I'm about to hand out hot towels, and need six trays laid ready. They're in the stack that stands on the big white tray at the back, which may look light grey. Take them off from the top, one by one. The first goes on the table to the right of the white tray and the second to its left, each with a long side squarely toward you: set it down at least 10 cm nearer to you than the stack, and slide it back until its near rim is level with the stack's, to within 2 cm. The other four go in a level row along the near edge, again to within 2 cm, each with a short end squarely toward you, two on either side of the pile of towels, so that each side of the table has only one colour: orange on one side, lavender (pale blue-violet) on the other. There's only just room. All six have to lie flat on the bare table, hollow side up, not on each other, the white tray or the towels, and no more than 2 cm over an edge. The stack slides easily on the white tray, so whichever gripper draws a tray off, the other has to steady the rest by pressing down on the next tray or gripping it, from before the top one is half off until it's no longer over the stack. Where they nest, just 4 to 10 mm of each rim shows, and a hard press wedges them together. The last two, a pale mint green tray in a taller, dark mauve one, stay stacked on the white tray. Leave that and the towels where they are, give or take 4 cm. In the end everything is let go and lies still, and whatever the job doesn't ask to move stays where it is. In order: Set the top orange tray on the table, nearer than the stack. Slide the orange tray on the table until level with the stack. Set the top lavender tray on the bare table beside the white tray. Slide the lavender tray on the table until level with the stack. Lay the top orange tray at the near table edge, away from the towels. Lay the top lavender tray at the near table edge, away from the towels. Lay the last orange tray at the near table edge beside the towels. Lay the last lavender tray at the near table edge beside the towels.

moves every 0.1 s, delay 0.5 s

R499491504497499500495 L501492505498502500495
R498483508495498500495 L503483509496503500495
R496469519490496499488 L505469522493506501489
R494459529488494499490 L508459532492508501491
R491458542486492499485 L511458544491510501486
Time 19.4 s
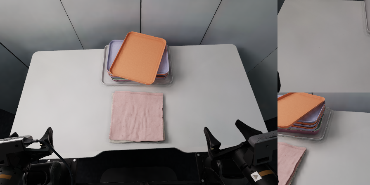C565 R560624281479543588598502522100 L413628276487553584599499516100

R488461550485491499490 L514459553491511501489
R487473550487492499486 L514468553492510500486
R487482546489493499490 L514476549494508500491
R489488542490495499495 L513482545495507500495
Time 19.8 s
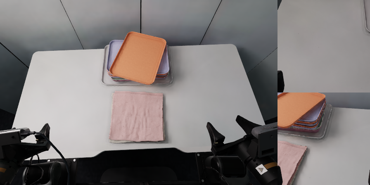C565 R560619285479550584597503523089 L413623279489559580599500513090

R495491529494498498500 L508487531498504500500
R494495529495497498492 L508491531498504500492
R492498533494497498492 L512493536497505500492
R490499541492496498495 L515493543496506500495
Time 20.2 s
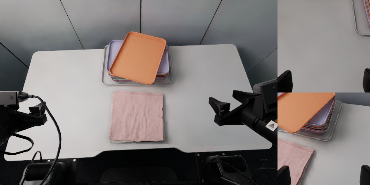C565 R556607300472564572595507531071 L416612295498569573600502501072

R492500529495497499500 L512493532498505500500
R491503528495496499492 L512496532498505500492
R490506532494496498492 L514500536497506500492
R487505539494495498500 L517500542497506499500
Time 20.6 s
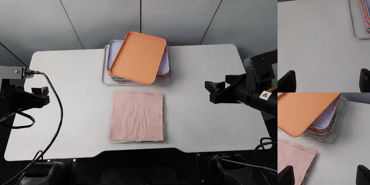C565 R553605311470570565594508534063 L418609306500573568600503497065

R490504527495496499500 L514500531498505499500
R490508526495496499493 L515504531498505499493
R487511529495496499493 L517504533498505499493
R484514536494495499500 L520507540497506499500
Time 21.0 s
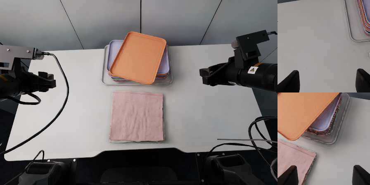C565 R550607322470576558593510535056 L420609317502577563600504492057

R488510525496496499500 L515505529499504499500
R488512524496497499493 L516507528499504499493
R486515526495496499493 L518509531499505499493
R484519533494496499500 L521513538498506500500
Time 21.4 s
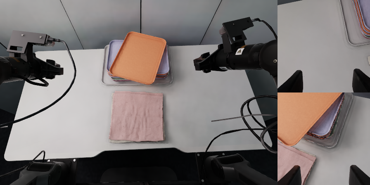C565 R548609331470580552592511537051 L423611326504581559599504488052

R489515523496497499500 L516509528499504499500
R488517521496497499493 L517511526498504499493
R486519523496496499493 L518514528498504499493
R484523529495496499500 L522518533497505499500
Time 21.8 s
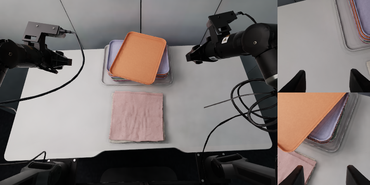C565 R543615341470584545591512539043 L427616337506584554599503484044

R488518520496497499500 L517513524498504499500
R488519518496497499494 L518515523499504499493
R486522519496496499494 L519517525499505499493
R484528524495496499500 L522522530498505499500
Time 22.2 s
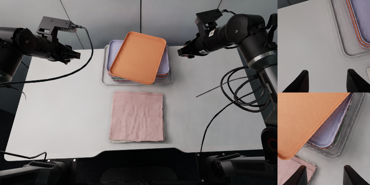C565 R539621349470587539590513541037 L430621347508586550598503480038

R488521516496497499500 L518516522499504499500
R488522514496497499494 L518518520499504499494
R487525515496496500494 L520520521499504499494
R485531519495496499500 L523525526498505499500
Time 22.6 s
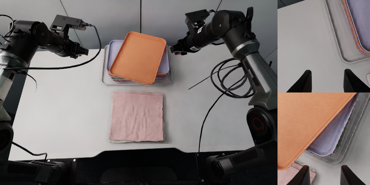C565 R535629357470589533590514542031 L434628355509589545597502476032

R488523513496497499500 L518518518499504499500
R488521511497497500494 L517517515499504499494
R489519509497497500494 L516515514500503499494
R489519510498497500500 L517516515500503499500
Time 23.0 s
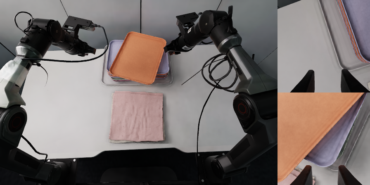C565 R531638363471592528589515544026 L438636361510591541596502473026

R490518508498497500500 L516515514500503498500
R491514507498497500500 L514511512500503498500
R492510506 L513508510
R493507505 L512505508
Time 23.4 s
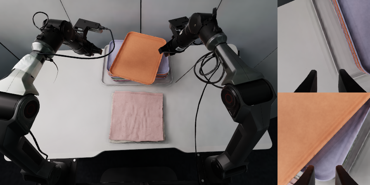C565 R528647367471593522588516545021 L442645367511592537595501469021

R493506503499498501500 L512504507501502499500
R493506504 L511503507
R494506503499498501500 L510503506
R494506503 L510504505500502499500
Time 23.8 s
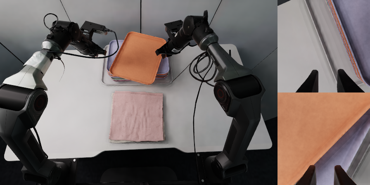C565 R526654369472594519587517546019 L444651370511593535594501467020

R494504502 L509502505
R495501501 L508500504
R495499501 L507498501
R496498501 L507497501
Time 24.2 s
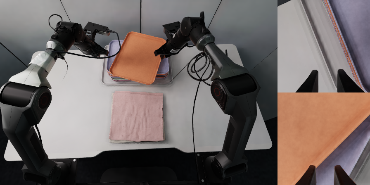C565 R525656370472594517587517546019 L446654372512593534594501466020

R496498501 L507497501
R496498501 L507497501
R496498500 L505498500
R498499500 L503499499
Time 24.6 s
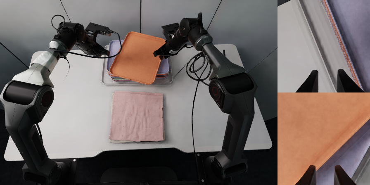C565 R524659371472595516587518546019 L447655373512593534594501466020

hold
hold
hold
hold
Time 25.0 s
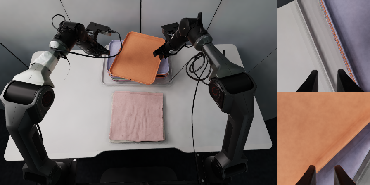C565 R523658371471594516587518547019 L448655374512593534594500465020

R500500499493522504500
R500500500486544509500
R500500500480561512500
R501500500478567513500
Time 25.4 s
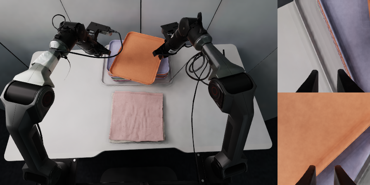C565 R523658371471594516586518547019 L448655373513593534594500465020

R501500500485546509500
R501500500492524504500
R501500500498508501500
hold
hold
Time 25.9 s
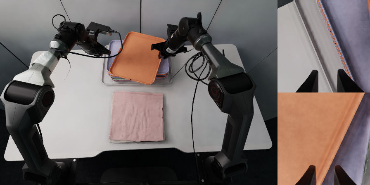C565 R523658371471594516596529501019 L448655373513593534594500465020

hold
hold
hold
hold
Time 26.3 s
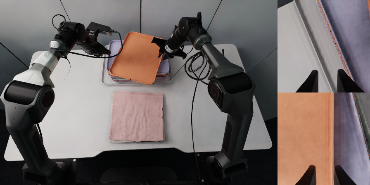C565 R523658371470594515590533470019 L448655373513593534594500465020

hold
hold
hold
hold
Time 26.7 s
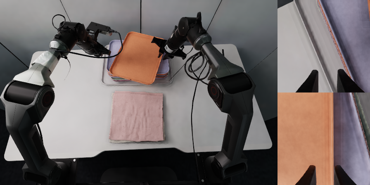C565 R522658371471594515589533469019 L448655373513593534594500465020

hold
hold
hold
R500507501
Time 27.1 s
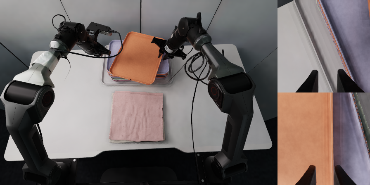C565 R522658371470594515589533469019 L448655373513593534594500465020

R500513502
R500512501
R500513501
R500514501
R499514502
R499514501
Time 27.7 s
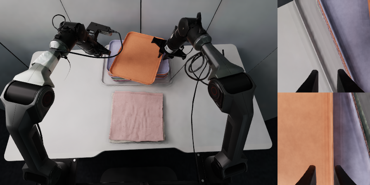C565 R522659371471594516589533468019 L448655373513593534594500465020

R498514501
R497514501
R497513501
R497510500
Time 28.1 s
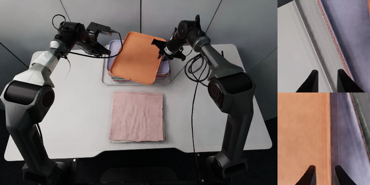C565 R523661371471594517589533468019 L448655373513593534594500465020

R498507500
R499505500
R499505500
R499505500
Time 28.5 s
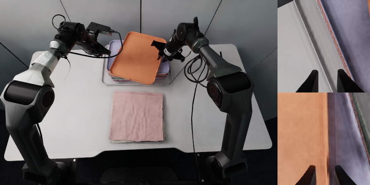C565 R523664372471594517589533468019 L448655373513593534594500465020

R499504500
hold
hold
hold
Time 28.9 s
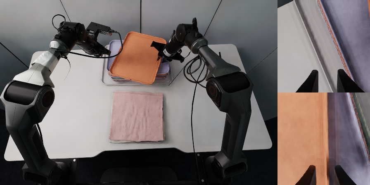C565 R522665372471594517589533468019 L448655373513593534594500465020

hold
R500499500500500500480
R500499500500500500480
R500499500500500500494
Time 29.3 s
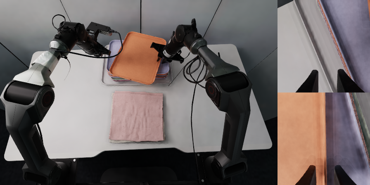C565 R522667372471595516589532469019 L448655373513593534594500465020

hold
hold
hold
hold
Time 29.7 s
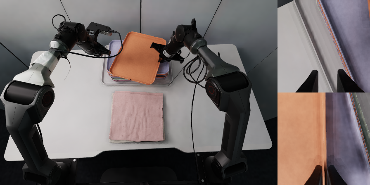C565 R522667372471595516589532469004 L448655373513593534594500465020

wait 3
R500495500502500499498
R500490501503500499498
R500484501505500498498
R500478501507500497498
R505479501506500498498 L506502501
R510483501505501499498 L511504503
R522489502503501499498 L521507505
R533493502 L528510508
R534495503 L535515509
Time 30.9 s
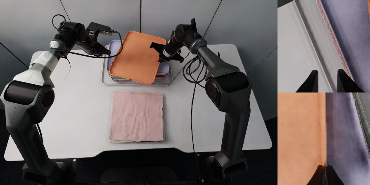C565 R522665372472595517590532470002 L448655373513593534594500465020

R530495502 L537517509
R518495502 L528514508
R508494502 L519519507
R503494501 L511522506
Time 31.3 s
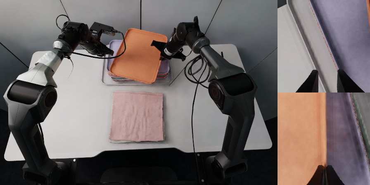C565 R523661371473594519591532472002 L452655374514593534593499464020

R501495501 L507520506
R501495501 L504519507
R501495501 L501518506
R501495501 L499518506
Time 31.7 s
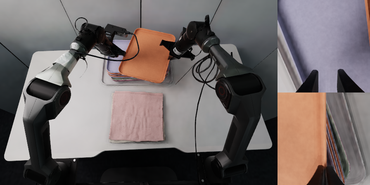C565 R533661372475595520591530472002 L465660376515593534593499463020

R501495502 L499517505
R501497502 L499513505
R501498501 L499512505
L499512505
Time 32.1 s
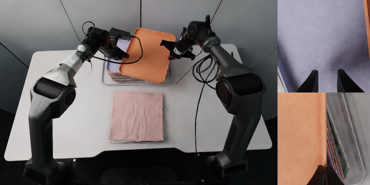C565 R533661372475595520591530472002 L467666376514594533593499464020

L499513505
L499514504
L498513503
L498512502
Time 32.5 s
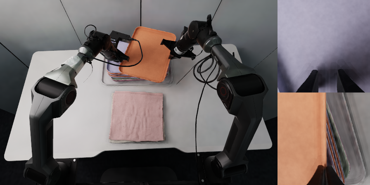C565 R534660372474594521591531472002 L467670376514593533593499464020

L498512501
L498512501
L498512501
L498512501
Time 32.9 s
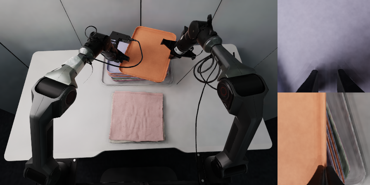C565 R534660372474594521591531472002 L468670377514593534593499464020

L498511500
L497510498
L497509498
L498510498
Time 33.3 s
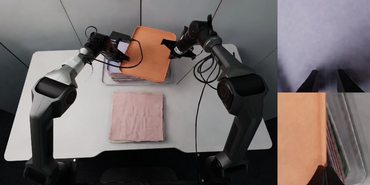C565 R534660372474594521591531472002 L468671378514592535593499464020

R507501494500505500498 L498509498
R514501487500510500498 L498508498
R524500480500517500498 L497508498
R531500477500521500498 L498508498
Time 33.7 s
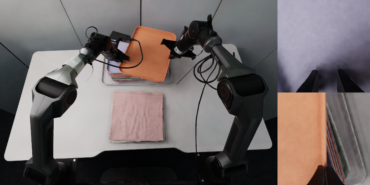C565 R534660372474594521591531472002 L468671378514592536593500464020

R535500475500523499498 L498508498
R538500475500524498498 L498508498
R537500474500524498498 L498508498
R537500474500524498498 L498508498
R537501474500524498498 L498508498
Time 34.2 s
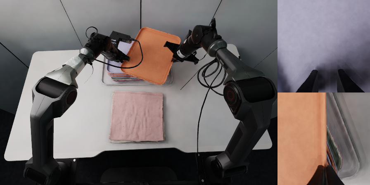C565 R537660368475594523588532464002 L468671378514592536593500464020

R537501474500524498498 L498508498
R537501474500524498498 L498508498
R537501474500524498498 L498508497
R537501474500523498498 L498508498
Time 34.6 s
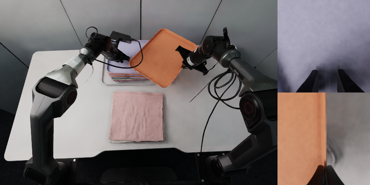C565 R549659357483595528574531440002 L468671378514592536593500464020

R537501473500523498498 L498508498
R538501473500523497498 L498508498
R538501473500523497498 L498508498
R537502473500524497498 L498508498
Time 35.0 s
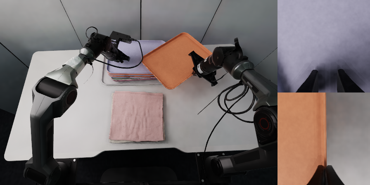C565 R561659348492595530555529422002 L468671378514592536593500464020

R537504473500523498498 L498508498
R531518478500519498498 L498508498
R524530484500514498498 L498508498
R517533490500509498498 L498508498
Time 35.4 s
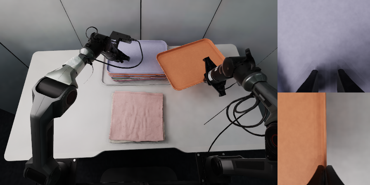C565 R573659339502595531533528410002 L468671378514592536593500464020

R510537496500504498498 L498508498
R506540500 L498508498
R504540502 L498508498
R503529501 L498508498
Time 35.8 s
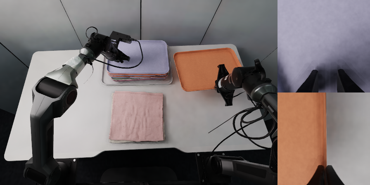C565 R583662330510595529510528404002 L468671378514592536593500464020

R503525501 L497508498
R502523501 L497508498
R502523500 L498508498
R502521499 L498508498
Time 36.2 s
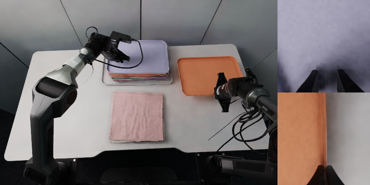C565 R586673328512595529504528404002 L468671378514592536593500464020

R501518499 L498508498
R501515499 L498508498
R501514499 L498508498
R501513499 L497508498
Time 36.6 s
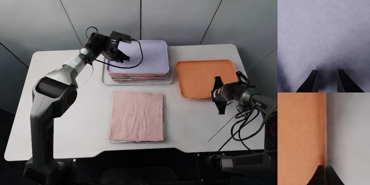C565 R586680328513595529504529404002 L468671378514592536593500464020

R501513498 L498508497
R501513497 L498508498
R501511497 L498508498
R501509497 L498508498
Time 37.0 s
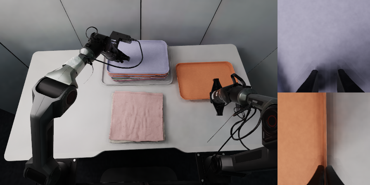C565 R586685329513595530504529404002 L468671378514592536593500464020

R501507497 L497508498
R500506497 L498508498
R500505497 L498508498
R500505497 L497508498
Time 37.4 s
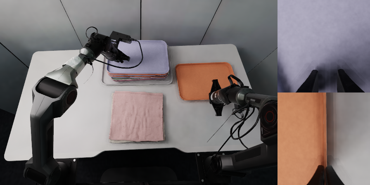C565 R587687329513594530504530405002 L468671378514592536593500464020

R500505497 L497508498
R500504497 L498508498
R501503497 L498508498
R501502497 L498508498
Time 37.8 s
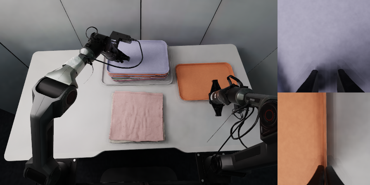C565 R587688329513594530504530405002 L468671378514592536593500464020

R500502497 L498508498
R500502497 L498508498
R500501498 L498508498
L498508498
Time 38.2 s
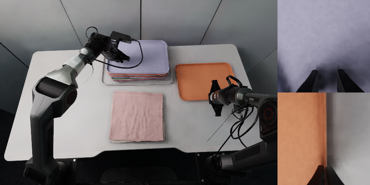C565 R587689329513594530504530405002 L468671378514592536593500464020

L498508498
L498508497
L498508497
R500499499500501500514 L498508498
R500499500500501500505 L497508498
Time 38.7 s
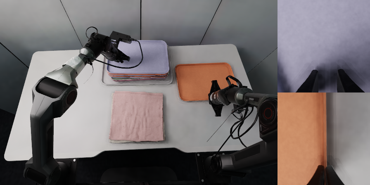C565 R587689329513595529505529404002 L468671378514592536593500464020

R500499506500501501500 L497508498
R500499514500500502500 L498508498
R500498528500500504500 L498508498
R500497540501501506500 L498508497
R500496547502501507500 L497508498
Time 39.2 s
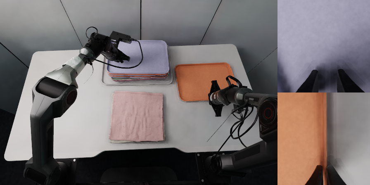C565 R587689329513595529505529404007 L468671378514592536593500464020

R500496548503501507500 L497508498
R500496544502501506500 L498508498
R501496529502501504500 L498508498
R501496525502501504500 L497508498
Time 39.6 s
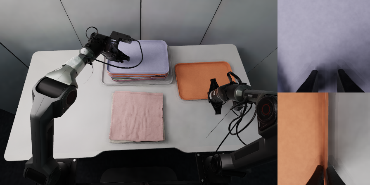C565 R586690332511596527507526404004 L468671378514592536593500465020

R502497523502502503500 L498508497
R502496525502502503500 L498508498
R502495523502502503500 L497508498
R502495520502502503500 L497508498
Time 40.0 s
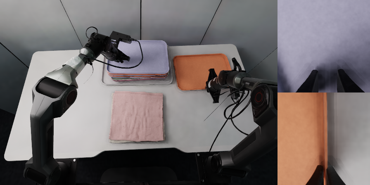C565 R585690344505596527506527404004 L468671378514592536593500465020

R502496515502502502500 L498508498
R502496513503502502500 L498508498
R502496514503502502500 L498508498
R502495516503502502500 L498508498
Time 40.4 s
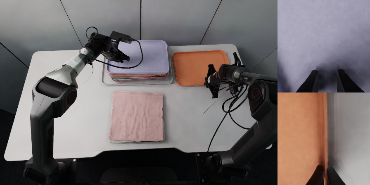C565 R585690351502596526506526404004 L468671378514592536593500465020

R502495517503502502500 L498508498
R502495514502502502500 L497508498
R502495511502502501500 L498508498
R503495509502502501500 L498508498
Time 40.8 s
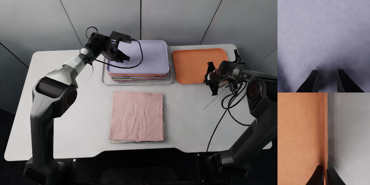C565 R585690354500597526506526404004 L468671378514592536593500465020

R503495508503503501500 L498508498
R503495508503503501500 L497508498
R503496507503503501500 L498508497
R503496507503502500500 L498508498
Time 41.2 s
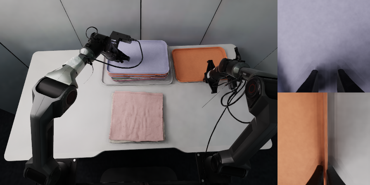C565 R584690357498597526506526404004 L468671378514592536593500464020

R502497506 L498508498
R501497504 L497508498
R501498503 L498508497
L497508498
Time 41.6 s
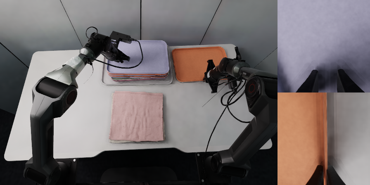C565 R585690357498597526505526404004 L468671378514592536593500464020

L497508498
L498508498
L498508497
R500500500500500500513 L498505497
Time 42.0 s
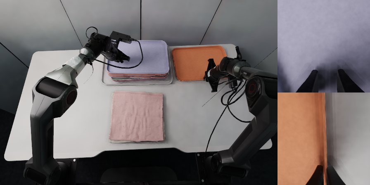C565 R585690358498596528504528404004 L468671378514592536593500464020

R500500500500500500513 L497503497
R499490496499500500507 L497500496
R499481493 L498497496
R494474494500492498500 L498492495
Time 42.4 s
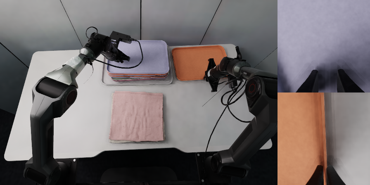C565 R585689359498596528504528404004 L468671378514592536593500464019

R489473496500485496500 L498487494
R484477499500478494500 L498481494
R481480502500475493500 L499475493
R480481503500474492500 L502470490
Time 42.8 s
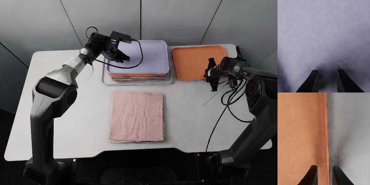C565 R585689359498596529503529404016 L468671378514592536593500465019

R480482504500475492500 L506465488501501501500
R481482504500475491500 L511464486502502501500
R482482503500474491500 L515465485503503501500
R482482503500474491500 L516468484504503501500
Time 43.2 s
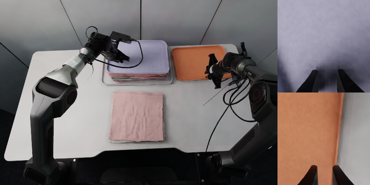C565 R583679360498595531517531406016 L467671377513593534594500465019

R482482503500474491500 L516470483503503501500
R482483503500474491500 L515471482503502501500
R481483503500474491500 L515471482503502501500
R481484504500474491500 L515472482503502501500
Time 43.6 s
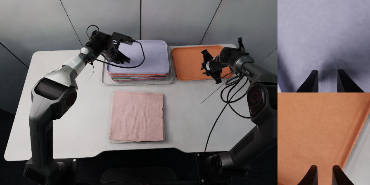C565 R577673362496594533542531415016 L468668372510595530593502463019

R481485504500474491500 L516472483503502501500
R481486504500474491500 L517474484503503501500
R480488504500475491500 L518475484503503501500
R479491504500475491500 L519477486503503502500
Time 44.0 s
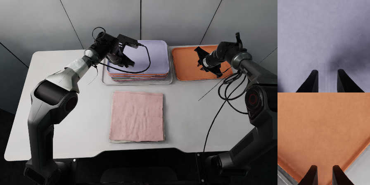C565 R571668365495594534565529430016 L473666366508595529592505460019

R479494504500475491500 L520478487503502502500
R479497504500474491500 L521480491503502501500
R478498505499474491500 L521482495503502500500
R477499505499474491500 L519485497503502500500
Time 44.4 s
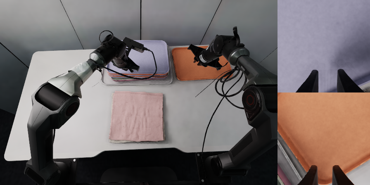C565 R566662367493594535581525448016 L478664361505596529590508457019

R476500505499475491500 L517485499503501500500
R476502505500475491500 L516484500503501499500
R476503506500476492500 L514483500503501499500
R483504503499482494500 L510482501503500498500
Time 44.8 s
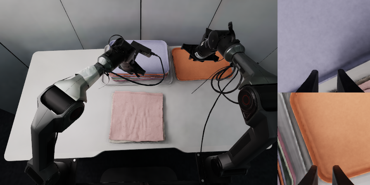C565 R558658370491593536595519475016 L484663356501596528588512454019

R485504502499484494500 L508481501503500498500
R486504501499485495500 L507481502503500498500
R485504501499486495500 L506480502503500498500
R487503500499488495500 L506480501503500498500
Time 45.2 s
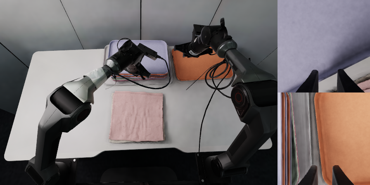C565 R551657373489593535599511501016 L489665355499596528586515452019

R489503500498490496500 L505480502503500497500
R490504500498490496500 L504480502503500497500
R491504500499490496500 L504480503503500497500
R490504499499490496500 L504480503503500497500
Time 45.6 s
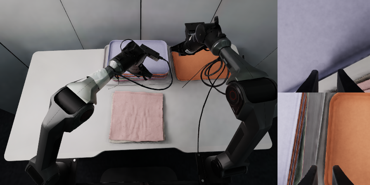C565 R546657375488593535598506518016 L491666354498596528586515451019

R491504499499491496500 L503482502503500497500
R494504498498493497500 L502486501
R497504497498495498500 L502491500
R498504496498497498500 L501496500
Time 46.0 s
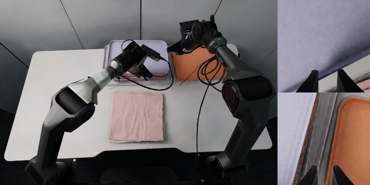C565 R543657377487593534596503527016 L491666354498596528586516451019

R498503496498498499500
R498503496
R499503497
R499502498
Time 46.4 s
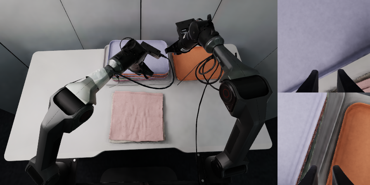C565 R541657377487593534594501534016 L492662355500595530586515452019

hold
hold
hold
hold
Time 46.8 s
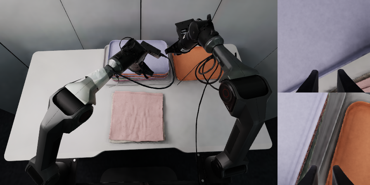C565 R541657377487594533594501535016 L492661355500595530586515452019

L501500500500516506500
L500500500501531511500
L500501500501544515500
L499503499501547517500
L500502499501549517500
L499502500501549517500
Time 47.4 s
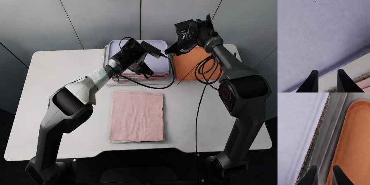C565 R540658376487594532593501536016 L492661355500595530586515452019

L500507499501538514500
L500511499501526510500
L500514499500516506500
L501515499500512504500
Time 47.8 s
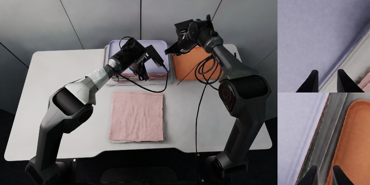C565 R540658376487594532593501536016 L492660355500595530558525422019

L500514500501510503500
L500512500501508503500
L500511501500505502500
L501510503501503501500
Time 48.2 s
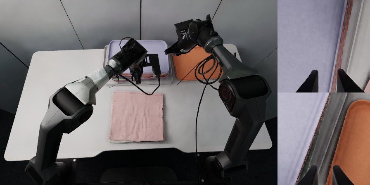C565 R540658376487594532593501536016 L493662355500595530512530405019

L500510503
L500510502
L499509501
L498508501
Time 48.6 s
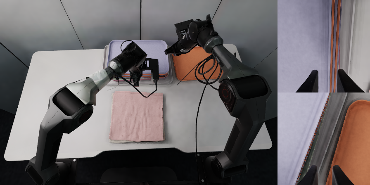C565 R540658376487594532593501536016 L493665354500596529502529404019

L498508501
L498508501
L499506501
L499505501
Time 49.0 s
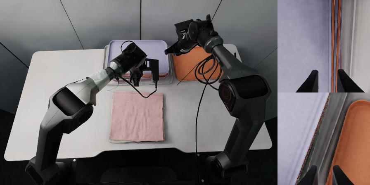C565 R540658376487594532593501536016 L493666355501595530501530405019

L499503501
hold
hold
hold
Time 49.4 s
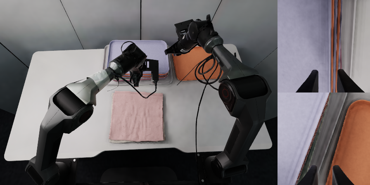C565 R540658376487594532593501536016 L493666355500595530500530405019

L499500500500500500480
L500500500500500500480
L500500500500500500493
hold
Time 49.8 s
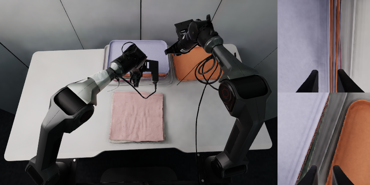C565 R540658376487594532593501536016 L493667355500595530500530405019

hold
hold
hold
hold
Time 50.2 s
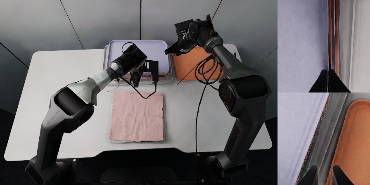C565 R540658376487594532593501536016 L493668355500595530500530405001

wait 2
L500495500
L500490501502500499499
L500484501504500499499
L500478501505500499499
L495477501505500499499
L491476501504500498499
R494502501 L479481501503500498499
R489503503 L469485502503500498499
R479505505 L460488504503500498499
R472507506 L459489504503499497499
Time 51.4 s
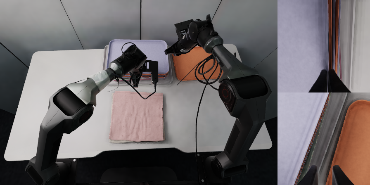C565 R540658376487594532593501536016 L492666355500595531499531405001

R478505504 L474488504503500497499
R475507505 L484488503503500496499
R470509506 L490488502503501496499
R475507506 L494489501502501496499
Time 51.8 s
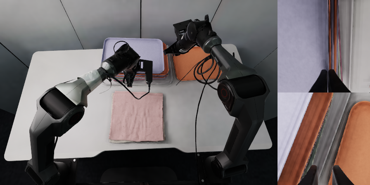C565 R538658377487594532593501537016 L484664354499595532498532405001

R480514504 L498490502502500497499
R486519503 L502490502502500497499
R492518503 L504490502502499497499
R496516504 L504490502502500497499
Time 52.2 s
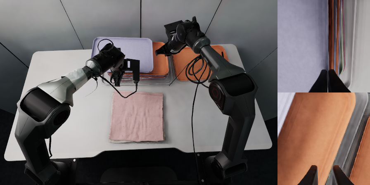C565 R529661378486594532593501537016 L473663354498595533499533405001

R499515503 L504490502502500497499
R500516502 L504490502502499497499
R500515501 L504491502502499497499
R500512501 L503493502502499498499
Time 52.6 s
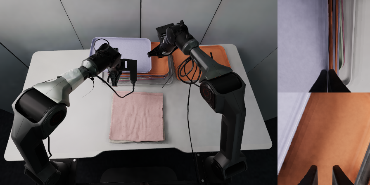C565 R522666379487594530593501537016 L471663354499595532498532405001

R501510501 L503495502
R501510501 L502497501
R501511500 L501499501
R501512500
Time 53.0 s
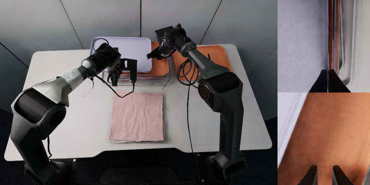C565 R522670379487594531593501537016 L471662354500594533499533406001

R501509500
R501506501
R501504501
R501504500
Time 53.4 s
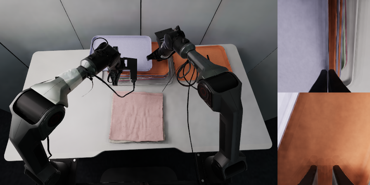C565 R522672379487594531593501537016 L472661354501594534500534406001

R501504500
R501504500
R501504500
R501504499
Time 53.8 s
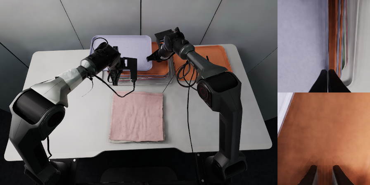C565 R522674379487594532593501537016 L472661354501594534500534406001

R500503499
R500503498
R501503498
R500503498
R500502498
R500502498
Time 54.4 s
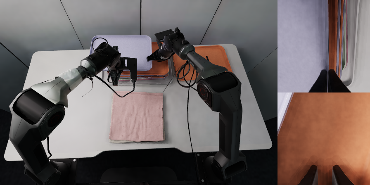C565 R522674380487594533593500536016 L472661354501594534500534406001

R500502498
R500502499
R501502499
R500502499
R500502499
R500502499
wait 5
L491500496
L481500491
L468501486499499500499
L459502483
L457503483497498501499
L458503482497498501499
L458503481498498500499
L457504480498498500499
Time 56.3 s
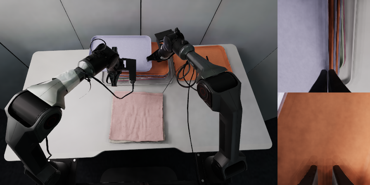C565 R522674380487594533593500536016 L470660353502594535500535406001

L469504485
L469504485
L466504483498499500499
L461504480
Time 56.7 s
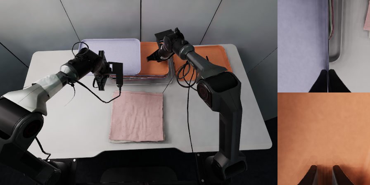C565 R522674380487594533593500536016 L456659347500594534502534406001

L469504485
L470504484497499501499
L467504483497499501499
L461505479497498500499
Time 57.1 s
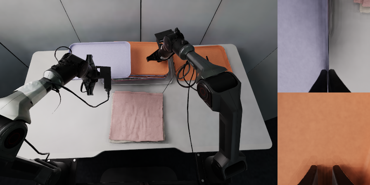C565 R522674380487594533593500536016 L446659342500594533504533406001

L469505483
L470506483
L468506482498499500499
L462506480
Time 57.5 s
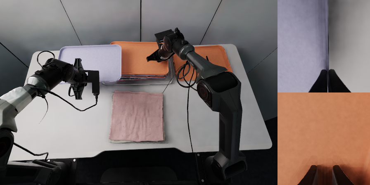C565 R522674380487594533593500536016 L435659337499595532505532405001

L471506484497499500499
L475515485497499500499
L475525484497499499499
L472532482497499499499
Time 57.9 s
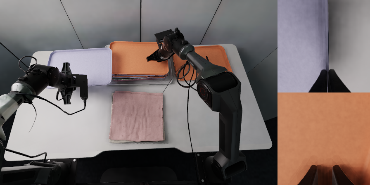C565 R522674380487594533593500536016 L426659332499595531507531405001

L480524487
L485529490
L488537490
L487543489497499499499
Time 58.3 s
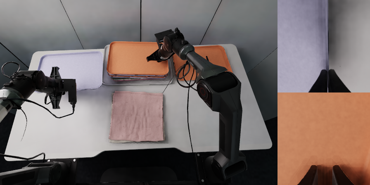C565 R522674380487594533593500536016 L414661327498595530508530405001

L491534490497499499499
L494529492
L496527494
L497527493
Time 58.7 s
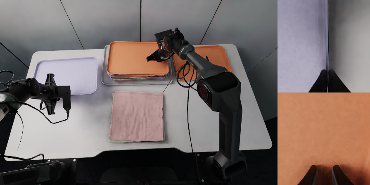C565 R522674380487594533593500536016 L407668323498595530509530405001

L498524492497499499499
L499521492497499499499
L500519492497499499499
L500518492497499499499
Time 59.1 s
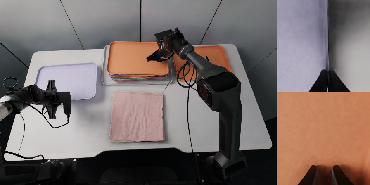C565 R522674380487594533593500536016 L405676322498595530509530405001

L500517492497499499499
L500515491496499499499
L500515491496499499499
L500515491496499499499
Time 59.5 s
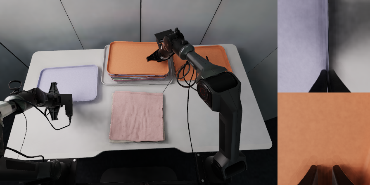C565 R522674380487594533593500536016 L404682322498595530508530405001

L501514490496499499499
L501513488496499499499
L502512487495499498499
L502511487495500498499
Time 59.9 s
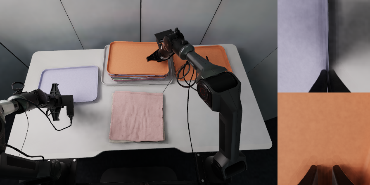C565 R522674380487594533593500536016 L404685322498595531508531405001

L502511487495500498499
L501511487495500498499
L502510488495500499499
L502508489495500499499
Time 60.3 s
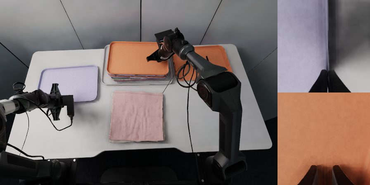C565 R522674380487594533593500536016 L403686323497595532509532406001

L502506490496500499499
L502504493497500499499
L502503495
L502502496
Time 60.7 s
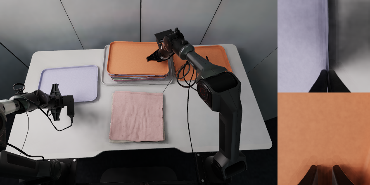C565 R522674380487594533593500536016 L403686323498595532509532406001

L502501497
L501500498
hold
hold
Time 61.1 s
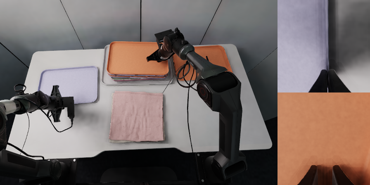C565 R522674380487594533593500536016 L403688321498595530509530405001

hold
hold
hold
L500500500500500500514
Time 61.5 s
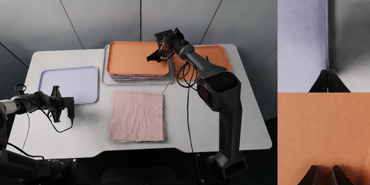C565 R522674380487594533593500536016 L404688321498596529509529405001

L500500500500500500506
hold
L498498505
L498498505
L498498505
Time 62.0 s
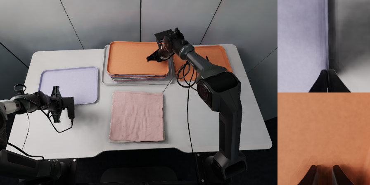C565 R522674380487594533593500536016 L404688321498596529509529405001

L498498505
L498499508
L499499513
L498498523
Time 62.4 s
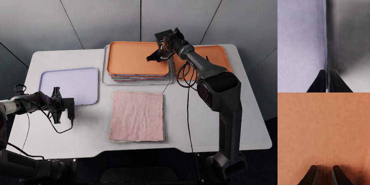C565 R522674380487594533593500536016 L405689319499596527509527404004

L498497531501501501500
L499497540
L500497545501503501500
L500497533
L501497531
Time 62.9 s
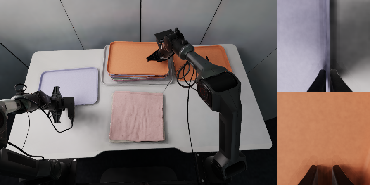C565 R522674380487594533593500536016 L404689321499596527510527404004

L501497530
L501497531
L501496523
L502497519501502500500
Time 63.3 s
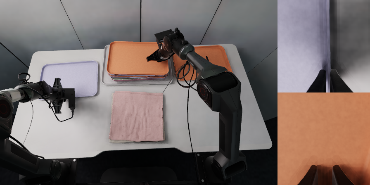C565 R522674380487594533593500536016 L402689333498596528508528404004

L502497518
L502497518
L502496517
L502496515
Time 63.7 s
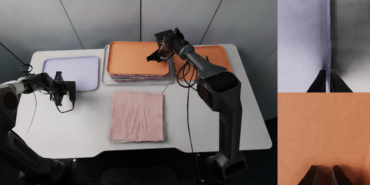C565 R522674380487594533593500536016 L402689341498596527508527404004

L502496514
L502496514
L502496514
L502496512
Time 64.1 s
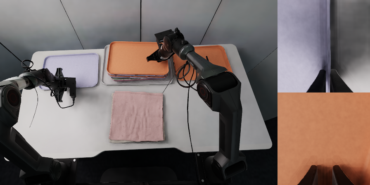C565 R522674380487594533593500536016 L401690346499596527507527404004

L503497509
L503497506
L503497505
L503496505
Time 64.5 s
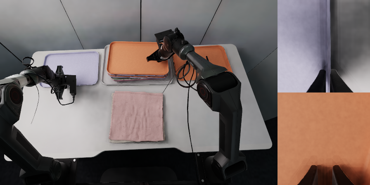C565 R522674380487594533593500536016 L401690349499596527507527404004

L503496505
L502497504
L501498503
L500498502
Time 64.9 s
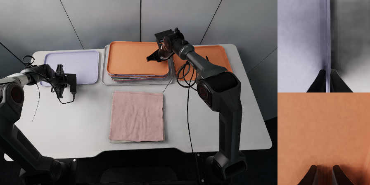C565 R522675380487594533593500536016 L401690350499596527506527404004

hold
hold
hold
hold
R500496499 L500500500500501501513
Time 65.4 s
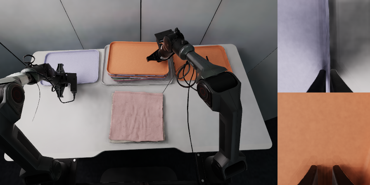C565 R522674380487594533593500536016 L401689351499596528506528404004

R500492498 L500500500500501501513
R500485497 L501491497500496498507
R500478496 L501483494500491495500
R498469493501499499500 L507474497500486492500
R496460493 L514470500500481490500
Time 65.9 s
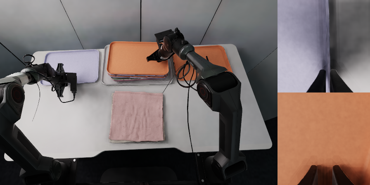C565 R522674380487594533593500536016 L401689351499596528506528404007

R488457490504497499500 L521469506500479489500
R481457488506494498500 L528469510500478489500
R476461485506493498500 L531470513499478488500
R475466482506492497500 L531471513499478488500
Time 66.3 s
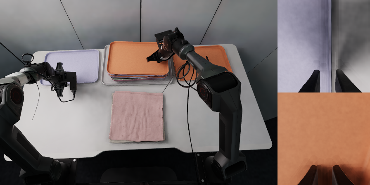C565 R522674378488595530593500536016 L402686351499596528509528404016

R475471480505492497500 L530472513499479489500
R475473480504492497500 L531474513500479489500
R473474482504492497500 L532476513500478489500
R472476483505492497500 L532479514500478489500
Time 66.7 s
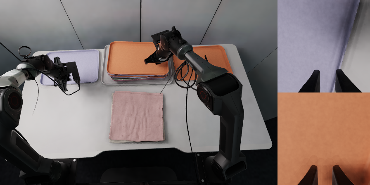C565 R520670372491596526592498540016 L407678353502596529530527408016

R471479488505492497500 L533482515499479489500
R469480493505493498500 L533486516499479489500
R472483498505494499500 L534493515498479490500
R476486501505495500500 L534496515498480490500
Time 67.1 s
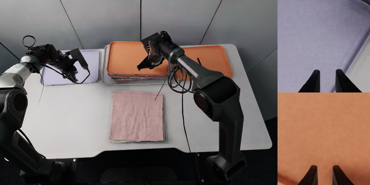C565 R510666362495597524586492550016 L418668359507595529556521420016

R484485504505497501500 L524499510498486493500
R488483506505498502500 L520500509499488494500
R490482508505499502500 L517501509499489495500
R491481508506499503500 L518501509499489495500
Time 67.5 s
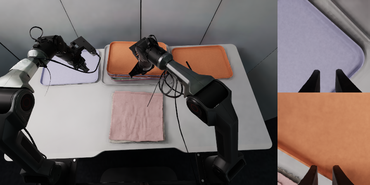C565 R501666356499597523580487558016 L429662365511594532575514435016

R492481507506499503500 L516501508500490496500
R493481507505499503500 L510501505500494497500
R494481508505500504500 L508501504500495498500
R495480508505500504500 L507500505500495498500
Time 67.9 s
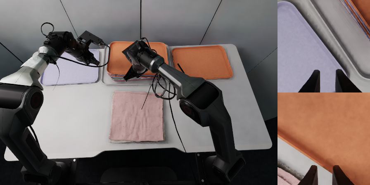C565 R497668353501597522577485562016 L437661369512594533585507447016

R496480508505500504500 L508500505500495498500
R496480508505500504500 L508500505500495498500
R496480508505500504500 L508501504500496498500
R496482507505500504500 L507501504500496498500
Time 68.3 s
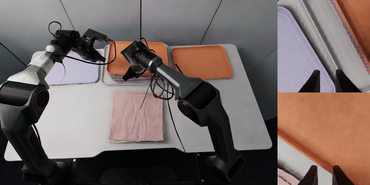C565 R495668353502597523576484563016 L442661371513593534590503457016

R497485506504500503500 L505501503500497498500
R498490504503500502500 L502500502
R499496503
hold
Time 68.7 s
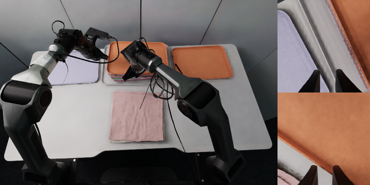C565 R495668354502597523576484563016 L445661373513593535593501462016

hold
hold
hold
hold
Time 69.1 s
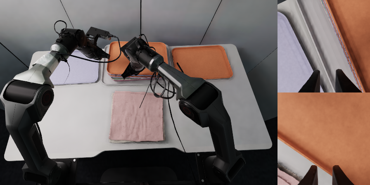C565 R494664355499596526577484562016 L446661374514593535594500465016

R500501499500481494500
R500501499501462488500
R500501499501447484500
R500501499501443482500
R500506498501455486500
R500510497500470491500
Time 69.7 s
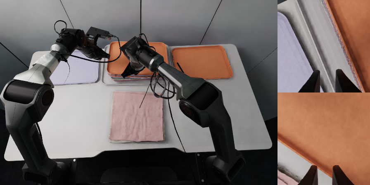C565 R494663356499596527576483563016 L446661374514593535594500465016

R500510497500485495500
R500510497500490497500
R500510497500491497500
R500511498500491497500
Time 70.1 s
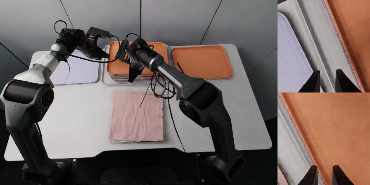C565 R494663356499596528530474592016 L446661374514593535594500465016

R500510498500492497500
R500510499499494498500
R500511499499496499500
R500511499
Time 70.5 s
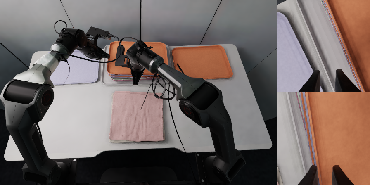C565 R494666355499596528510473596016 L446661374514593535594500465016

R500510498
R500508498
R500508498
R501508497
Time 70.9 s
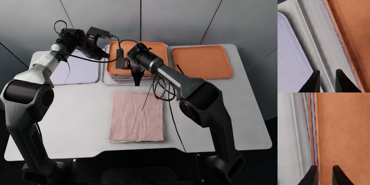C565 R494668355498596528502472596016 L446661374514593535594500465016

R501507497
R500506498
R500504498
R500502499
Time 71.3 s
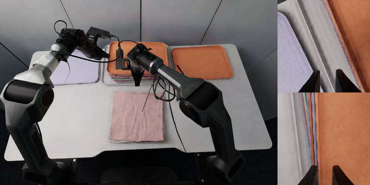C565 R494668355498596529502471596016 L446661374514593535594500465016

hold
hold
R499500499500500500484
R500500500500500500484
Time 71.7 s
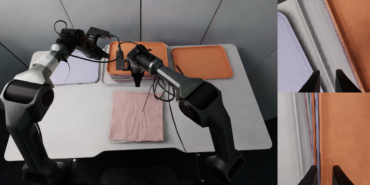C565 R494670355498596528500472596016 L446661374514593535594500465016

R500500500500500500495
hold
hold
hold
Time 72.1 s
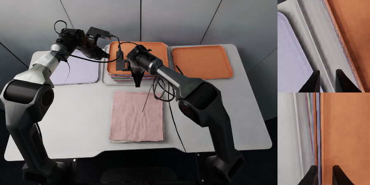C565 R494670355499596528500472596010 L446661374514593535594500465016

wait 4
R500495500502500499498
R500491501503500499498
R501485501505500498498
R501478502508500497498
R506477502507500498498
R511478502505501499498
R524483503503501500498 L505501501
R537487504503501500498 L511502502
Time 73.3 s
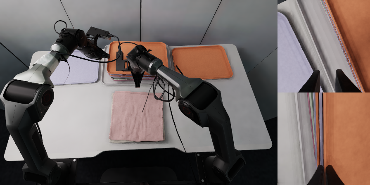C565 R494670355499596528500472596002 L446661374514593535594500465016

R532489506503501500498 L511502502
R534489507504501501498 L519504502
R536489506504500501498 L526505503
R529489505504499501498 L522505501
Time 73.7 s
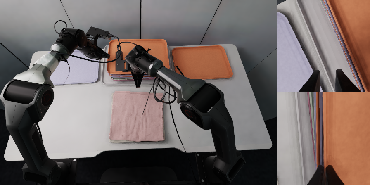C565 R495667354501595531499469595002 L446661374514593535594500465016

R524489507503500501498 L528506501
R519489506503500502498 L532508503
R514490505503500502498 L529507503
R508490504503501502498 L523515500498501502500
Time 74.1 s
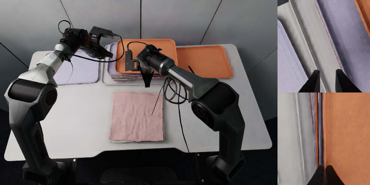C565 R505667354502595531500469595002 L450662375515592536594498466016

R503491504503501501498 L515520499498501503500
R500491504503501501498 L509519499
R500490504503500502498 L505518499
R500490504503500501498 L503515500
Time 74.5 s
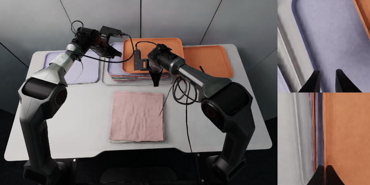C565 R514666354502595531499469595002 L461664378515592537594498466016

R500491504503500501498 L501513501
R501492503 L500513500
R501494503 L500512499
R501497502 L500511499
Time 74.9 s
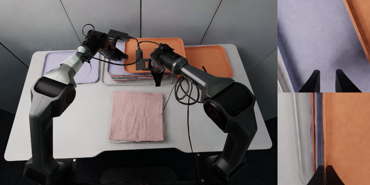C565 R516666355501595531499469595002 L466670378514593534594498466016

R501499501 L500511498
L500511498
L500512498
L500509498
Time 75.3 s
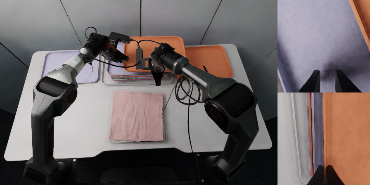C565 R515664355500594533499467594002 L466673379514593535594498466016

L500508497
L500508496
L500508496
L499508496
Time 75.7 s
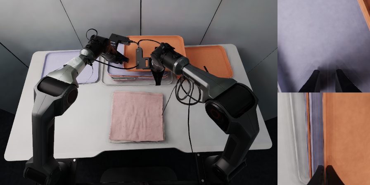C565 R516664355500594534499466594002 L466675379514593535594498466016

L499508496
L500508496
L499508496
L499507496
L499507496
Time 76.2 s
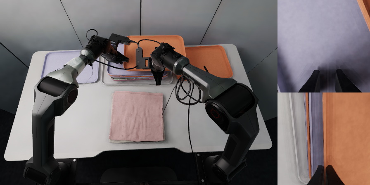C565 R516664355500594534499466594002 L466676379514592536594499466016

R509500494500505500498 L499507496
R518500489499510501498 L499507496
R528501482499517501498 L499507496
R534501478499520500498 L499507496
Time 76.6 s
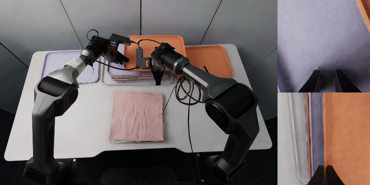C565 R516664355500594534499466594002 L467676379514592537594500465016

R526501483500516500498 L499506496
R527501483500516500498 L499506496
R530501481500518500498 L499506496
R525501484500515500498 L499507496
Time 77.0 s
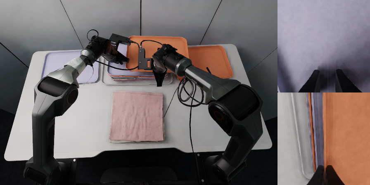C565 R518663354501594534503466594002 L467676379514592537594500465016

R528501482499516500498 L499507496
R531501479499517500498 L499506496
R526502482499515500498 L499506496
R529502481499516499498 L499507496
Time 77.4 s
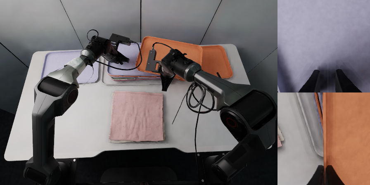C565 R529663347508594533524466591002 L467676379514592537594500465016

R532502478498518499498 L499507496
R527502481498515499498 L499506496
R530503478497516499498 L499506496
R534503476497518498498 L499507496
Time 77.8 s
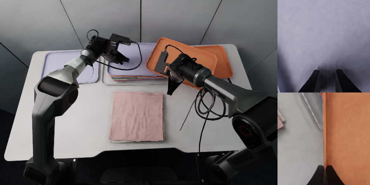C565 R538662341513594531541466585002 L467676379514592537594500465016

R529503479497515498498 L499506496
R531503477497517498498 L499506496
R534503475497518498498 L499506496
R528503479497515498498 L499507496
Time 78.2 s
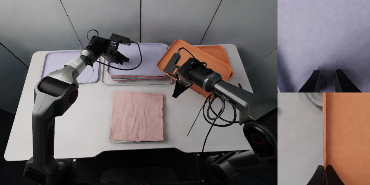C565 R547662336518594529556466576002 L467676379514592537594500465016

R530507477497516498498 L499507496
R533511475497518499498 L499506496
R529511477497515499498 L499506496
R528515478497515499498 L499507496
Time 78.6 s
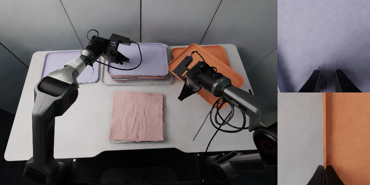C565 R556662331522594525569467564002 L467676379514592537594500465016

R528518479498516499498 L499507496
R526518481498515499498 L499506496
R528519479498515499498 L499506496
R530521478498516499498 L499506496
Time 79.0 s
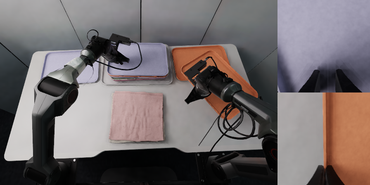C565 R566664324526595519580467550002 L467676379514592537594500465016

R528520479497515499498 L499507496
R528521478497516499498 L499506496
R529522477497516499498 L499506496
R527522477497515499498 L499506496
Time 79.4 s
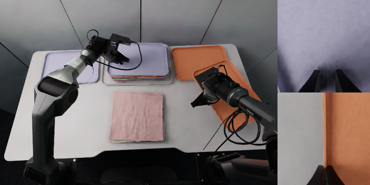C565 R574668318529595514588468535002 L467676379514592537594500465016

R521524480496511499498 L499507496
R515524484496508500498 L499506496
R511523487496506500498 L499506496
R509520488496505500498 L499506496
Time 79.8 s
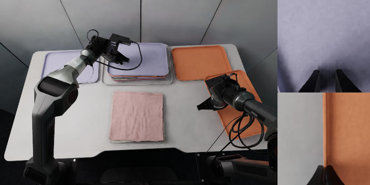C565 R584674313531595509593468519002 L467676379514592537594500465016

R506514489496503499498 L499506496
R504513490496501499498 L499506496
R502513491495500499498 L499506496
R502514491495500499498 L499506496
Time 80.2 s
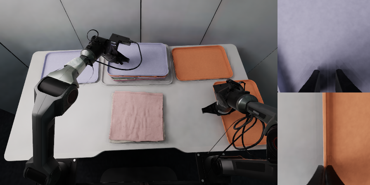C565 R590679309532595506595468507002 L467676379514592537594500465016

R502514491495500499498 L499506496
R502511491496500499498 L499506496
R502511490495501499498 L499506496
R501512491495501499498 L499506496
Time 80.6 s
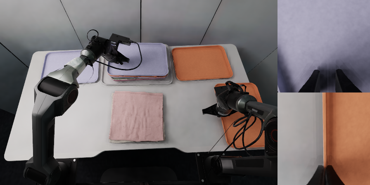C565 R592684308531595505595469503002 L467676379514592537594500465016

R501510491495501499498 L499506496
R501508491496501500498 L499506496
R500506491496501500498 L499506496
R500506491496500500498 L499506496
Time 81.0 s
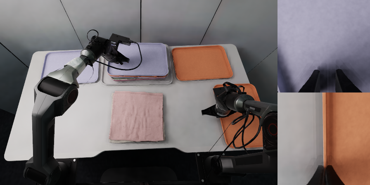C565 R592686309531595505595469504002 L467676379514592537594500465016

R500506491496500500498 L499506496
R500506491496501500498 L499506496
R500505492497501500498 L499506496
R500503495 L499506496
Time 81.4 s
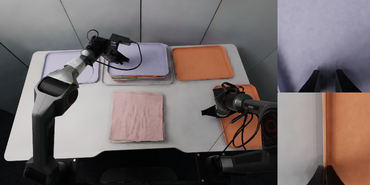C565 R592687308532595504595468504002 L467676379514592537594500465016

R500501497 L499506496
L499506496
L499506496
R500500499499500500515 L499502495
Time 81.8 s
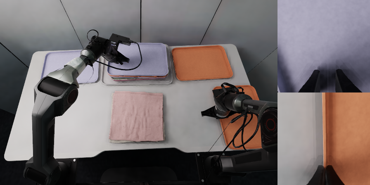C565 R592688307532595503595468504002 L467676379514592537594500465016

R500500499499500500515 L499498495
R497491499500499501511 L499492494
R494482500501498502500 L499485492
R485473513503495504500 L501476490
R477468526504493505500 L502466489
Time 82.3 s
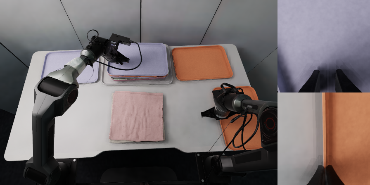C565 R592689307532595502595468504004 L467676379514592537594500465016

R473469536505492506500 L506465488501501501500
R473472537505493506500 L510466488503502501500
R475476535505493506500 L512471486503502502500
R475477535504493506500 L513476485502503502500
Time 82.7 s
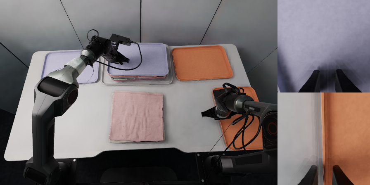C565 R592687306531595502595469504016 L467676379514592536594500465016

R474478535504493505500 L514478484501503503500
R474479534504493505500 L513478484502503503500
R474480534504493505500 L514479484502502503500
R474481535504493506500 L514479484502502502500
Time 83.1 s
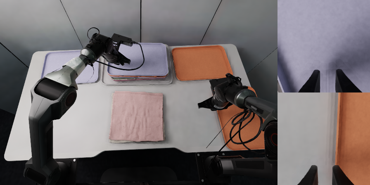C565 R585679315525596508596474508016 L468671373511594532593501464016

R473482535504493506500 L514479485502502502500
R473484536504492506500 L515480486502503502500
R472485537504492505500 L517482487502503503500
R472486537504492505500 L517483487501503503500
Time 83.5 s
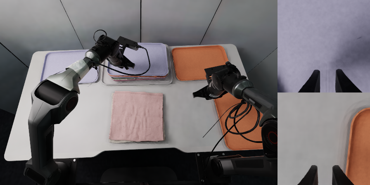C565 R576671327518597515597480513016 L473669366508595530591505459016

R471489537504493505500 L518484491501502503500
R471491537504492506500 L519486495502502502500
R470492537504492506500 L519489497502502502500
R470493538504492506500 L517491498
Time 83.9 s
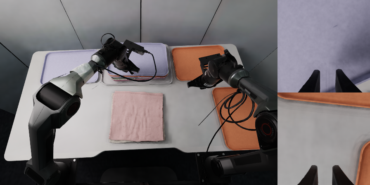C565 R568666338511597519597486518016 L479667360505596529589509456016

R470494538505493506500 L516491500502501501500
R470495538505493505500 L515490501502501501500
R472495535505493505500 L512489502
R475494531504493504500 L509488503
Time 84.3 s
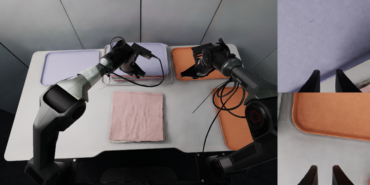C565 R560664350504597524597490523016 L485667356501596527587513452016

R478494525504494504500 L506487504502500499500
R481494520503495503500 L505487504
R483494517503495503500 L505486504
R487494511502496502500 L504486504
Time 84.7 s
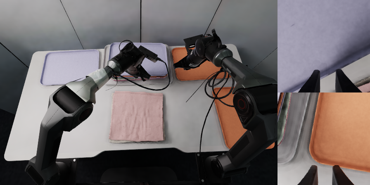C565 R552664362497596527596495528016 L490669355499596527585515450016

R489494510502496502500 L503486504
R490494509502496502500 L502486504
R489494510502496502500 L502485505
R489494510502496501500 L502485505
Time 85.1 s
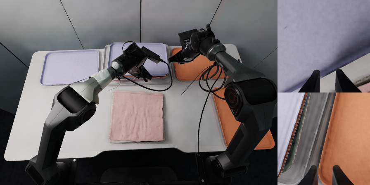C565 R546664370493595530595498532016 L491669354498597526585516450016

R489494510503497501500 L501488504
R489494510503497502500 L501491502
R490494507502497501500 L500493501
R492493506502497501500 L500494501
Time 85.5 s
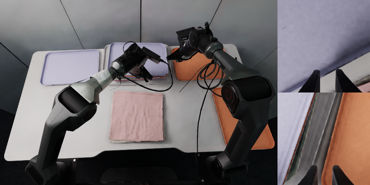C565 R544664372490595530594499533016 L492669354498597526585516450016

R493493504502497501500 L500496501
R494493503502497501500
R494493502502497501500
R495494502502498501500
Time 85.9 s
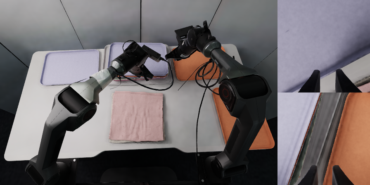C565 R542665375489595531594500534016 L492667355498596527585516450016

R495494502
R496495502
R498496502
R499497501
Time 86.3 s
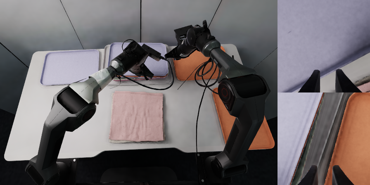C565 R542664375489595531594500535016 L492666355499596528585516450016

R500498501
R500498501
hold
L500500500500516505500
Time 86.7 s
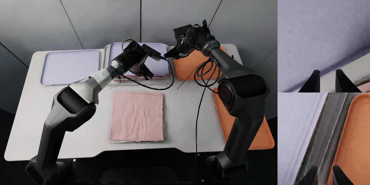C565 R540664376488594531593500536016 L492666355499596528585516450016

L500500500500531510500
L500500500501544514500
L500501500501547516500
L500501501501548516500
L500502501501549516500
L501507499500538512500
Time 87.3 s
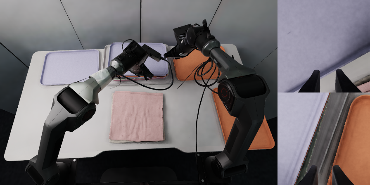C565 R540663376487594532593500536016 L492666355499596528581517444016

L501511498500527508500
L501511499500514504500
L501512499500510503500
L502511500501509502500
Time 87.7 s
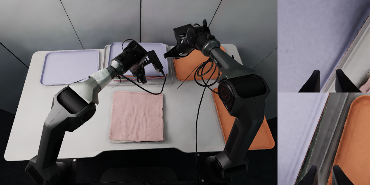C565 R540663376487594532593500536016 L492666355498596528539527412016

L502513499501509502500
L502513499500509502500
L503511500500506501500
L503511502500504500500
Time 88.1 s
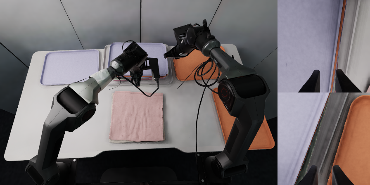C565 R540663376487594532593500536016 L492667355497596527510528404016

L503512501
L502512501
L501511500
L501511500
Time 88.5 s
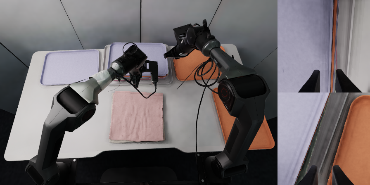C565 R540663376487594532593500536016 L492670355497596528502528404016

L501510500
L501510499
L500508499
L500505499
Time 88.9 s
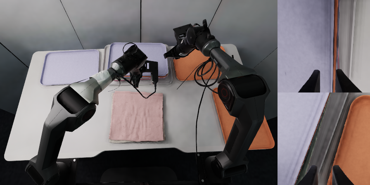C565 R540663376487594532593500536016 L492670355498596529500529404016

L500502500
hold
hold
hold
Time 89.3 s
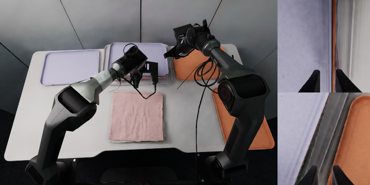C565 R540663376487594532593500536016 L492672355498596528500528404016

L500500500500500500484
L501500500500500500484
L501500500500500500495
hold
hold
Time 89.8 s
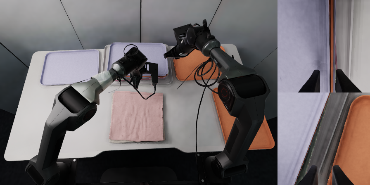C565 R540663376487594532593500536016 L492673355498596528499528404016

hold
hold
hold
hold
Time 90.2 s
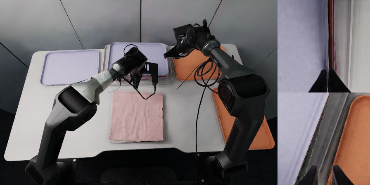C565 R540663376487594532593500536016 L492673355498596528499528404001

hold
L500495500502500500499
L500491500503500499499
L500485500504500498499
L500479501506500498499
L496477501505500499499
L491476501505500499499
R495502501 L478480501504500499499
R490503502 L466485502503500499499
R479507504 L458487505503500499499
R472512505 L456488506504500498499
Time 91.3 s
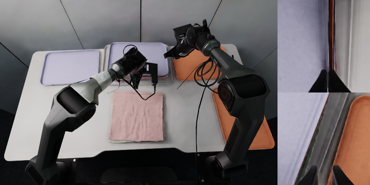C565 R540663376487594532593500536016 L492672355499596529499529404001

R479513503 L472488504504501497499
R477515503 L482488503504501497499
R472516505 L488488502504501497499
R477515505 L492488501503501497499
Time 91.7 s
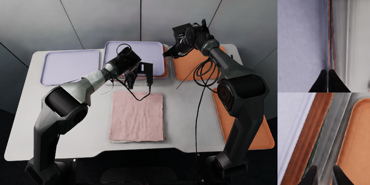C565 R538662376487594533593501536016 L485669353498596530499530404001

R481523501498500498500 L496488502503500498499
R489528499497500497500 L500488503503500498499
R494526499498500497500 L502489502503500498499
R499524500 L502489502503500498499
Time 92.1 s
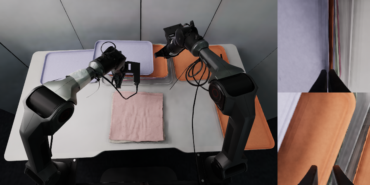C565 R528664378486593533593501536016 L473669354497595530499530405001

R502521501 L502489502503500498499
R503522499 L502489502503500498499
R503523497498499498500 L502491502502500498499
R504521496497499498500 L502495501
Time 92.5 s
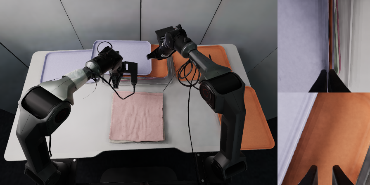C565 R521670379486594533593501537016 L471669354498595530499530405001

R504519496497500498500 L501498500
R504519496498500498500
R504520496
R504520496498500498500
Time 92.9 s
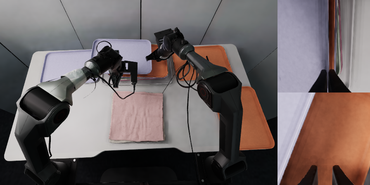C565 R520674380486593534593501536016 L471667354499595532499532405001

R504517496497500498500
R504513496497499498500
R505511496498499498500
R504510496
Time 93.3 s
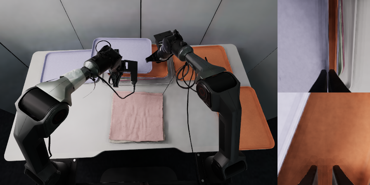C565 R520676380486593534593501536016 L471666355499595533499533405001

R504510496
R503508496
R503507497
R502506497
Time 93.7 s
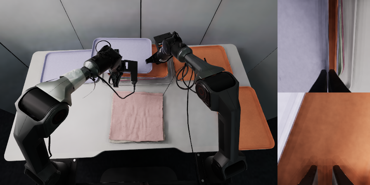C565 R520679380486593534593501536016 L472666355499595533499533405001

R502506496
R502506497
R502506497
R502505497
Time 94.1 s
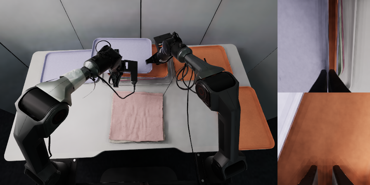C565 R520679380486593533593501536016 L472666355499595533499533405001

R502505497
R502505497
R501505497 L492500495500495500499
R501504497 L484500489500490500499
R502504497 L473500482500483499499
R502505497 L466500479501480500499
R501505497 L474499487501485500499
R501504497 L472499487501484501499
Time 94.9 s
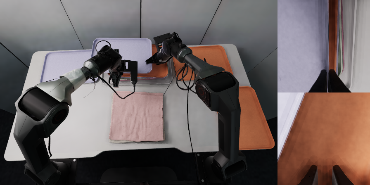C565 R520679380486593534593500537016 L471666354499595532500532405001

R501504497 L470499484501482501499
R501504497 L475499487501486501499
R501504497 L472500486501484501499
R501504497 L468500483501482501499
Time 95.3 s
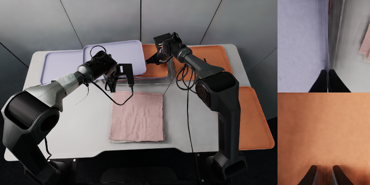C565 R520679380486593534593500537016 L466666348496595531513531406001

R501504497 L474500487500485501499
R501504497 L472500485500484501499
R501504497 L468500481500482502499
R502504497 L473500484500486502499
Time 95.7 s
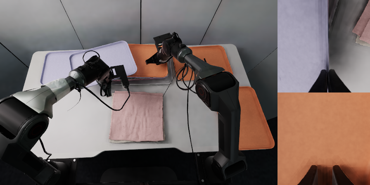C565 R520679380486593534593500537016 L456666341490595530532532411001

R501504497 L470501482499484502499
R501504497 L465501479498482503499
R501504497 L471501483498485503499
R501504497 L468501481498484503499
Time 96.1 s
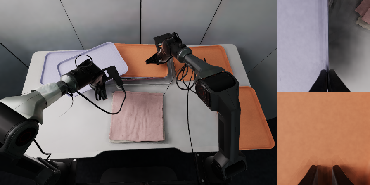C565 R520679380486593534593500537016 L448665336486595529548532418001

R501504497 L464502478498482503499
R502504497 L470502481498486503499
R501504497 L468503480498484503499
R501504497 L465505477498482503499
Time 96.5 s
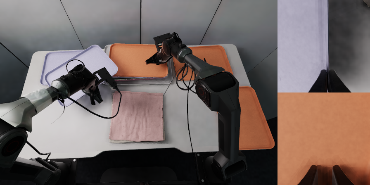C565 R520679380486593534593500537016 L441665330482595526562532428001

R501504497 L471504481498485503499
R501504497 L469508480497484504499
R501504497 L466511478497482503499
R502504497 L471510480497486503499
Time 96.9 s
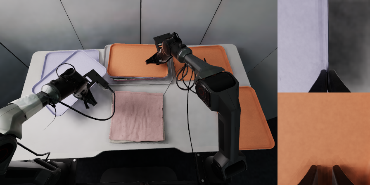C565 R520679380486593534593500537016 L433665325479595523573531439001

R501504497 L469513479498485503499
R501504497 L467515478498484503499
R501504497 L472513482499486503499
R501504497 L470514481498484502499
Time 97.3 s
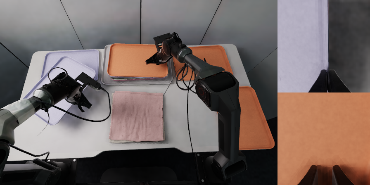C565 R520679380486593534593500537016 L424666318475595518583531454001

R501504497 L469516479498483502499
R501504497 L473514482498486502499
R502504497 L471515480498485502499
R502504497 L471515480498485502499
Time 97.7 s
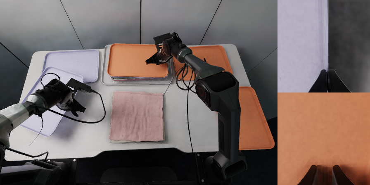C565 R520679380486593534593500537016 L415670311472595511590530470001

R501504497 L473515481498486502499
R501504497 L479517483497490502499
R501504497 L484519486497493502499
R501504497 L487520488497495502499
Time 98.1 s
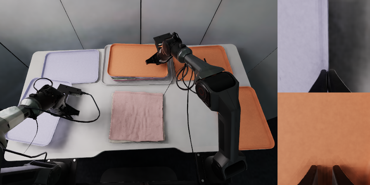C565 R520679380486593534593500537016 L407674305470595505594530486001

R501504497 L489518489497496502499
R501504497 L491516491496498502499
R501504497 L494514493496499502499
R501504497 L495514493496500502499
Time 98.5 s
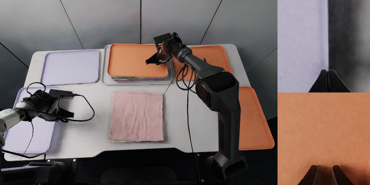C565 R520679380486593534593500537016 L400678300470595502595530501001

R502504497 L496513493496500502499
R502504497 L496513492496500502499
R501504497 L496512492496500502499
R501504497 L496510493496500502499
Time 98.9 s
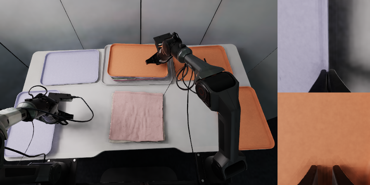C565 R520679380486593534593500537016 L399683299470595501595530505001

R501504497 L497507493497500501499
R501504497 L498506493497500501499
R502504497 L498505494497500501499
R501504497 L498505494497500501499
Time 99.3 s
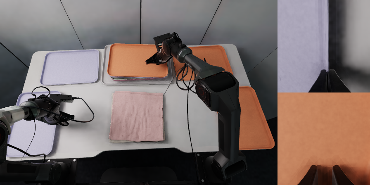C565 R520679380486593534593500537016 L398686298469595501595530505001

R501504497 L498505494497500501499
R501504497 L498504494497500501499
R501504497 L498502495
R501504497 L499501497
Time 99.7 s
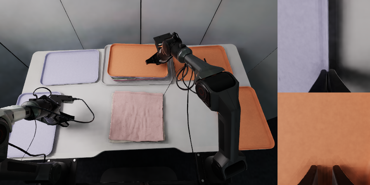C565 R520679380486593534593500537016 L398687298469595501595531505001

R501504497 L499501497
R501504497 L500501498
R501504497
R502504497
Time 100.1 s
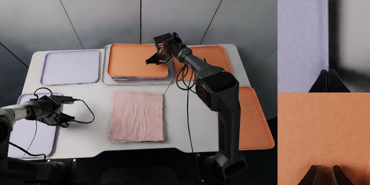C565 R520679380486593534593500537016 L398688298469595500595531504001

R501504497
R501504497
R501500496 L499500499500499500516
R501496496 L499500499500499500516
R501489495 L503490500501501499511
R501482494 L507481501502503498500
R499475492 L513475512503505496500
R497468493 L520474523504506495500
R495465498502500501500 L521476529505506495500
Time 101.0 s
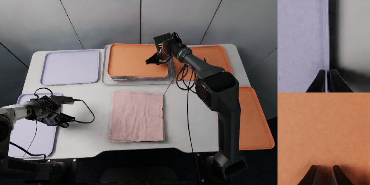C565 R520679380486593534593500537016 L398688297469595499595531504010

R488464497504498501500 L523478533506506495500
R483466495505497500500 L524479536506506494500
R479466493506496500500 L525478539506506494500
R478470491505496499500 L526479539506506494500
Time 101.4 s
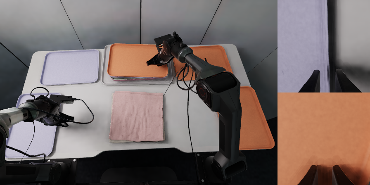C565 R522679376489595529593499537016 L399684298471596500596529502016

R479473489504496499500 L527480538506507494500
R479475489504496499500 L527481537505507494500
R485477495504498501500 L519486526504505496500
R484477495504498501500 L519487527504505496500
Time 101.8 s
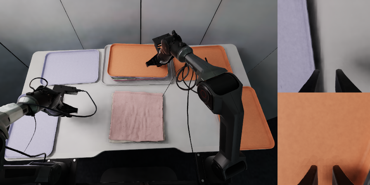C565 R520675372491596527591497541016 L406678308476597507597524497016

R482476493504497500500 L522487530504505496500
R480476490504496500500 L526484537505507495500
R476476489504496499500 L528484540506507494500
R475478490504496500500 L528485540506507494500
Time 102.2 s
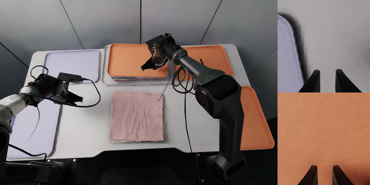C565 R516672367494596526588493546016 L412673319482597513598519493016

R475479491504496500500 L529487540506507494500
R474480495504496500500 L529489540506507494500
R474481498504496500500 L530490540506507494500
R473483500504496500500 L530491541506508494500
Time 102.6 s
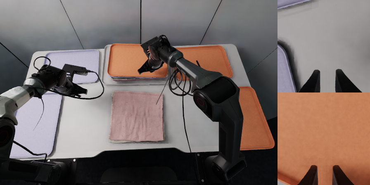C565 R511671362496597525585490552016 L419670330487597518598515488016

R480484502504498502500 L522492529504506495500
R482485503504499502500 L522492528504505495500
R481486504504499502500 L524492532505506495500
R480486505504498502500 L528492538506507494500
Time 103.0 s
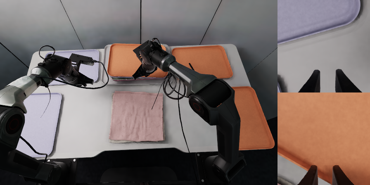C565 R505671356499597524581486557016 L426668342494597523598511482016

R481486505504499502500 L529492538506507494500
R483485505504499503500 L526492534506506494500
R486484505504500503500 L523492528505505495500
R488483506504500504500 L520492523504504496500
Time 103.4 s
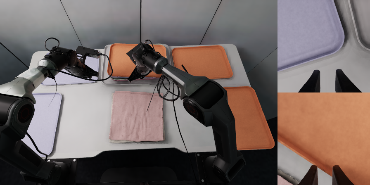C565 R500672354502597524577484561016 L432667352500596527597507476016

R488482506505500504500 L517491519504504497500
R489482506505500504500 L512492513503503498500
R490482507505501504500 L511491511503503498500
R491482507504501505500 L511491511503503498500
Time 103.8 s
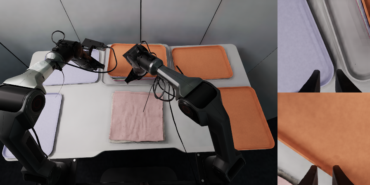C565 R497673354503597523575482563016 L439668364507595531596503471016

R491482507504501505500 L511491511504503497500
R491481507504501505500 L512491511504502497500
R492484506503501504500 L511491512504502498500
R495488504502501503500 L511490514504502498500
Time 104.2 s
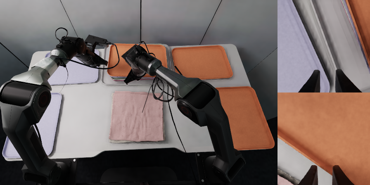C565 R497673353504597523574482564016 L442668369509594532595501469016

R497492501 L510490511504502498500
R498496499 L508490507503502498500
R499498499 L508491505502502498500
L507491504502501498500
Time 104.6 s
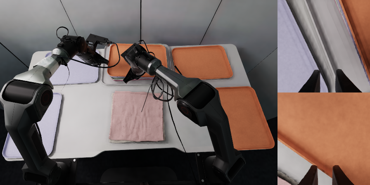C565 R496672354503597525575482564016 L443668370511594532594500467016

L506491504503501499500
L506491504503501499500
L505491504
L504492504
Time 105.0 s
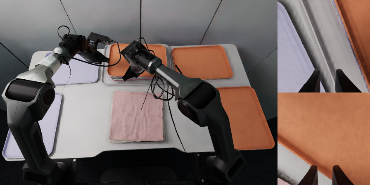C565 R495669355501596527576482563016 L445668373512593533594500466016

L502494503
L501495502
L500496502
L500497501
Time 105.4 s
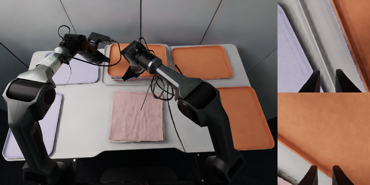C565 R494669355500596527576482563016 L446668373513593533594500466016

hold
hold
hold
hold
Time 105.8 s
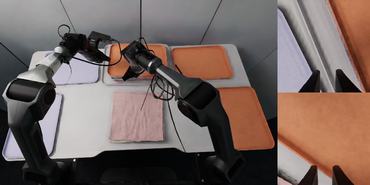C565 R494669355500596527576482563016 L446667374513593534594500465016

hold
R500500500501482495500
R500501500501463489500
R500501500501448485500
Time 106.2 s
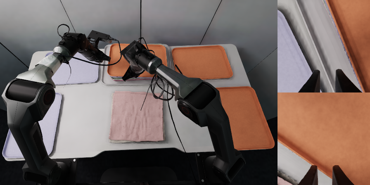C565 R494669355500596527576482563016 L446666374513593535594500465016

R500502500501443483500
R500507498501456487500
R500511497501470491500
R500511498500485496500
R500512498500490497500
R500511499500492497500
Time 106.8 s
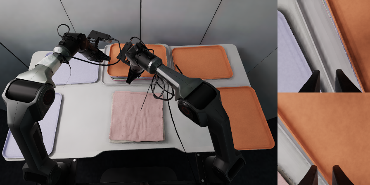C565 R494668355500596527544476586016 L446666374513592536594500465016

R500513498500491497500
R500513498500492497500
R501515499500494498500
R501515501500497499500
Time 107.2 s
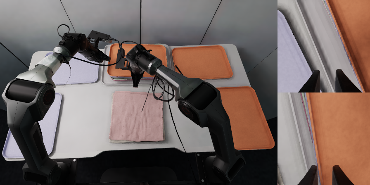C565 R494670354500596527511473596016 L446666374513593535594500465016

R501514502
R502512502
R502511501
R502510500
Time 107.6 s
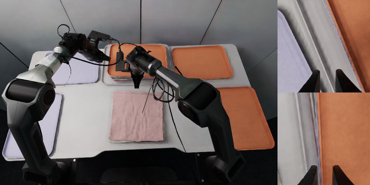C565 R494672354499596527503473596016 L446666374513593535594500465016

R502510500
R502509500
R502509500
R502508500
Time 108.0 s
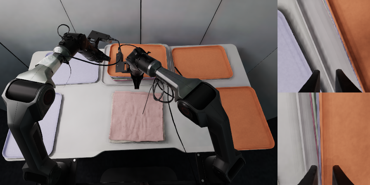C565 R493673354499596527502473596016 L446666374513593535594500465016

R502505500
R501502500
hold
hold
hold
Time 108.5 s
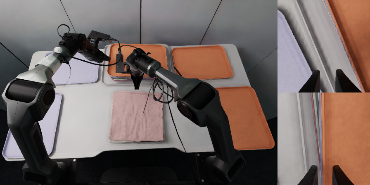C565 R493675354499596527501473596016 L446666374513593535594500465016

R501499501501500499484
R501499500501500499484
R500499500500500500495
hold
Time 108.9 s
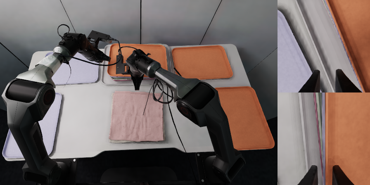C565 R494676354499596527501473596016 L446666374513593535594500465016

hold
hold
hold
hold
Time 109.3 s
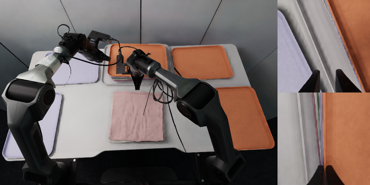C565 R494676354500596527501473596002 L446666374513593535594500465016

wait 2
R500495500501500499498
R500491500502500499498
R500485500504500498498
R500479501506500497498
R503478502505500498498
R505479503504500500498
R515484503503501501498 L506501501
R525488503 L512502502
R536492505 L523503505
R542493507503501501498 L532505507
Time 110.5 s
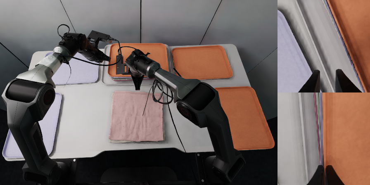C565 R495674354502596529499471596002 L446666374513593535594500465016

R529493508504500501498 L524506504
R524492507504500502498 L526508503
R522492507504500502498 L530509504
R518492506504499502498 L528509504
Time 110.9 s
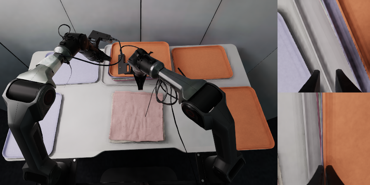C565 R499671352503596529499471596002 L448666374514592536594499465016

R516492507503500501498 L524517501
R513493506503500502498 L516522500
R509493505503500502498 L510522501
R505493505503501502498 L506520502
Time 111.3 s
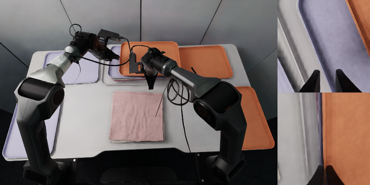C565 R510671353503596529499471596002 L458667377515592537594499465016

R501493505503501502498 L503517504
R499493505503501502498 L502515503
R499493505503501502498 L501516501
R499493505503501502498 L500515500
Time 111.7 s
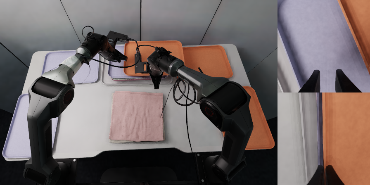C565 R516670353503595530498470596002 L465671377514593535594499465016

R500494504502501502498 L500514500
R500497503 L500513500
R501499502 L500514500
L500515499
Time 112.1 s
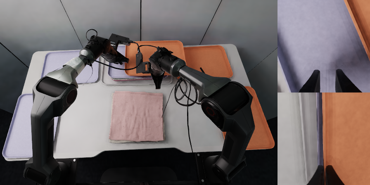C565 R516670353503595530498470595002 L466675378514592536594499465016

L500512499
L500509499
L500507499
L500506499
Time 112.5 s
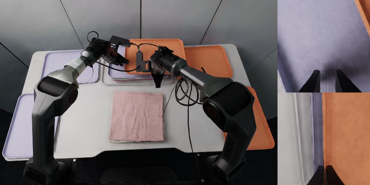C565 R516669354502595532499468595002 L466678378514592536594499465016

L500506499
L500505499
L500505499
L500505499
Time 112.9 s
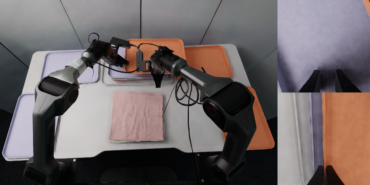C565 R516669355502595532499468595002 L466680378514592536594499465016

L500504499
L500504499
L500504499
L500504499
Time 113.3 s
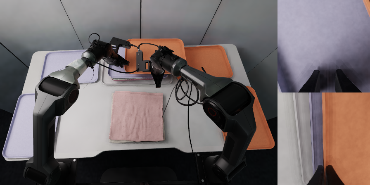C565 R516669355502595532499468595002 L466680378514592536594500465016

R502500493500506500498 L500504498
R504500486500512500498 L499503498
R507500479500518500498 L499503498
R509500475500520499498 L499503498
R510500472500522498498 L499503498
R512501471499523497498 L499503498
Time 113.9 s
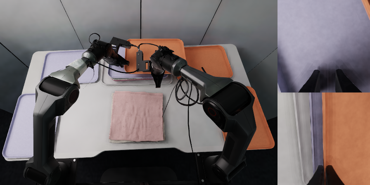C565 R516669355502595532500468595002 L467680379514592537594500465016

R513501471499523497498 L499503498
R514501470499523497498 L499503499
R514501470499523497498 L499502499
R514501470498523497498 L499502499
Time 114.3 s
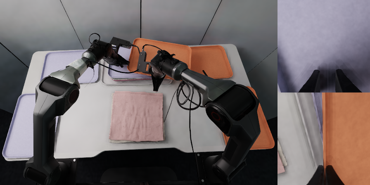C565 R518668349506595531521468592002 L467680379514592537594500465016

R515501470498523497498 L500502499
R515501470498523497498 L499502499
R516501469498523496498 L499502499
R516501469498523496498 L499502499
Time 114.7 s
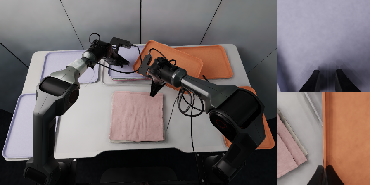C565 R521668342513595529542468585002 L467680379514592537594500465016

R515501468498523496498 L500502499
R515502468498523497498 L500502499
R515502467497524497498 L499502499
R515502466497524497498 L499502499
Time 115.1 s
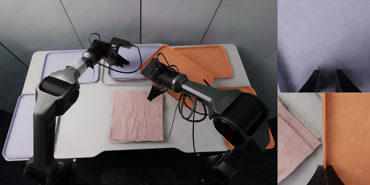C565 R523668334519595524563469571002 L467680379514592537594500465016

R516502466496524496498 L499502499
R516503465496524496498 L499502499
R516508465496523496498 L499502499
R516512465496523496498 L499502499
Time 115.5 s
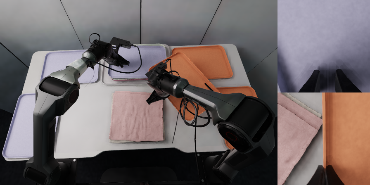C565 R526668326525595519580469552002 L467680379514592537594500465016

R515524470496519496498 L500502499
R513533476497514496498 L500502499
R509532483498509497498 L499502499
R507531486497504496498 L500502499
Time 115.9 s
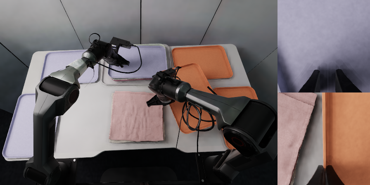C565 R529668316528596510592471526002 L467680379514592537594500465016

R507527488497502496498 L500502499
R507525488497500496498 L500502499
R508522489497500495498 L499502499
R509515490497499495498 L500502499
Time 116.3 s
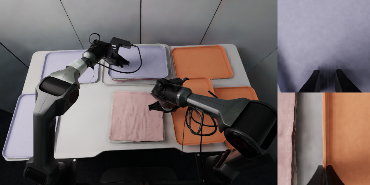C565 R532674309529596503596471506002 L467680379514592537594500465016

R510512491497499495498 L499502499
R510511491497498495498 L500502499
R510513491497498494498 L500502499
R510513491497498494498 L499502499
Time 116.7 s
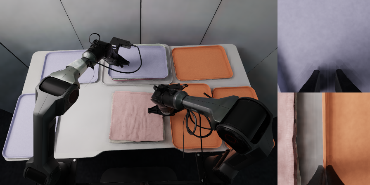C565 R532682307528596502596472502002 L467680379514592537594500465016

R510513492497498494498 L499502499
R510513492497499495498 L499502499
R509511493498499495498 L500502499
R509508493498499496498 L499502499
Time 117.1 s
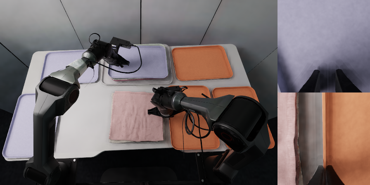C565 R532685307527596502596473502002 L467680379514592537594500465016

R509506494498499496498 L500502499
R509505493498498496498 L500502499
R508504493498498495498 L499502499
R508504493498498495498 L500502499
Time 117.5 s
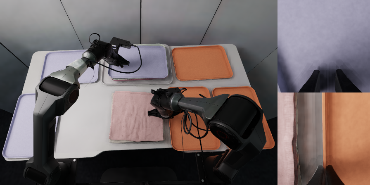C565 R532687306528596501596472502002 L467680379514592537594500465016

R508503495498499496498 L500502499
R507502496498499497498 L499502499
R506502496498499497498 L499502499
R504501497 L499502499
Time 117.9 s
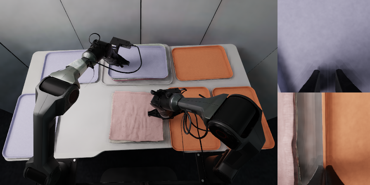C565 R532688306528596501596472502002 L467680379514592537594500465016

R503500499 L500502499
R502500499 L499502499
L500502499
L499502499
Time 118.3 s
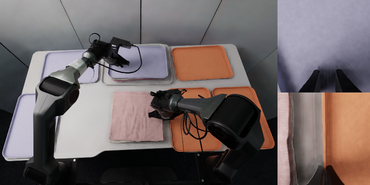C565 R533689305530595501595470503002 L467680379514592537594500465016

L499502499
R501500499500501500515 L500497498
R500500499500501500515 L500493497
R497491500501499501511 L499484496
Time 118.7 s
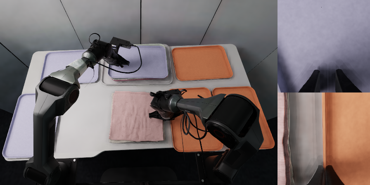C565 R534689305532595501595468504002 L467680379514592537594500465016

R492483502502497504500 L499476494
R492473518505495506500 L503467489499501501500
R494468533507494509500 L507458485500502502500
R496470543508494510500 L513459484502503502500
R499473547508493510500 L517462483503503503500
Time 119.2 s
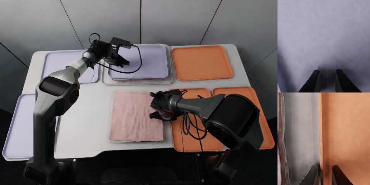C565 R535689304533594500594467504015 L467680379514592537594500465016

R500476546507493508500 L517468484503503503500
R500477546508493508500 L516472483503503503500
R500476548508494509500 L516473482503503503500
R501476547508494509500 L516473483504503503500
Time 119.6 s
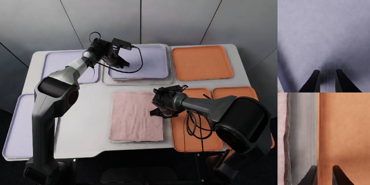C565 R534683308529596504595471508016 L467678373511595531593501463016

R500477549509494510500 L518473484503503503500
R499479550509494510500 L519474485503504503500
R498482549509494510500 L519474486503504502500
R498485550509494510500 L521475489504503502500
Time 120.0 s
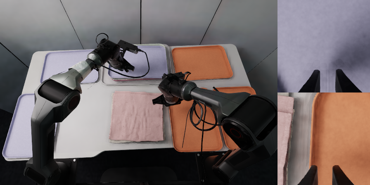C565 R536677321522597509596477514016 L473674366507596528591506459016

R499487551509494510500 L523476492504503502500
R499487550508494510500 L524478495504503502500
R499488552509494510500 L522482498503503502500
R500490553509494510500 L520485500503502501500
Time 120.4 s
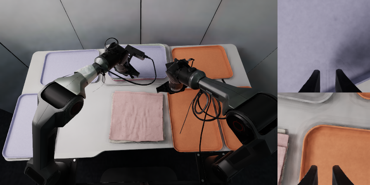C565 R538671334515598515596482519016 L478674359502597526588511454016

R500491552509495509500 L518486501503501501500
R500490549509495509500 L515484503503501500500
R499490544509496508500 L512483504503501499500
R499490539509497507500 L510481505504500498500
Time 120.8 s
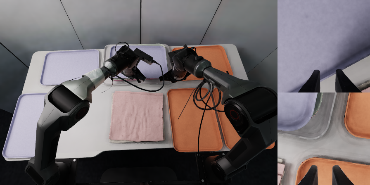C565 R539669348507598520596488525016 L485673354498597525585515449016

R498489535509498507500 L508482504503500498500
R498489530508498506500 L508481505504500498500
R498489523507499505500 L506480505504500498500
R498489521507500504500 L505479506504500497500
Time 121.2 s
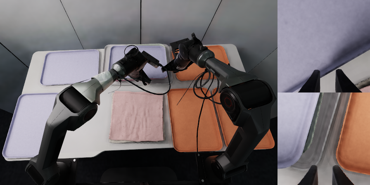C565 R540669359500597523595493531016 L490675353495597525582518446016

R498489520507500504500 L504479506504499497500
R499489521507500504500 L504479506504499497500
R499489522506500504500 L504479506504499497500
R499489522506500505500 L503482505503500497500
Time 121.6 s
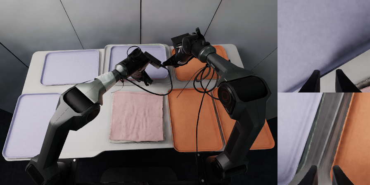C565 R541670368494596526594497535016 L492675353494597524582519445016

R499489520506500504500 L502486504503500497500
R499489515506500504500 L501490502
R499489512505501503500 L500496501
R498489511505501503500
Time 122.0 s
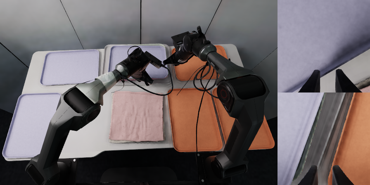C565 R541670371492596527593498536016 L492674353494597525582519446016

R498489511505501503500 L499503500
R498489511505501503500 L499503500
R498490511505502503500 L499502500
R499491510504502502500
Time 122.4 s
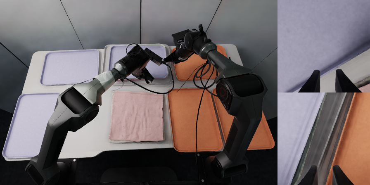C565 R541670373490595528593499537016 L493670354496596528582519446016

R499493508503501501500
R499495505
R500499502
hold
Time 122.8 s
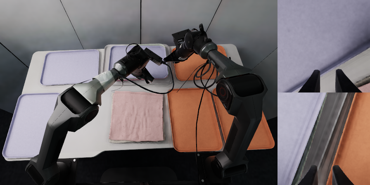C565 R541669374489595528593499538016 L493670354496596527582519446016

hold
hold
hold
L500500500499521507500
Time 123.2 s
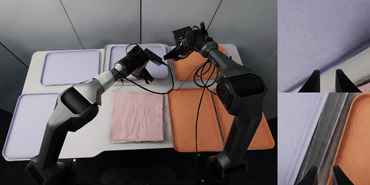C565 R541667376488594532593499537016 L493670354496596527582519446016

L500500500499543514500
L500500500499560519500
L501500500499566521500
L501505500499550516500
L500510500499533510500
L500510500500516505500
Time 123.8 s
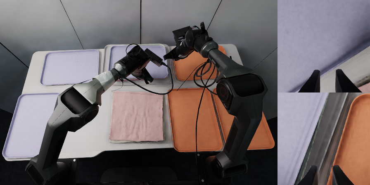C565 R541667377488594532593499537016 L493670354496596527580520443016

L500512499500510504500
L500512499499508503500
L499512500499508503500
L499512500499508503500
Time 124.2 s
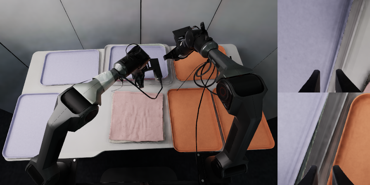C565 R541667377488594532593499537016 L493671354496596527519528406016

L499514500499505503500
L499515501499503502500
L499513501
L499510500
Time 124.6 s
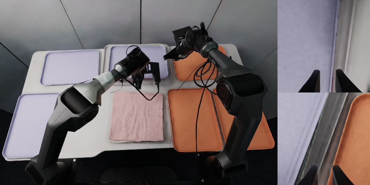C565 R541667377488594532593499537016 L493673354496596528507528404016

L498508500
L498506499
L498506499
L499505499
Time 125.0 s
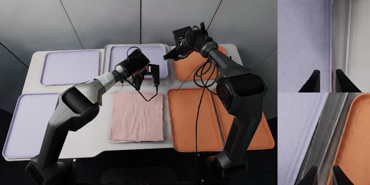C565 R541667377488594532593499537016 L494675354496596528501528404016

L499504500
hold
hold
hold
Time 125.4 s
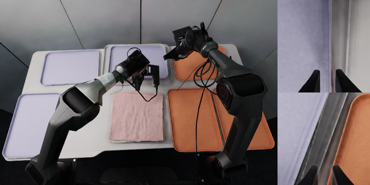C565 R541667377488594532593499537016 L494676354496596528500528404016

hold
L500499500500500500484
L500499500500500500484
L500499500500500500495
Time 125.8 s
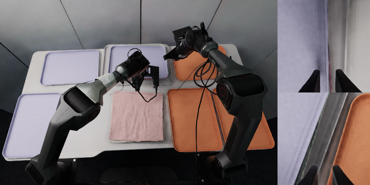C565 R541667377488594532593499537016 L493678354495596527500527404016

hold
hold
hold
hold
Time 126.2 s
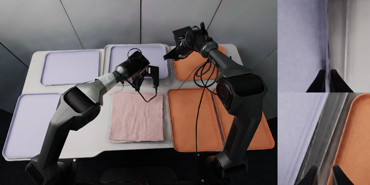C565 R541667377488594532593499537016 L493678354495596527500527404003

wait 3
L500495500502500499499
L500491500503500499499
L500485501505500498499
L500478502507499497499
L497478503506499497499
L496479503505499497499
R494502501 L484484503504500497499
R489503502 L471488504503500497499
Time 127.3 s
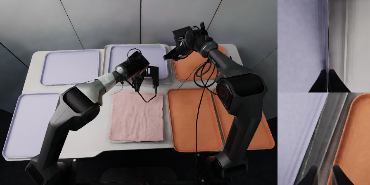C565 R541667377488594532593499537016 L493678354495596527499527404001

R479506504 L461490505503500498499
R469506507 L459490506503500498499
R475503506 L475490505503500497499
R472504507 L485491505504501497499
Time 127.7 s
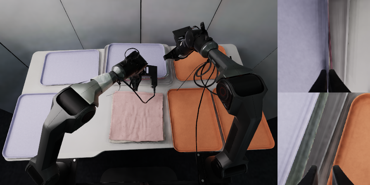C565 R541667376488594532593500536016 L490674353495595530500530405001

R468506508 L491491504504501497499
R472505508 L494491503503501497499
R477512505 L498491503503501497499
R483516504 L501491504503501497499
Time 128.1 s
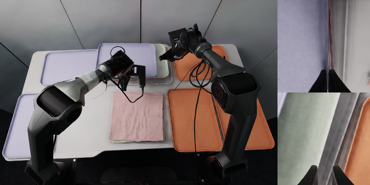C565 R535670377488594531594501535016 L477673353494595530501530405001

R489515505 L504492503503500497499
R493513506 L505492503503500497499
R496510506504499500500 L505492503503500497499
R497508506504499500500 L505492503503500497499
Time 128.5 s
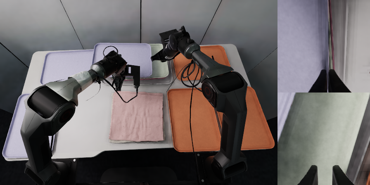C565 R527673379488594531594501535016 L473673353495595530500530405001

R497509504 L505493502502500497499
R498508502 L503496501
R498508501 L502499500
R498507501
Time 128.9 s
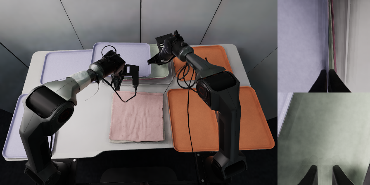C565 R523680378488595529594501535016 L471672353495595531500531405001

R498508502
R498508502
R498505502
R499505500
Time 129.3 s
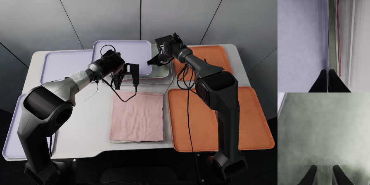C565 R523683379488594531594500535016 L472670354497594533500533406001

R499505499
R499505499
R499505499
R499505499
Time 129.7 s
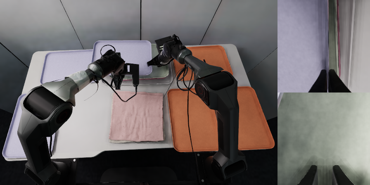C565 R523684379488594532594500535016 L472670354497594533500533406001

R499505499
R499504498
R500504498
R500504498
R500504498
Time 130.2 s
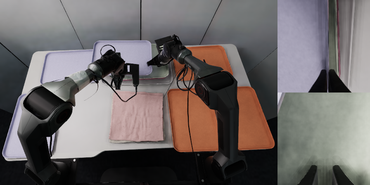C565 R523684380488594533594500535016 L472671354498594533500533406001

R500504498 L497500493500494500499
R500504498 L495500487500488500499
R500503498 L493500480500481500499
R500503498 L491498477500478501499
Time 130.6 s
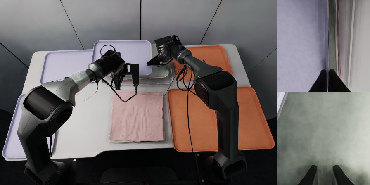C565 R522684380488593533593499536016 L472671354498594533500533406001

R500503498 L488498475500477501499
R500503498 L485498473499476502499
R500503498 L485499473499476502499
R500503498 L484499473499476503499
R500503498 L484499473499476503499
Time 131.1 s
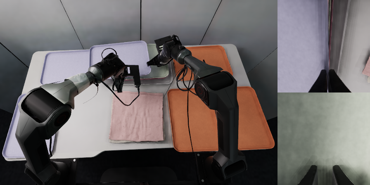C565 R522684380488593533593499536016 L472671350495595532515533407001

R500503498 L484499473499476503499
R500503498 L484499473499476503499
R500503498 L483499472499476503499
R500503498 L483499472499476504499
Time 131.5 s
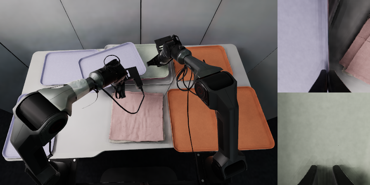C565 R522684380488593533593499536016 L469671341487595530539532414001

R500503498 L482499472498476504499
R500503498 L482499471498475504499
R500503498 L482499470498475503499
R500503498 L483499469498475503499
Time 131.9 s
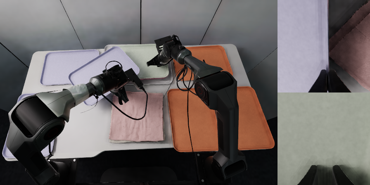C565 R522684380488593533593499536016 L467671333481595525561531427002

R500503498 L484500469497475503499
R500503498 L483500468497475503499
R500503498 L483501468497475504499
R500503498 L483504467497475504499
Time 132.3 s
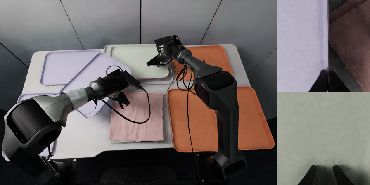C565 R522684380488593533593499536016 L464670325475595519578532446001

R500503498 L483507467496475504499
R500503498 L483519469496477504499
R500503498 L484526472496480504499
R500503498 L487524479497486504499
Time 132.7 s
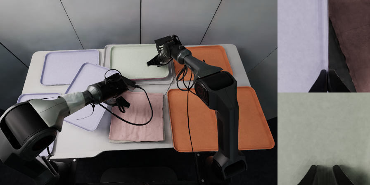C565 R522684380488593533593499536016 L461670316472595512590530469001

R500503498 L491524485498492503499
R500503498 L493524488498496503499
R500503498 L493523489497497504499
R500503498 L493521490497498504499
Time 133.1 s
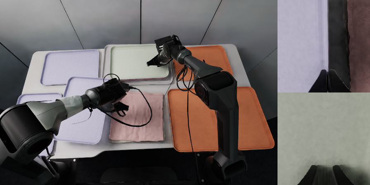C565 R522684380488593533593499536016 L458673308470595503595530494001

R500503498 L492514491497499504499
R500503498 L492512491497499504499
R500503498 L492511492497500505499
R500503498 L492512492497500505499
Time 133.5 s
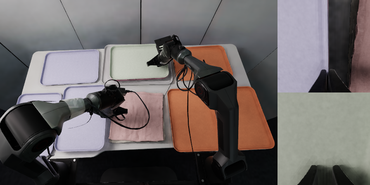C565 R522684380488593533593499536016 L457679304471596500596529503001

R500503498 L492513491497500505499
R500503498 L492510492498500504499
R500503498 L493510494498500504499
R500503498 L493511496498500504499
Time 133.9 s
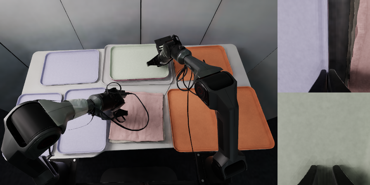C565 R522684380488593533593499536016 L457684303471596500596528505001

R500503498 L493509496498500504499
R500503498 L493507496499500504499
R500503498 L494505497499500503499
R500503498 L494505497499500503499
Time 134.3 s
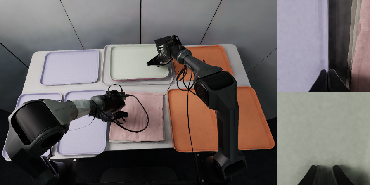C565 R522684380488593533593499536016 L457686302470595498595530505001

R500503498 L494505497499500503499
R500503498 L494505497499500503499
R500503498 L495504497499500503499
R500503498 L496502498
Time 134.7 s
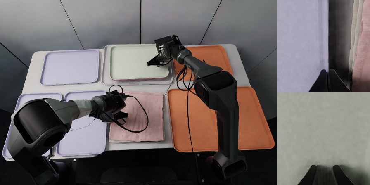C565 R522684380488593533593499536016 L456688301470595498595531505001

R500503498 L498500499
R500503498
R500503498
R500494496 L499500499499501501516
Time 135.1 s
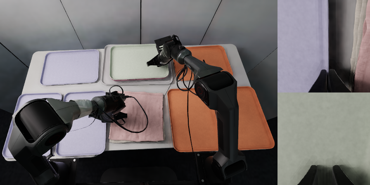C565 R522684380488593533593499536016 L456689301469595497595531505001

R500485495 L499500499499501501516
R504469489499500500506 L502489500499501500512
R507453483499500500506 L505479500
R517444478501500501519 L504461502500500500518
R524442476503501502516 L502447505500500499518
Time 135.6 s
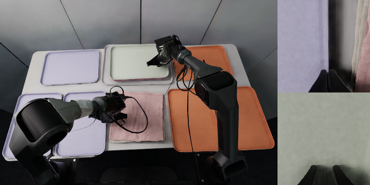C565 R522684380488593533593499536016 L455689301468595497595532505003

R521456481503500502515 L500455503500499499519
R516469490503501502509 L499470501499499499512
R509477496502501502505 L498482500498499500506
R505480498502500502500 L499486500
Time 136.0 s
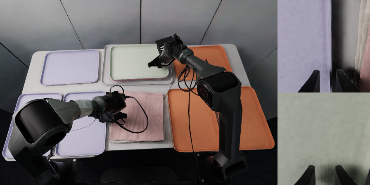C565 R524680375489595529593499536025 L455686301467594497594533504021

R505479499503500502500 L500487501
R505479499503500502500 L500487501
R505479500503501502500 L500488500
R503481502503501502500 L501491500
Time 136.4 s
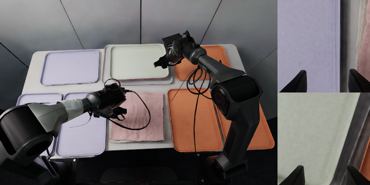C565 R530670369490595530593499537044 L456674303466594499594534503044

R502482503503501502500 L501493500
R502483503503501502500 L501494500
R502483503503501502500 L501494500
R501483503503501502500 L502495499
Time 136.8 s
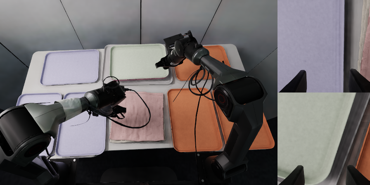C565 R532669367490595530593498537044 L455671303466594498594535503044

R501486503502501502500 L502496499
R500491503 L501497499
R499495502 L499498499
R499496502 L499498499
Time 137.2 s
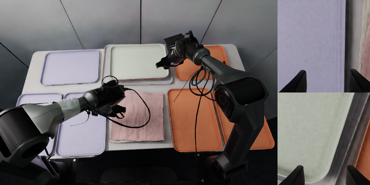C565 R532668367490595530593498537044 L455670303466594499594534503044

R499497502 L499499499
R499498502
hold
hold
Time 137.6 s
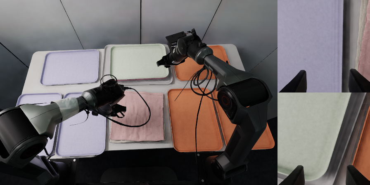C565 R533665367489594531593499536044 L456669303468595498595532504044

hold
hold
hold
hold
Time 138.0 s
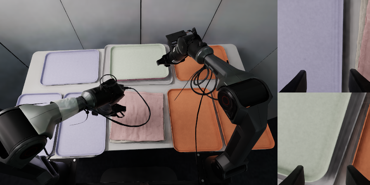C565 R532664367488594532593499536044 L456669303468595498595532504044

hold
hold
hold
hold
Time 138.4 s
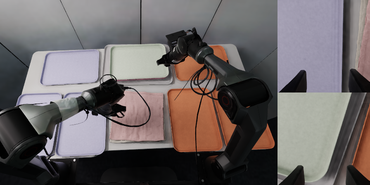C565 R532664368488594532593499536044 L456669303468595498595532504044

hold
hold
hold
hold
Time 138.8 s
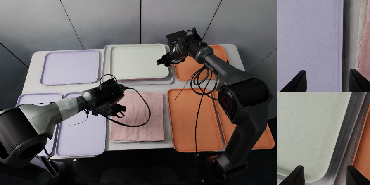C565 R532664368488594532593499536044 L456669303468595498595532504044

hold
hold
hold
hold
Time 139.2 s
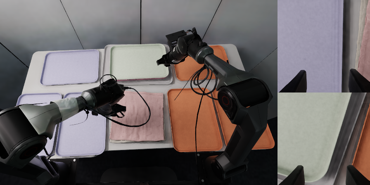C565 R532664368488594532593499536044 L456669303468595498595532504044

done
